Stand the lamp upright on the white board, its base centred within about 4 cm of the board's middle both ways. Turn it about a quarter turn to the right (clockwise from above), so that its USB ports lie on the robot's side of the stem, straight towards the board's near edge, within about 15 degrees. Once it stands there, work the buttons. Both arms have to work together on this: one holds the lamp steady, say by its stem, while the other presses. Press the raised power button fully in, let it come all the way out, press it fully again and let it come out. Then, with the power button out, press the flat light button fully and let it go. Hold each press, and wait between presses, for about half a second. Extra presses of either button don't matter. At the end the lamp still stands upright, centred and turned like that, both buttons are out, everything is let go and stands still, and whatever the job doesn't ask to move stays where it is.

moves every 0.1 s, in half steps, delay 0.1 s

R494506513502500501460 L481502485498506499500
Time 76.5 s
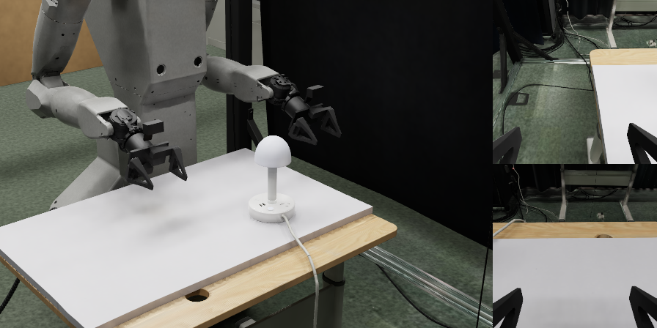C524 R456685645558535426421499438089e364677775 L556691725558539429422501437089e451676844

R486512527500500503460 L467512474497512498500
R479520542503498502460 L450514460494518498500
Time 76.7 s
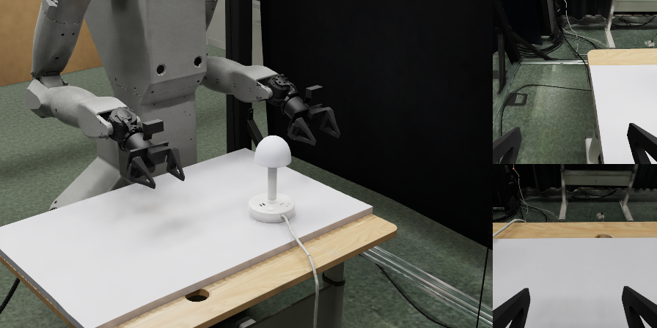C524 R456685646558535426421499438066e363676776 L554690723557538427421500439089e451676844

R477526548505498504460 L449516462495518496500
R477524545505498504460e459472529 L450522463495518496500
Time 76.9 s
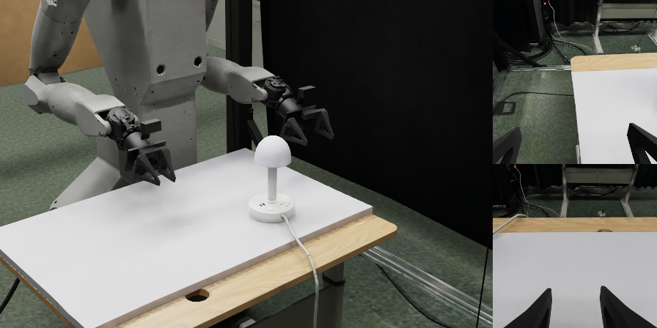C524 R454687650558536427422499438032e360674779 L548689718552534422417499444089e451676845

R480522545503498502475e458472528 L450522463494518498500
R478522547502498504495 L450520463495518496500
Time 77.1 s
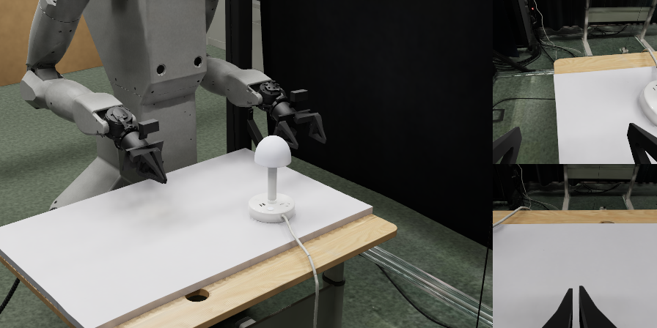C524 R452689654558537428422500437003e357671783 L542690713547532418414498450089e452676846

R475522544 L451518462495518496500
R478522547502500504500 L450518460495518496500
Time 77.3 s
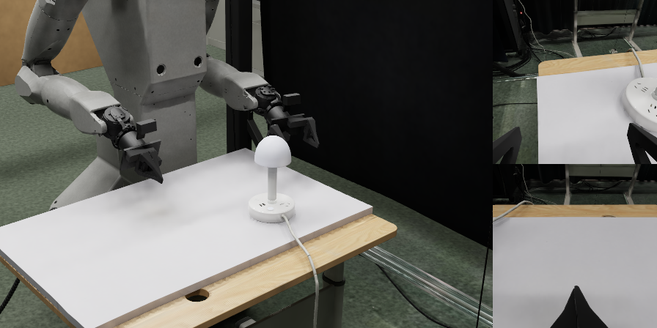C524 R450691660559538429423500437000e353668786 L535692708540529413410498457089e452676846

R477522545505500504500 L451516459494518495500
R478522544 L452514457494518495500
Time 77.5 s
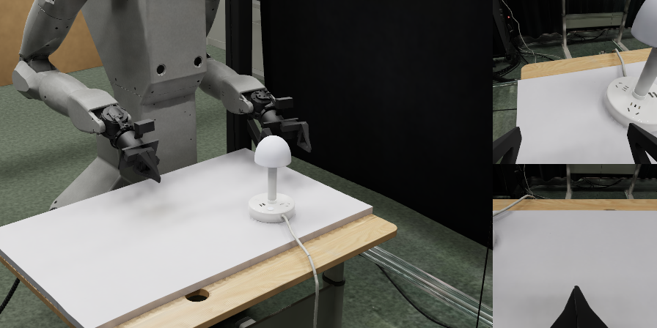C524 R448692664558540429423500437000e351665790 L529692704535526410407498463089e453676846

R478522544502498504500e466466527 L454516458495518496500
R481522544e465468521 L460516463495516496500
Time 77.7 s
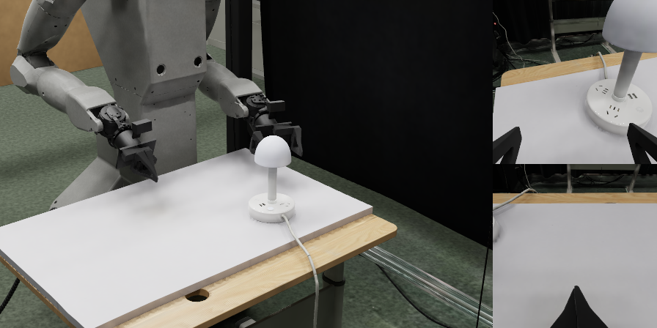C524 R446693667558541429423501437000e349662792 L525693700531524408405498468089e454677846

R480518538502498504500 L465514467495514496500
R482514529 L474514475498510496500
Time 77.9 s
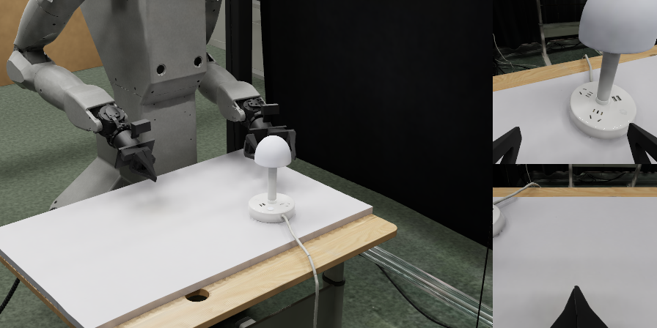C524 R445695671558542430423501436000e346660794 L520693697526521406404498473089e456677845

R489512524503500502500 L481512480498508496500
R492510519 L485510483497508498500
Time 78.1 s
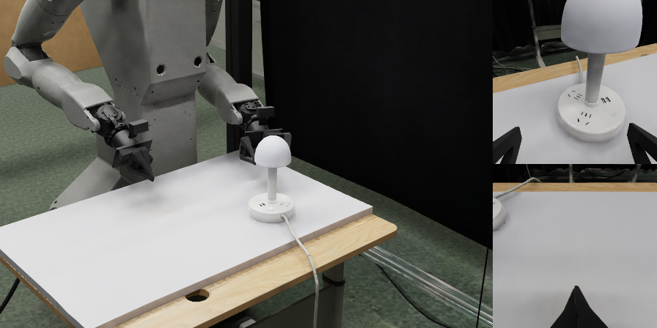C524 R443696674558542431423501436000e345657796 L517694694523520405403499476089e456678844

R492510514 L487512487498506499500
R493508512 L492514491501504498500
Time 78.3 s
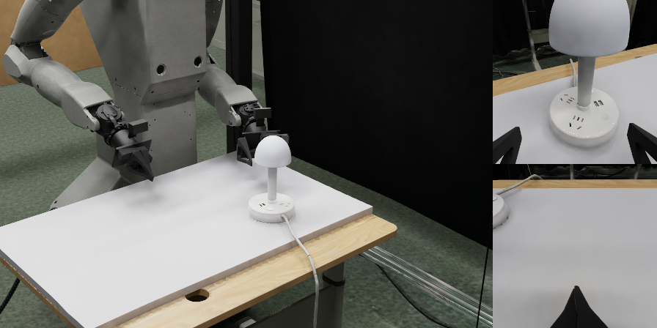C524 R443697675558543431423501436000e344656797 L515694692521518404402499479089e457678843

R494508511 L492510491501504498500
R494508511500498503500 L495510491500504497500
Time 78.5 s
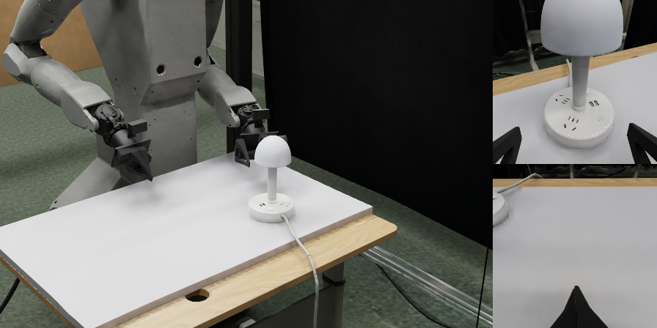C524 R442697676558543431423501436000e343655798 L513694691519518404402499480089e457678843

R494508511e486490499 L495510491
R494506511 L493512492500504497500
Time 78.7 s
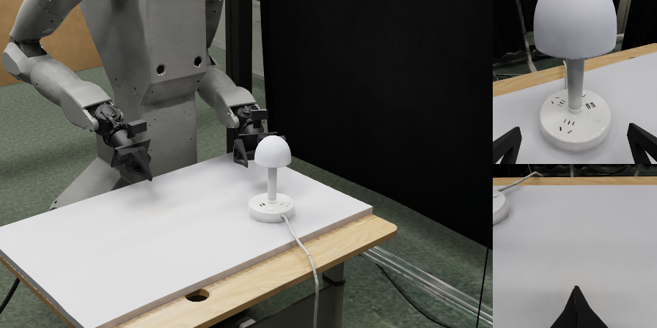C524 R442698677558544431423501436000e343654798 L512694690518517403402499482089e458679842

R494506508 L498512496
R496504505 L503510500
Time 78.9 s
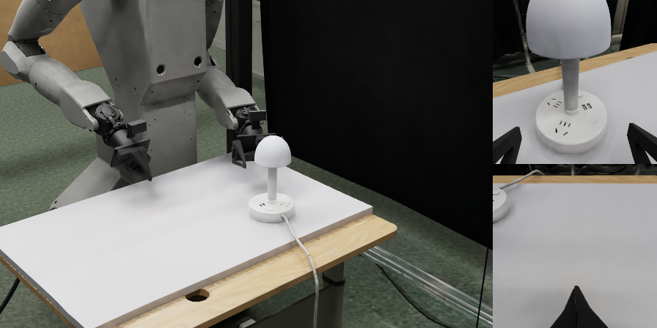C524 R441698678558544432424501435000e342654798 L511694689517516403402499482089e458679842

L506510502
L506510502
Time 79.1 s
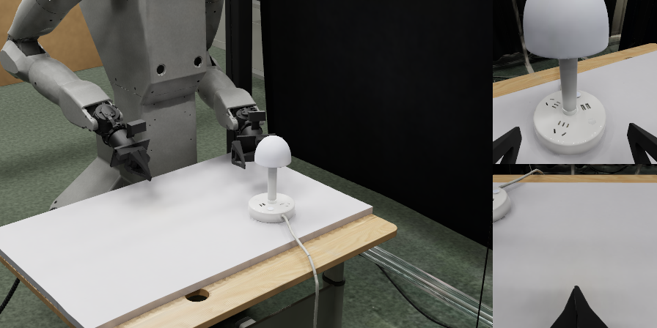C524 R441698678558544432424501435000e342654798 L511694689517516403401499483089e458679842

L506508502
L506510502
L504508501
L503504500
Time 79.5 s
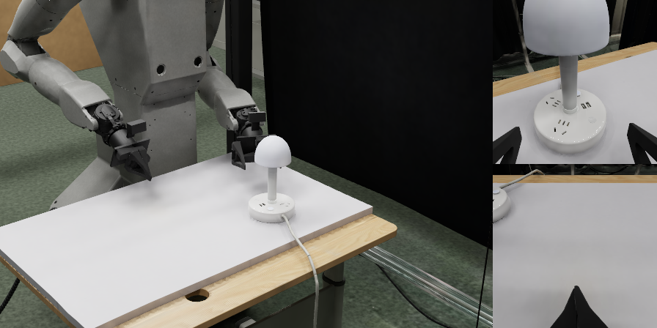C524 R441698678558544432424501435000e342654798 L511695689517517403401500483089e458679842

hold
hold
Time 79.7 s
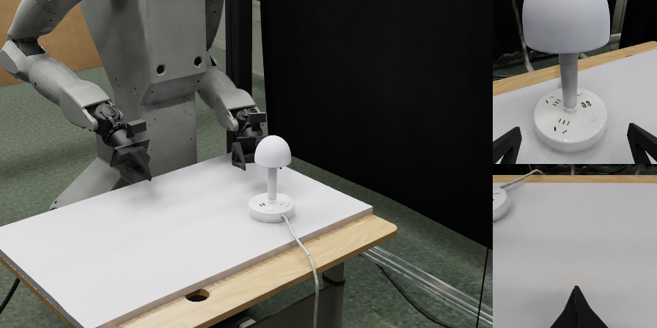C524 R441698678558544432424500435000e342654798 L511695689517517403401500483089e459679842

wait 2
L504502482500500500491
L510504465500500500491
L519500444
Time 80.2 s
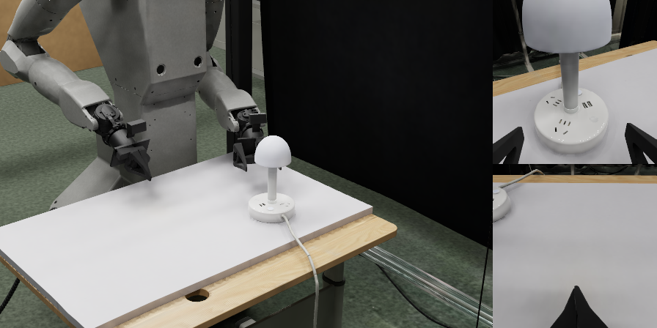C524 R441698678558544432424500435000e341654798 L512696688517517403401500483082e459680840

L519496431
L515494426499500502491
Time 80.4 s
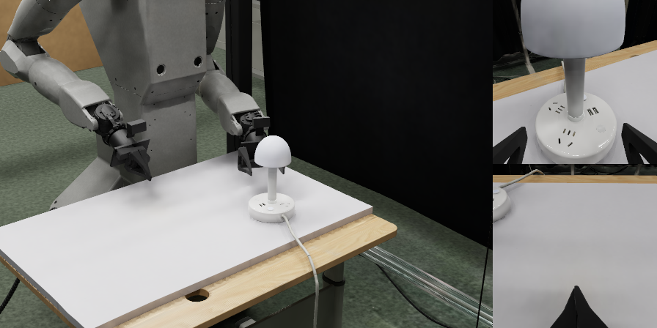C524 R441698678558544432424500435000e341654798 L514697683517517403401501483079e461681835

L515496430499500502491
L509496453499500502495
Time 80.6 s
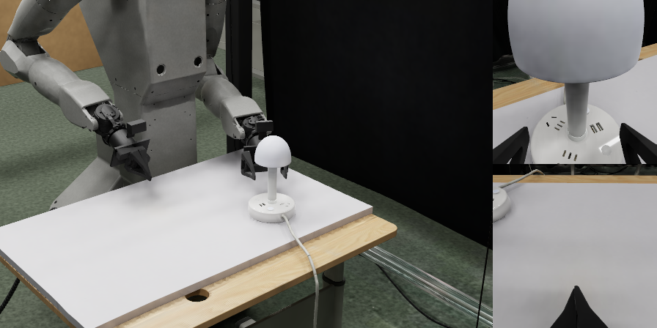C524 R441698678558544432424500435000e341654798 L516696674517517403401501483070e464684828

L504496462499500502488
L502498466500500500488
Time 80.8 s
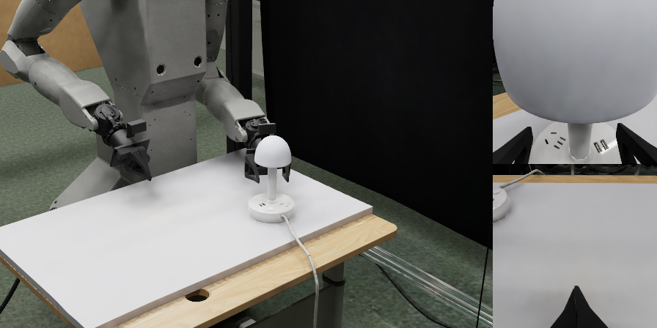C524 R441698678558544432424500435000e341654798 L517696672517516403401501483067e465684824

L500502474502500501494
L500494480499500502487
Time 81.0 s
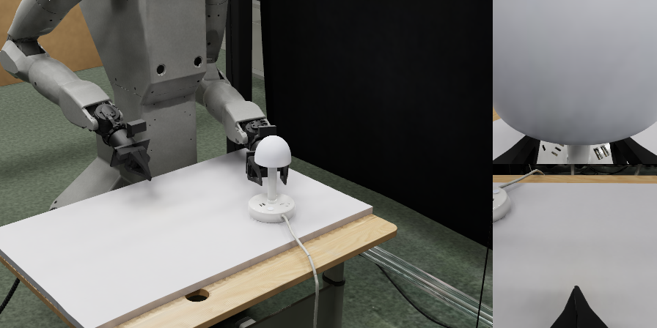C524 R441698678558544432424500435000e341654798 L517697669516517403401501484057e465685822

L501496486499498502487
L500498490499498502460
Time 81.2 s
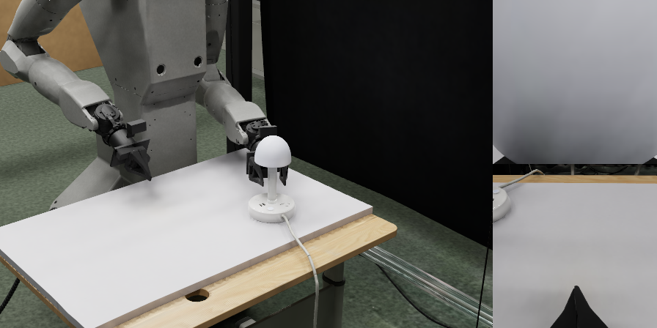C524 R441698678558544432424500435000e341654798 L517696668516517403401501484047e465685821

L498498493499500502460e508502499
L498498496500500500470e510500503
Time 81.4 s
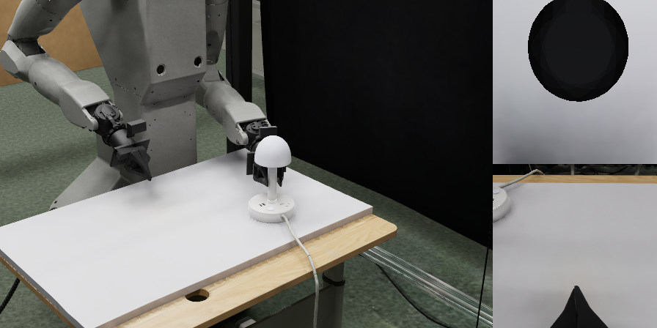C524 R441698678558544432424500435000e341654798 L517696667516517403401500484022e466685820

L501500498500500500479
L503498500500500500479
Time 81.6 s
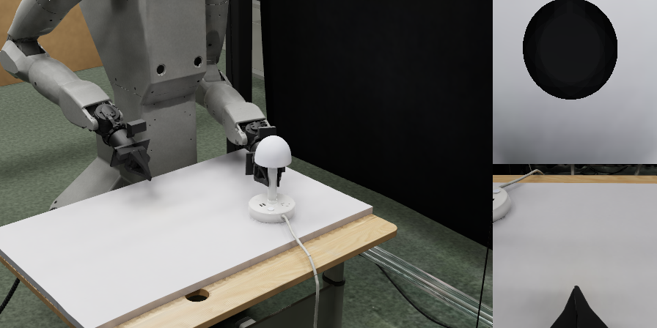C524 R441698678558544432424500435000e341654798 L517696666516517403401500484023e466685820

L501498498500500500479
L500490500
L500482500
L500472500
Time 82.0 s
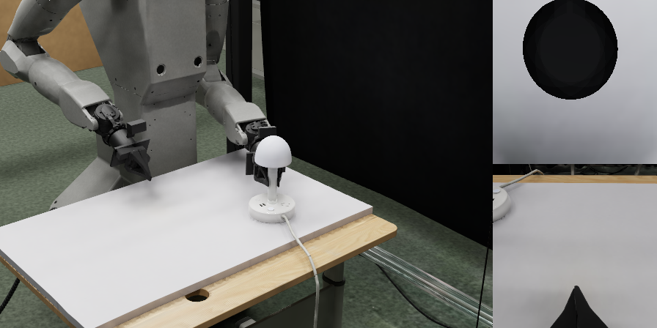C524 R441698678558544432424500435000e341654798 L517696666516517403401500484023e466685820

L500464500
L500468500
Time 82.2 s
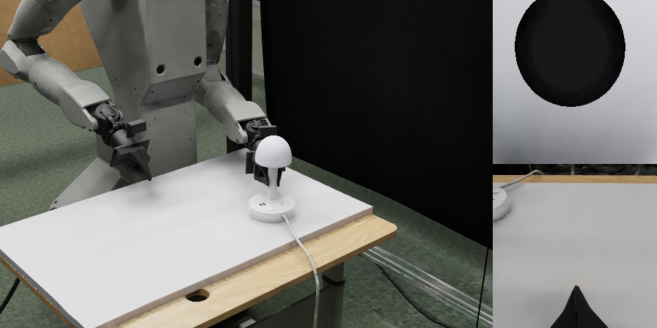C524 R441698678558544432424500435000e341654798 L517696667516521403401500484023e467685820

L501474498
L500482497
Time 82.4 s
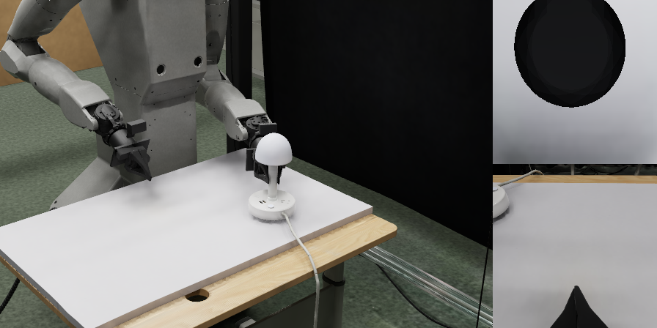C524 R441698678558544432424500435000e341654798 L517694667516520403401500484023e467685820

L500484497
L500482497
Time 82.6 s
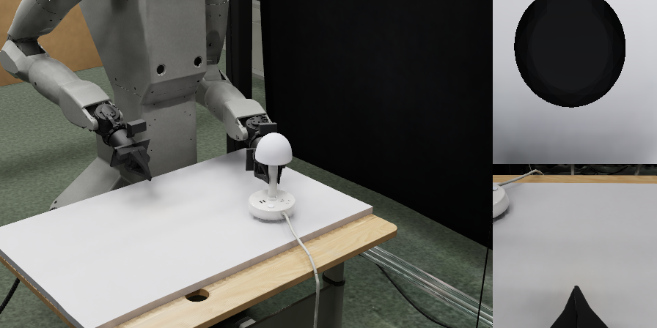C524 R441698678558544432424500435000e341654798 L517694667516520403401500484023e467685820

L498484499
L500488500
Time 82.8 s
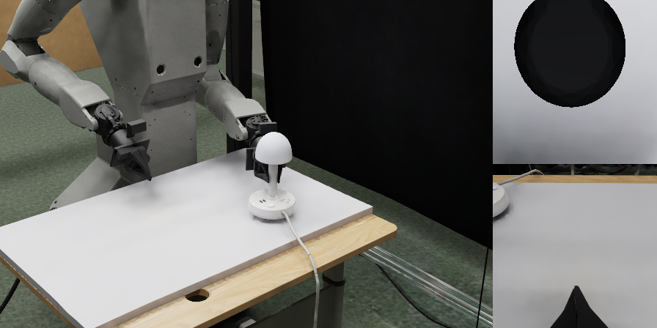C524 R441698678558544432424500435000e341654798 L517693667516519403401500484023e467685820

L500494500
hold
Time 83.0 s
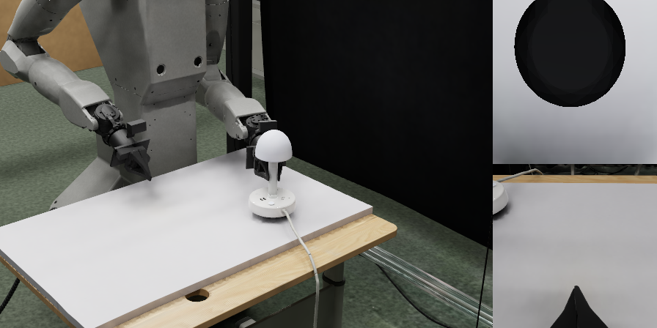C524 R441698678558544432424500435000e341654798 L517692667516518403401500484023e467685820

hold
L487498497499510502490
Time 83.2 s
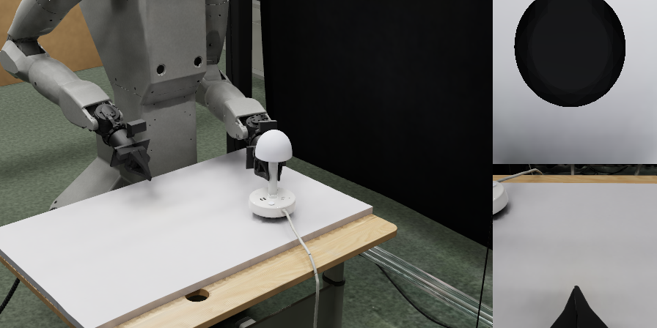C524 R441698678558544432424500435000e341654798 L517692667516518403401500484023e467685820

L472500496500520500490
L461500495500532500490
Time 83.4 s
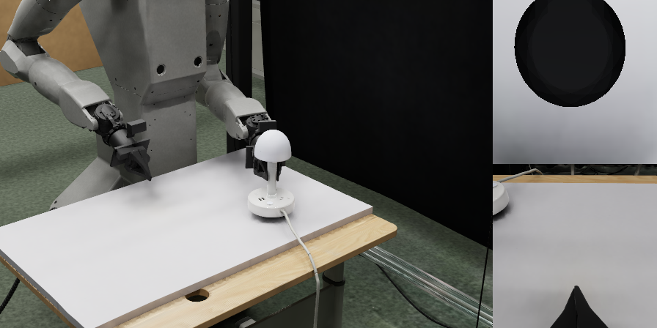C524 R441698678558544432424500435000e341654798 L514692666510518402400500490023e469685821

L459500493500536500490
L462500493501538498490
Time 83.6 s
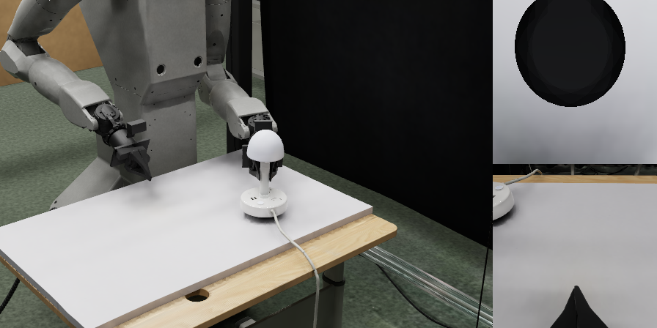C524 R441698678558544432424500435000e341654798 L510692666500518402400499499023e472685822

L461502492501538498490
L455500492500540500490
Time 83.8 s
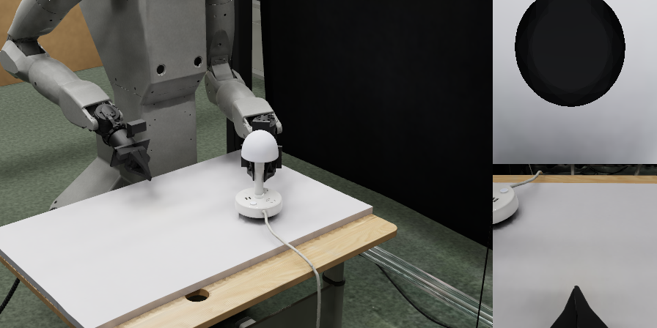C524 R441698678558544432424500435000e341654798 L507692665488518402401500512023e478685822

L457502494500538500490
L457502494500538500490
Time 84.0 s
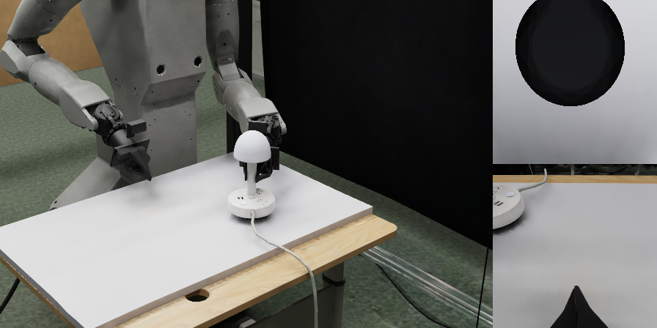C524 R441698678558544432424500435000e341654798 L502692665474518405403500526023e484685821

L459502493500538500490
L457500494500540500490
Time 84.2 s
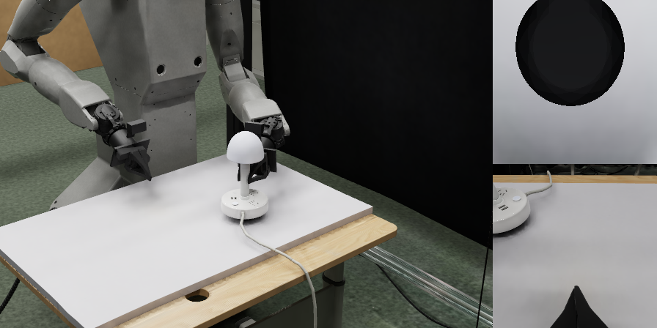C524 R441698678558544432424500435000e341654798 L497692664463518409407501538023e489685819

L451498494502540501490
L455498492502538501490
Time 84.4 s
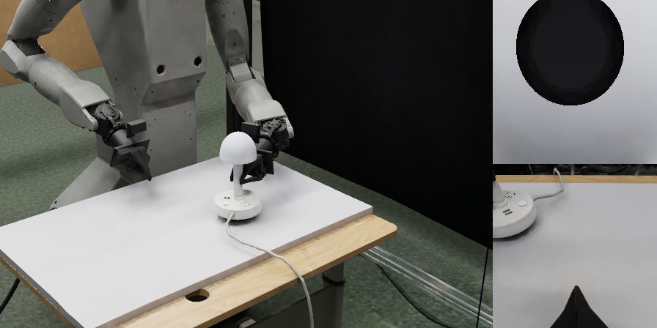C524 R441698678558544432424500435000e341654798 L492692664450519415414501551023e495685816

L461498492499538502490
L459498493500538503490
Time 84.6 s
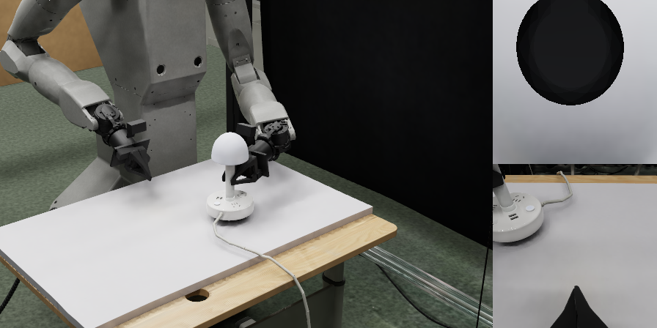C524 R441698678558544432424500435000e341654798 L487692663439518423421501562023e499684812

L458500492502538501490
L459498491502538501490
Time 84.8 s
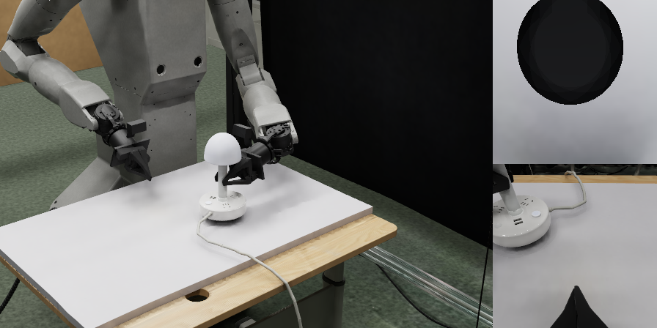C524 R441698678558544432424500435000e341654798 L483693663429518432431501572023e503683808

L459494491500538503490
L456492491500538503490
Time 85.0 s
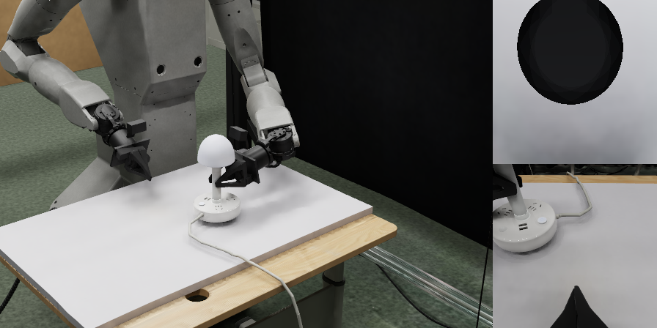C524 R441698678558544432424500435000e341654798 L479693663421519442441501581023e506682803

L453492488500538503490
L454492487500538503490
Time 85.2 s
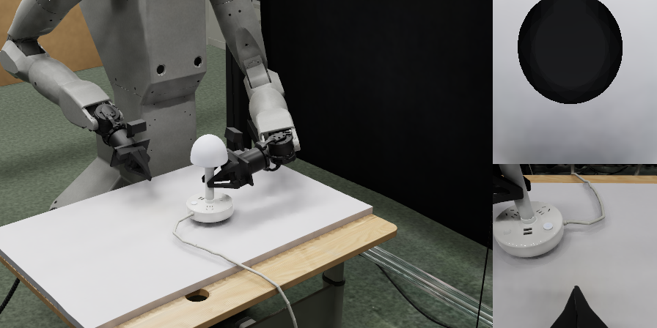C524 R441698678558544432424500435000e341654798 L474693663414519453452501588023e508681797

L453490488502538504490
L450490489502538504490
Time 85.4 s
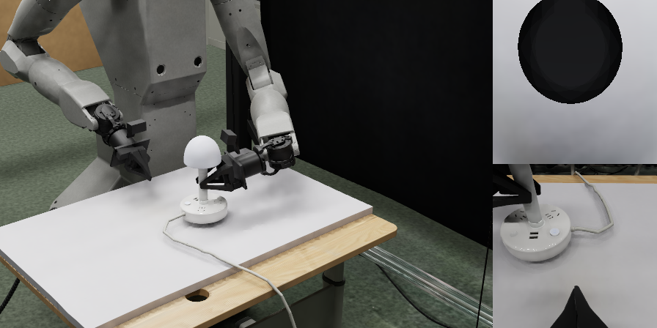C524 R441698678558544432424500435000e341654798 L470694663408519465465501593023e510680790

L454490487502534504490
L470488489502522504490
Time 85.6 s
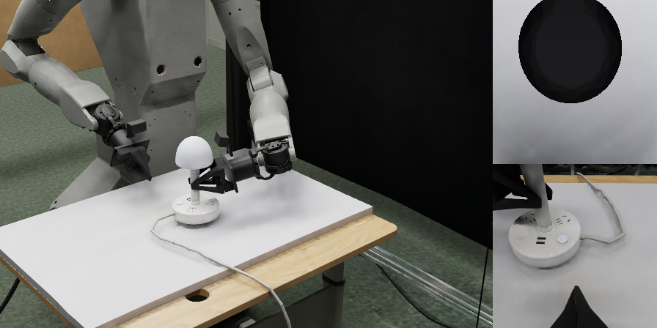C524 R441698678558544432424500435000e341654798 L465694662405519477477501597023e510678783

L479492491502518504490
L480504497502520504490
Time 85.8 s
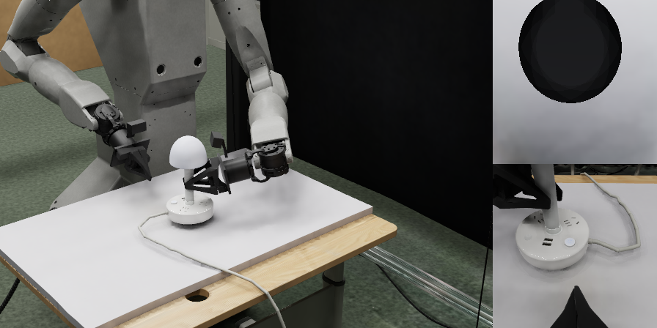C524 R441698678558544432424500435000e341654798 L462693662403519485485501599023e510677778

L488510493503504502490e511492486
L493510492503488502490e512500514
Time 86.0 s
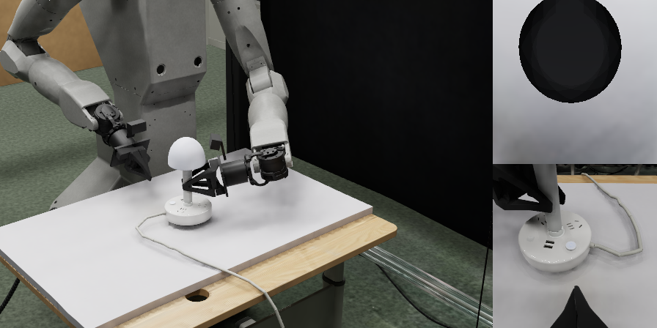C524 R441698678558544432424500435000e341654798 L461694661402519489489501599023e510676776

L499510502502484504490
L505514507505486504490
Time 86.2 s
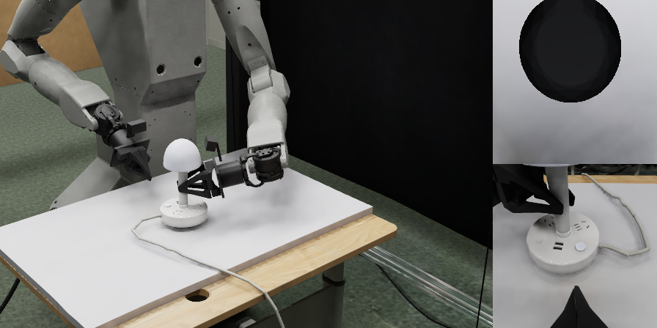C524 R441698678558544432424500435000e341654798 L460694660403518484484502599023e511676777

L501520506506482502490
L498520506506480502490
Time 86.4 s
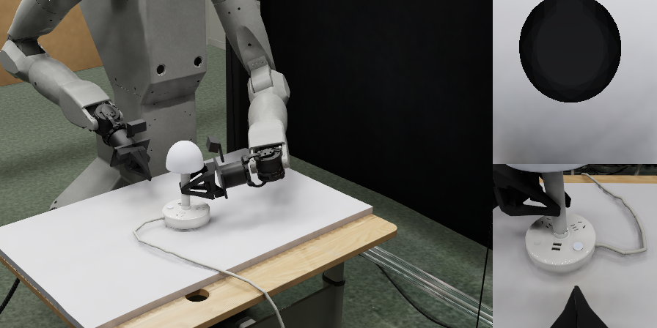C524 R441698678558544432424500435000e341654798 L461696660404518480480502598023e511677779

L495516503503484502490
L497516508503492502490
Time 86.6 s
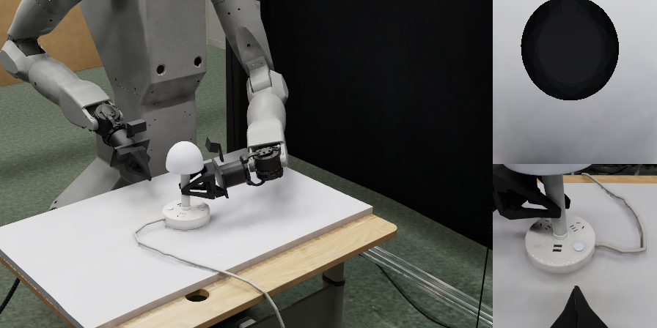C524 R441698678558544432424500435000e341654798 L461696660405518474474502596023e510678782

L499514504
L499512504
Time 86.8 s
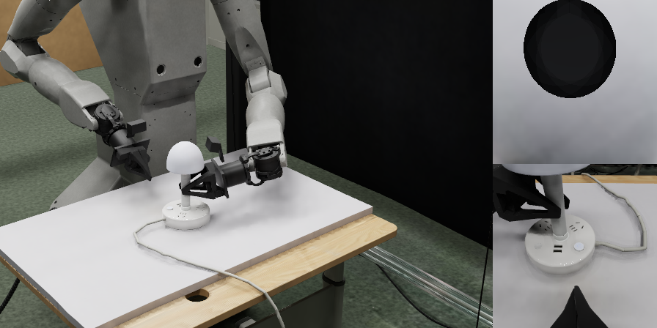C524 R441698678558544432424500435000e341654798 L461696660406517472472502596023e509679784

L499512504
L500512503
L499510502
L498510503
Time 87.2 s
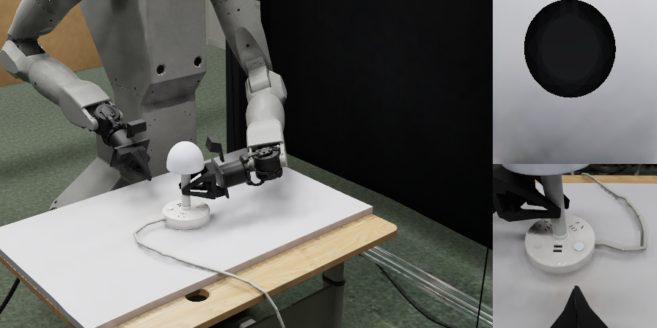C524 R441698678558544432424500435000e341654798 L461696660406517471471502596023e509679784

L498506503
L498504503
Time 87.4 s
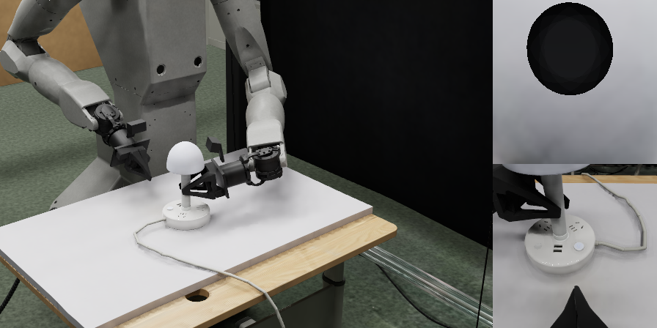C524 R441698678558544432424500435000e341654798 L461696660406517471471501596023e509679784

L499504502
L499504502
hold
R511506483 L500500500
R522512469
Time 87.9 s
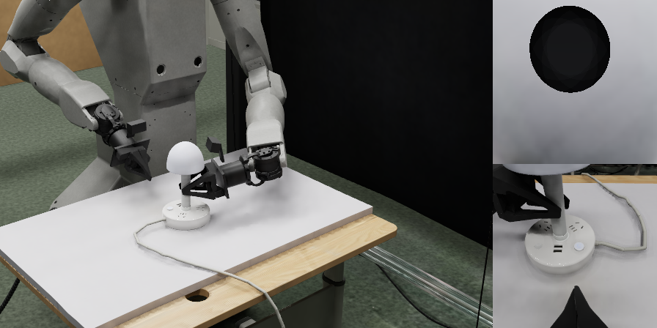C524 R441698678558544432424500435000e342654798 L461696660406516471471501596023e509679784

R535518449 L500498500
R544516438 L501496498
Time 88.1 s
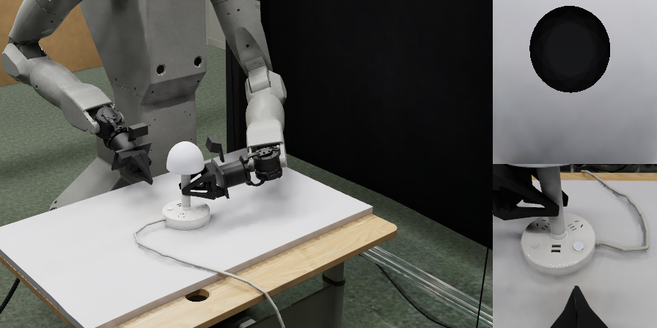C524 R443700676558544432424500435000e344657796 L461696660406516471471501596023e509679784

R547518438
R547518438
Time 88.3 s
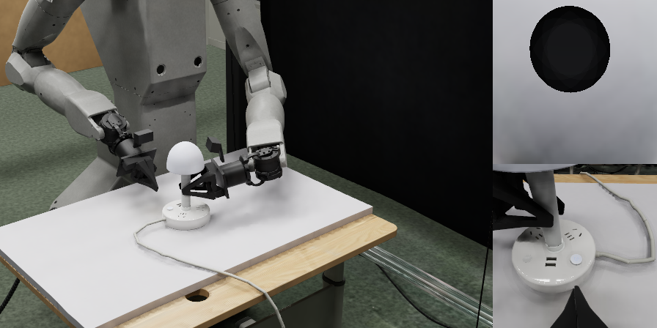C524 R448703668558544431423499436000e348663790 L461696660406516471471501596023e509679784

R540514450
R535508459
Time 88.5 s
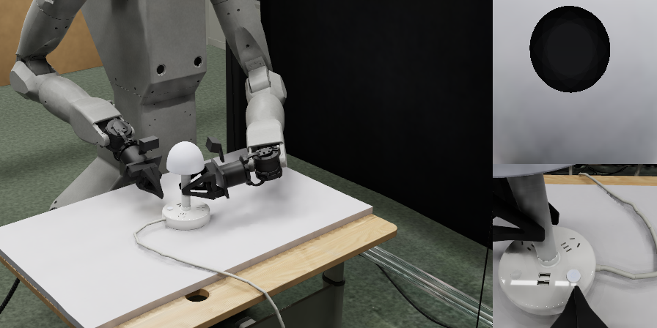C524 R450704664557544431423499436000e351667786 L461696660406516471471501596023e509679784

R523504475
R514502486
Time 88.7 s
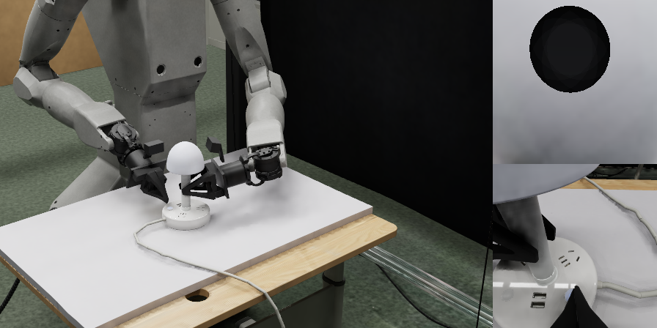C524 R453705660558543431423499436000e354670783 L461696660406516471471501596023e509679784

R507512495
R504522498
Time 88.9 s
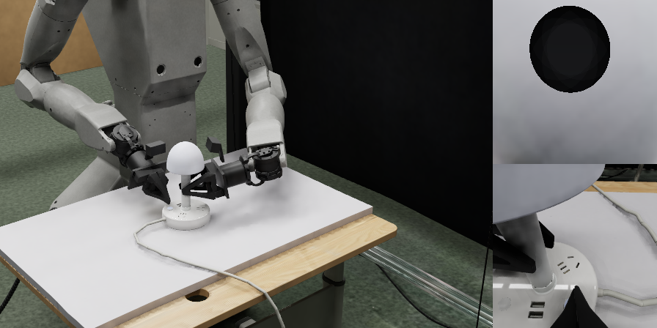C524 R454705660558543430423499436000e355671782 L461696660406516471471501596023e509679784

R501538506
R497544510
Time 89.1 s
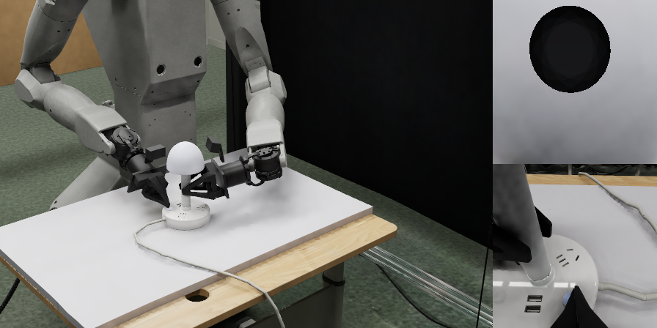C524 R454707660558543430423499436000e355671782 L461696660406516471471501596023e509679784

R497538510
R497532508506500505500
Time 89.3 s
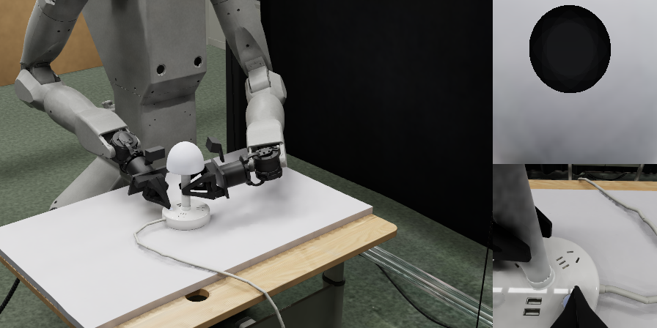C524 R454708659559540429423499436000e355671782 L461696660406517471470501596023e509679784

R497530508506500505500
R497530508508500503500
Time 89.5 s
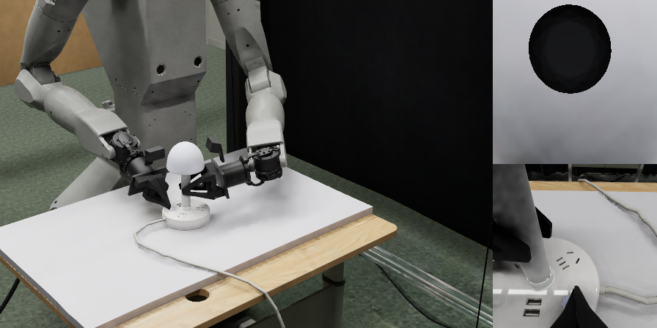C524 R454708659559539429423499436000e355671782 L461696660406517471470501596023e509679784

R502510504508498503500
R506492499508498506500
R503484500506500505500
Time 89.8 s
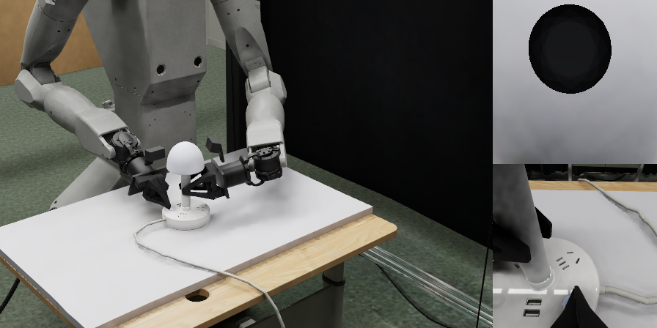C524 R454708659558541430423499436000e355671782 L461696660406517471470501596023e509679784

R504478501
R503486500
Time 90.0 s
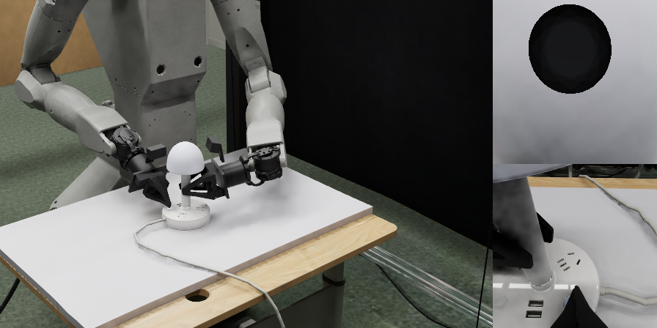C524 R455706659558543431423499436000e355671781 L461696660406517471470501596023e509679784

R502494501
hold
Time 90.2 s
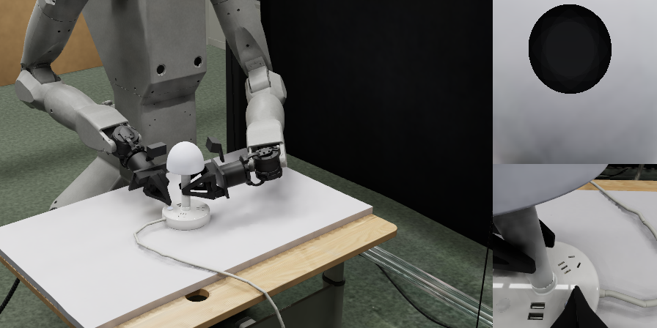C524 R455705659558543431423499436000e355671781 L461696660406517471470501596023e509679784

hold
R502510501
R502520501
R496536505
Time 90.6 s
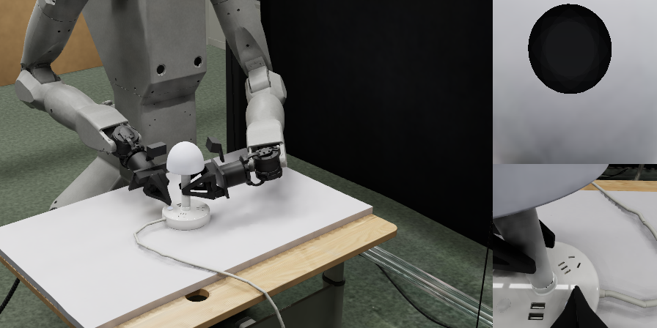C524 R455706659558543431423499436000e355671781 L461696660406517471470501596023e509679784

R494542508
R493536509
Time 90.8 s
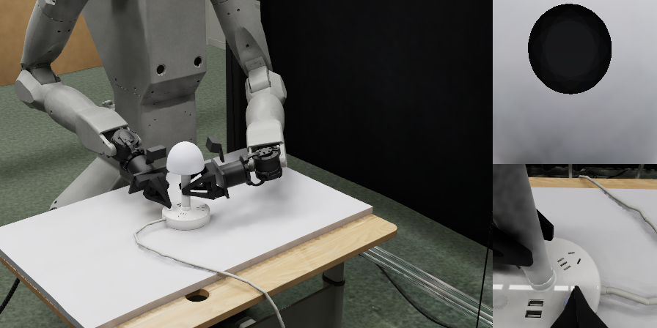C524 R455708659558541430423499436000e355671781 L461696660406517471470501596023e509679784

R493532509505500504500
R494530508506500505500
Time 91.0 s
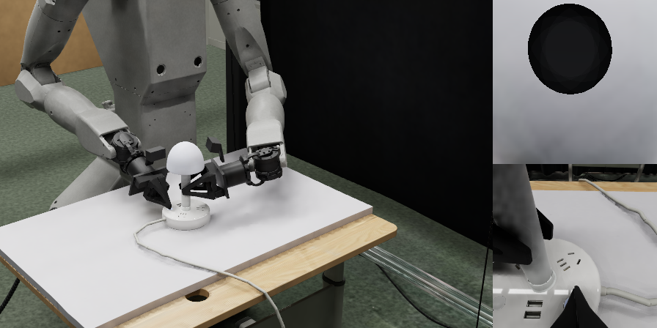C524 R455708659559540429423499436000e355671781 L461696660406517471470501596023e509679784

R493530509508500503500
R493530509508500503500
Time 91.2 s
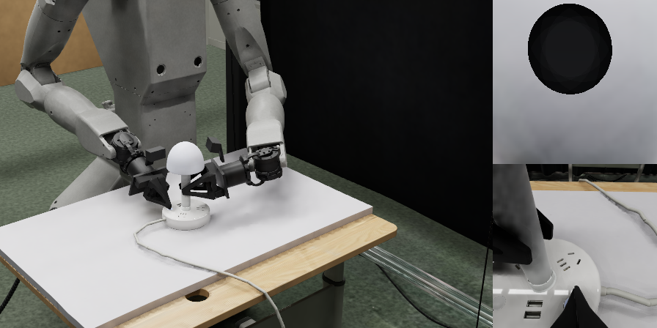C524 R455708659559539429423499436000e355671781 L461696660406517471470501596023e509679784

R495518506506500505500
R499510504506498505500
R499504502506500505500
R502500501505500504500
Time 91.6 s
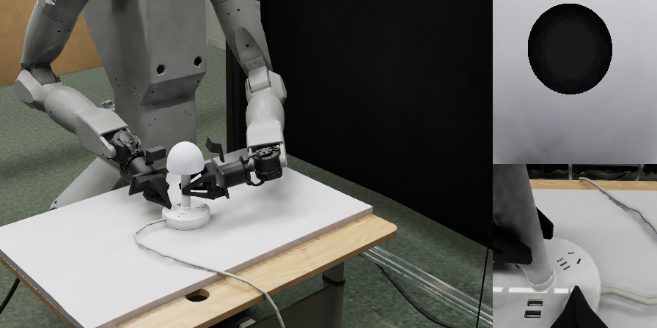C524 R455708659558541430423499436000e355671781 L461696660406517471471501596023e509679784

R503496500
R501492498
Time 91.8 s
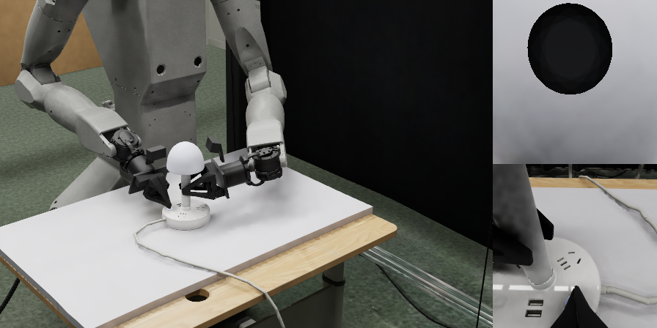C524 R455707659558542430423499436000e355671781 L461696660406517471471501596023e509679784

R500492500
R500486500
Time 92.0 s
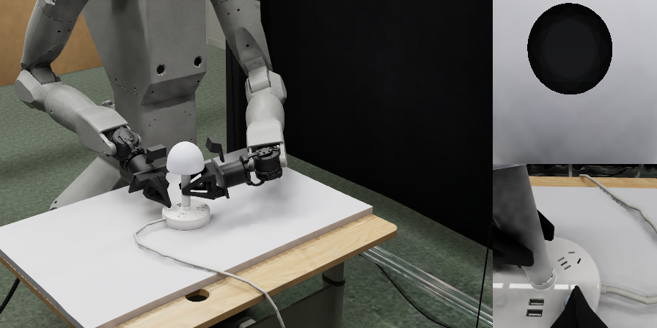C524 R454707660558543431423499436000e355671781 L461696660406517471471501596023e509679784

R501488498
R501492498
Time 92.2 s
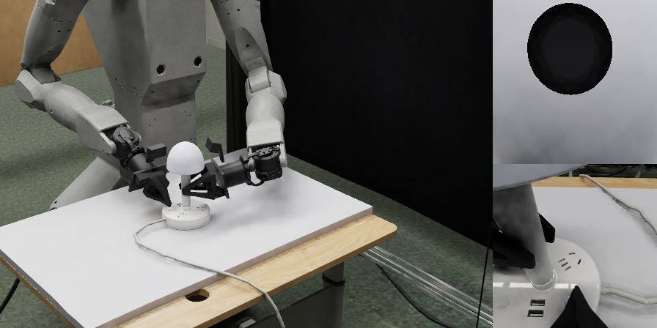C524 R455706660558543431423499436000e355671781 L461696660406517471471501596023e509679784

hold
hold
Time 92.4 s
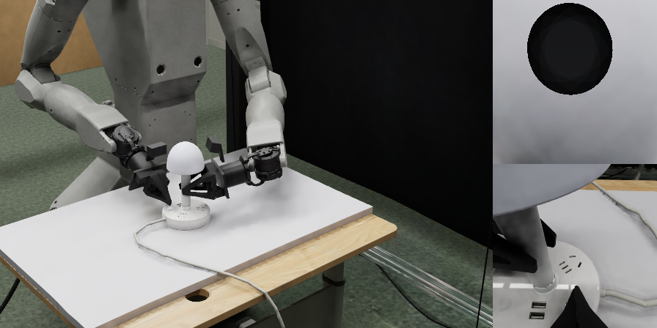C524 R455706659558543431423499436000e355671781 L461696660406517471471501596023e509679784

hold
R516500515
R530500529
R549502544
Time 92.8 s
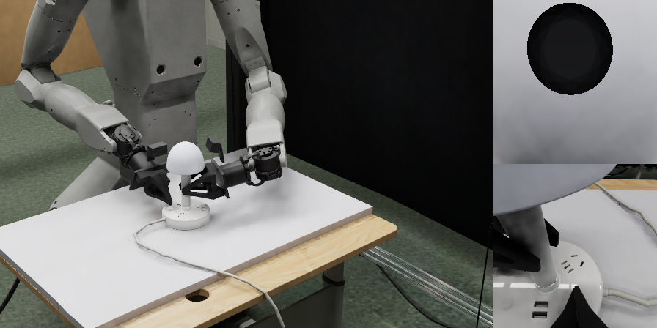C524 R456706661558543431424499435000e355671782 L461696660406517471471501596023e509679784

R555502546
R544502532
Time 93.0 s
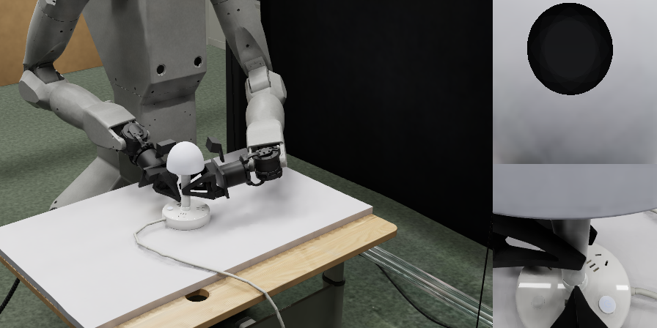C524 R462706666558543431424500435000e358671784 L461696660406517471471501596023e509679784

R532502518e507504495
R512504504e496504489
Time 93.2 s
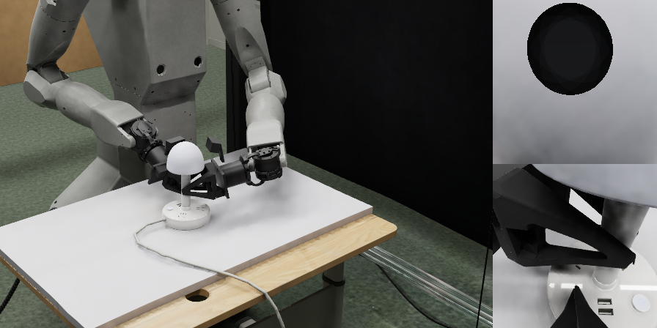C524 R466706670558544431423501436000e359671785 L461696660406517471471501596023e509679784

R504500498
R499508494
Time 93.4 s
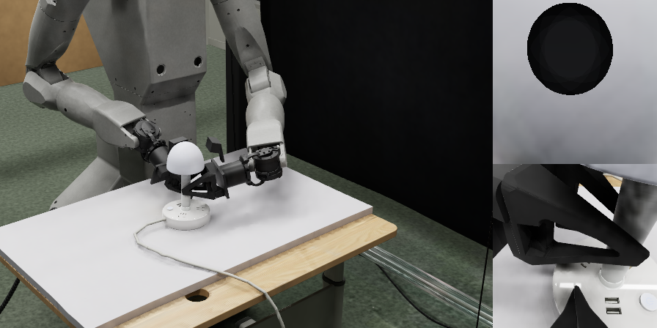C524 R467707670558544431424500435000e359671785 L461696660406517471471501596023e509679784

R501518496
R496534502
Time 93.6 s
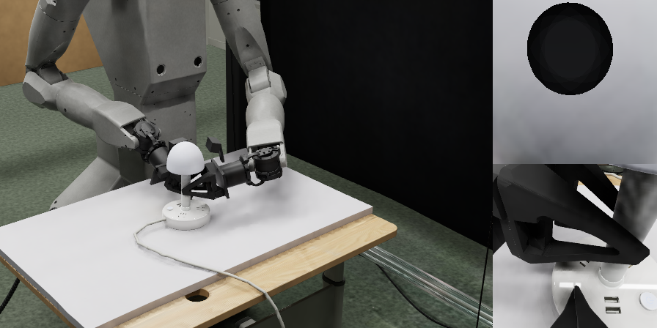C524 R467707670558544431424500435000e359671785 L461696660406517471471501596023e509679784

R493540505
R492542507
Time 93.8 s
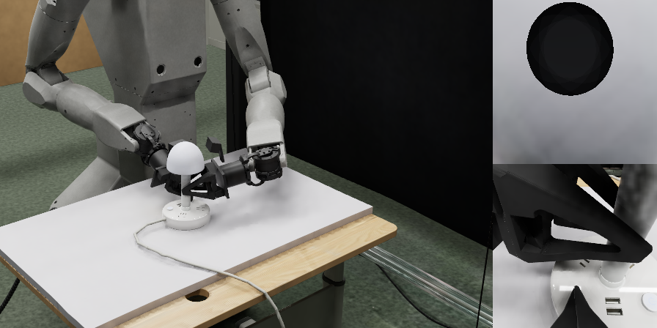C524 R467708670559541430424500436000e359671785 L461696660406517471471501596023e509679784

R492536507505500504500e490500490
R492534507506500505500e490502490
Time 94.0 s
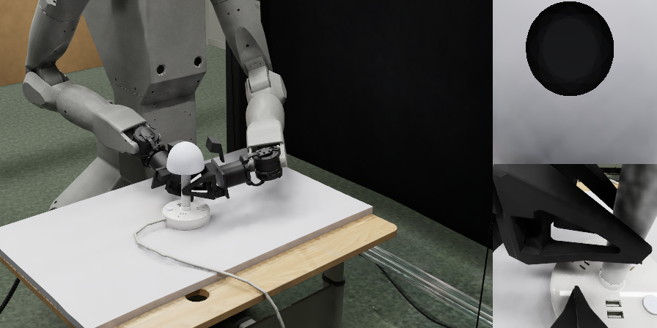C524 R467708670559539430423500436000e359671784 L461696660406517471471501596023e509679784

R492536507507498508500
R492534507507498508500
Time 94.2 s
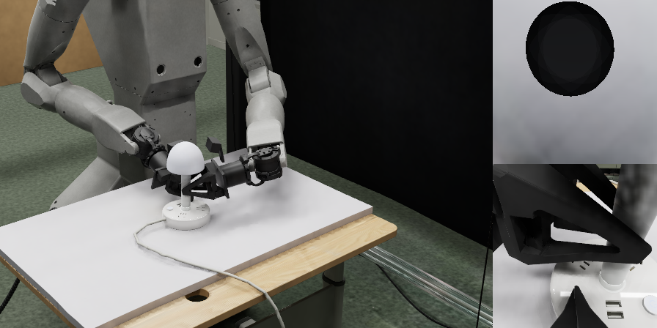C524 R467708670560539430424501435000e358671783 L461696660406517471471501596023e509679784

R496516502507500508500
R500496497507500508500
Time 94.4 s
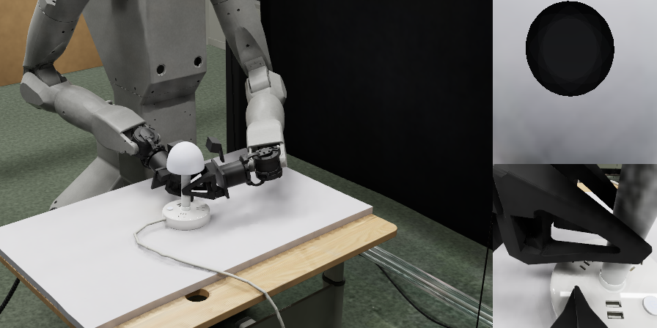C524 R467708670560539430424500435000e358671783 L461696660406517471471501596023e509679784

R501488498506500505500
R500482500
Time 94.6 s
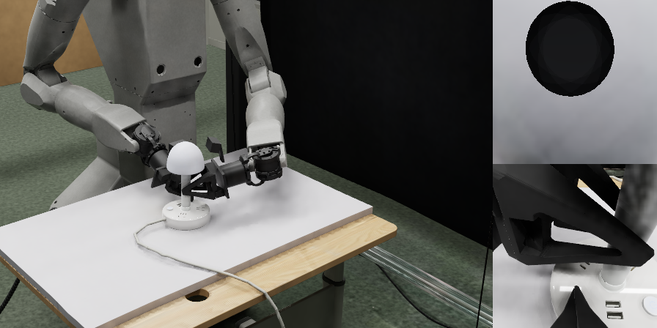C524 R467708670559542431424500435000e358671783 L461696660406517471471501596023e509679784

R498486499
R498492499
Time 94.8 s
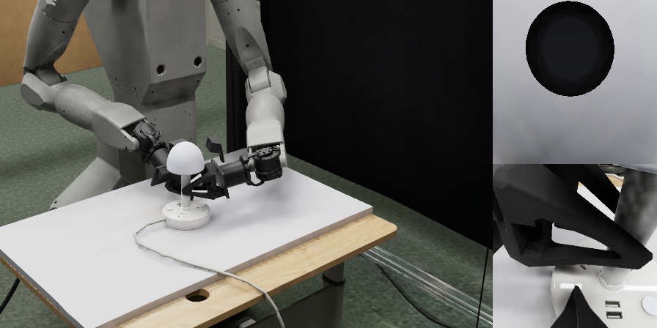C524 R467707670559543432424500435000e358671783 L461696660406517471471501596023e509679784

hold
hold
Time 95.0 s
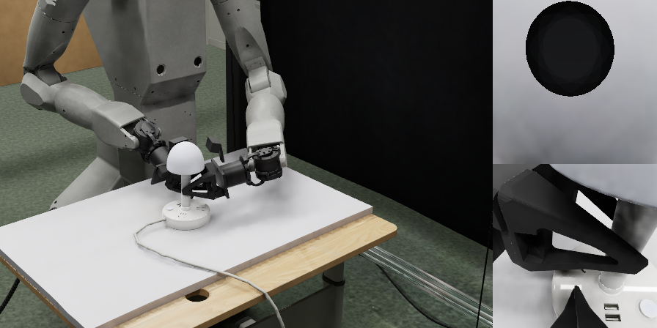C524 R467706670559543432424500435000e358671783 L461696660406517471471501596023e509679784

hold
R491500508 L500500500500500500531
R484498518 L500500500500500500531
R474492530 L515500504500500500540
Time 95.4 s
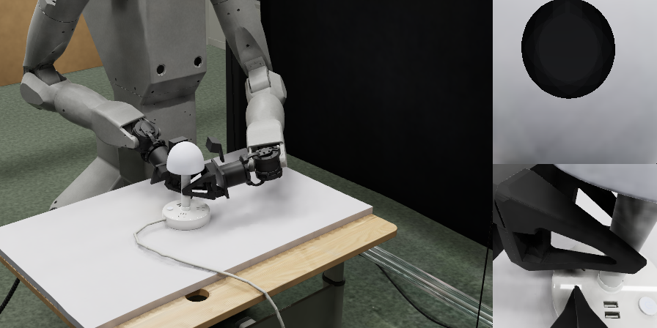C524 R467706670559544432424500435000e357671784 L461696660406517472471501596035e509679784

R466492540 L535498504500498500525
R465486541 L557500512500498500513
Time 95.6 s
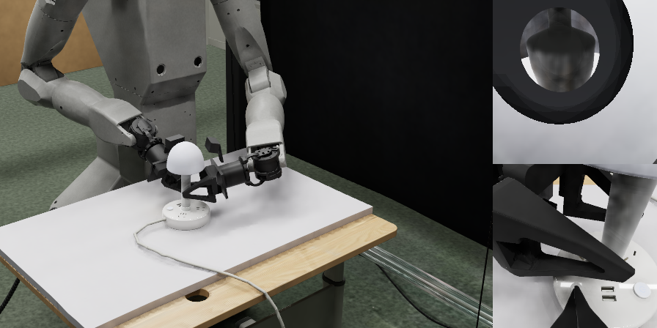C524 R464705673558544432424500435000e355668786 L461697661405517473473500596062e510679785

R466484540 L576500514
R480488525 L559498509
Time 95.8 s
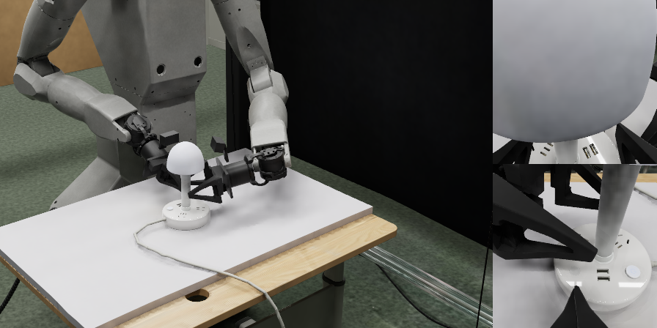C524 R459704678558544432424501435000e350664790 L467697663405517473473500596069e512678786

R486482517e472482503 L543488506
R489476514e471486498 L536480506
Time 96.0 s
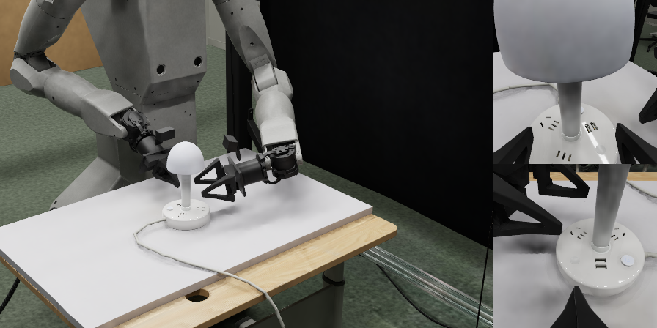C524 R458703680558545432424501436000e348663791 L472697664406518472472500596069e514678787

R490472513 L536480506
R490480513 L533482503
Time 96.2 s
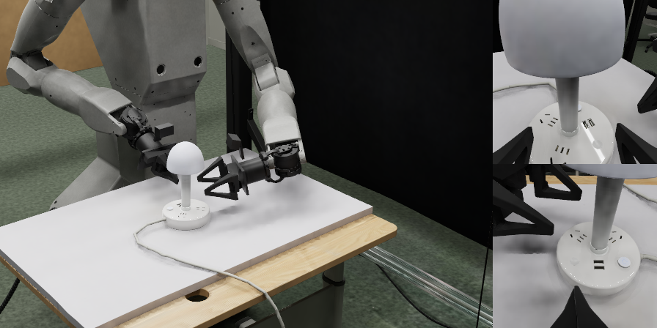C524 R457700680558543431424500435000e346662791 L473696665405517473472500596069e515677788

R492478514 L534470502
R490470513 L529456502
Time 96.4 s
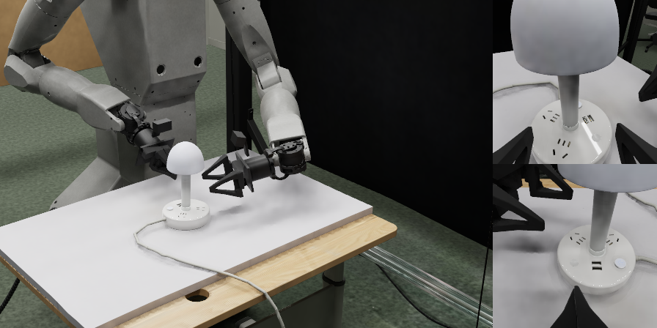C524 R456698682558544431424500435000e344660792 L477694666405517472472500596069e517677789

R494476508 L518464499
R499492504e486496492 L514482496
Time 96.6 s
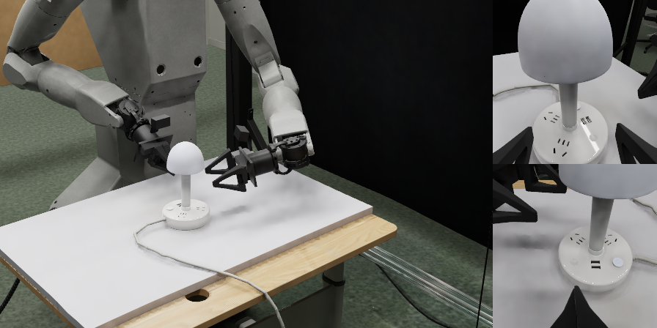C524 R455695683558543431424500435000e344659793 L478690666405517473472500596069e518676789

Re490502490 L507496498
L504498498
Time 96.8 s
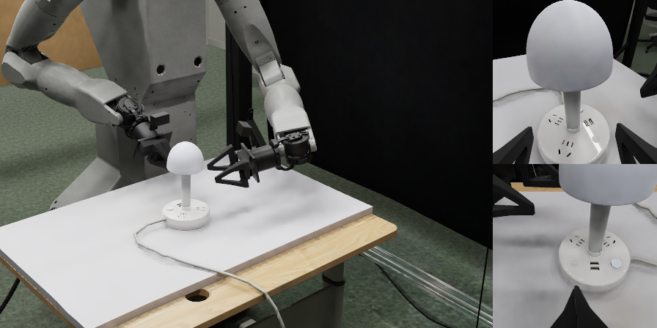C524 R455695683558543431424500436000e343658793 L479689666406517472472501596069e519676789

L504498498
hold
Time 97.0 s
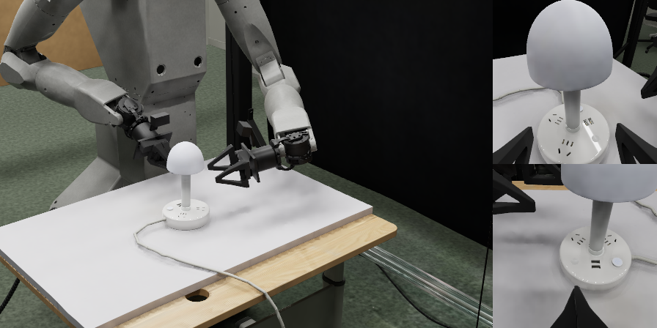C524 R455695683558544431424500435000e342658792 L479689666406517472472501596069e519676789

hold
hold
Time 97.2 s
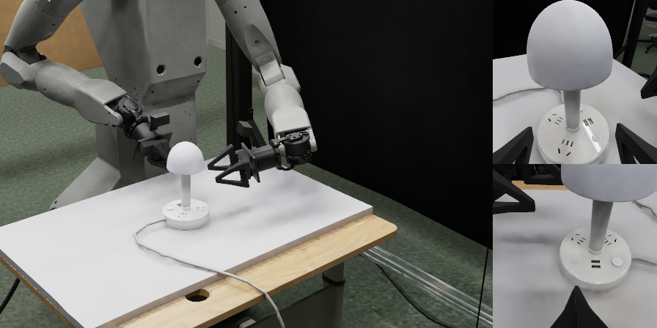C524 R455695683558544431424500435000e342658792 L479689666406517472472501596069e519676789

hold
hold
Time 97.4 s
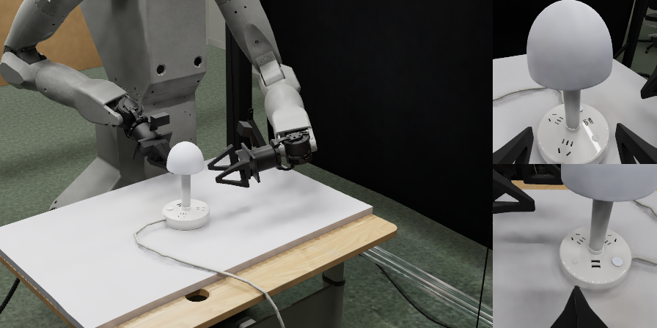C524 R455695683558544432424500435000e342658792 L479689666406517472472501596069e519676789

hold
hold
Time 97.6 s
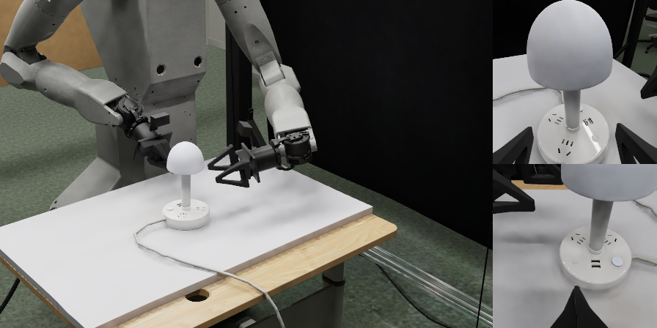C524 R455695683558544432424500435000e342658792 L479689666406517472472501596069e519676789

hold
hold
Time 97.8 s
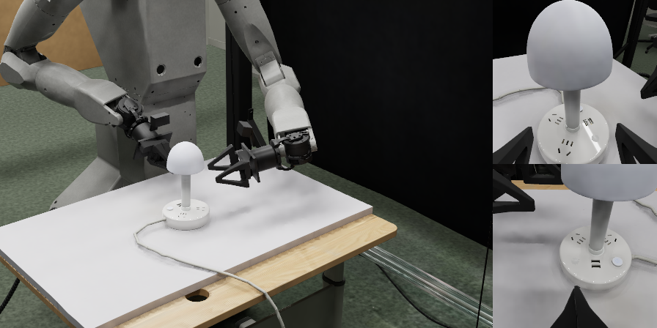C524 R455695683558544432424500435000e342658792 L479689666406517472472501596069e519676789

hold
hold
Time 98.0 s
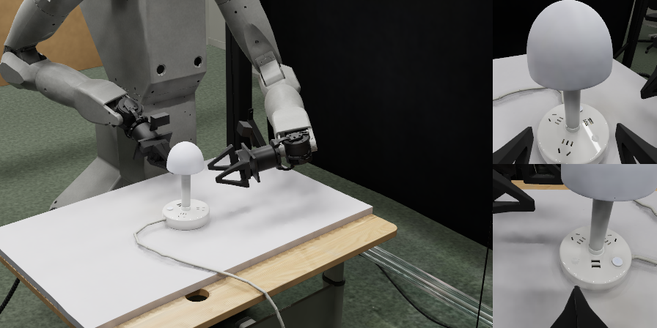C524 R455695683558544432424500435000e342658792 L479689666406517472472501596069e519676789

done
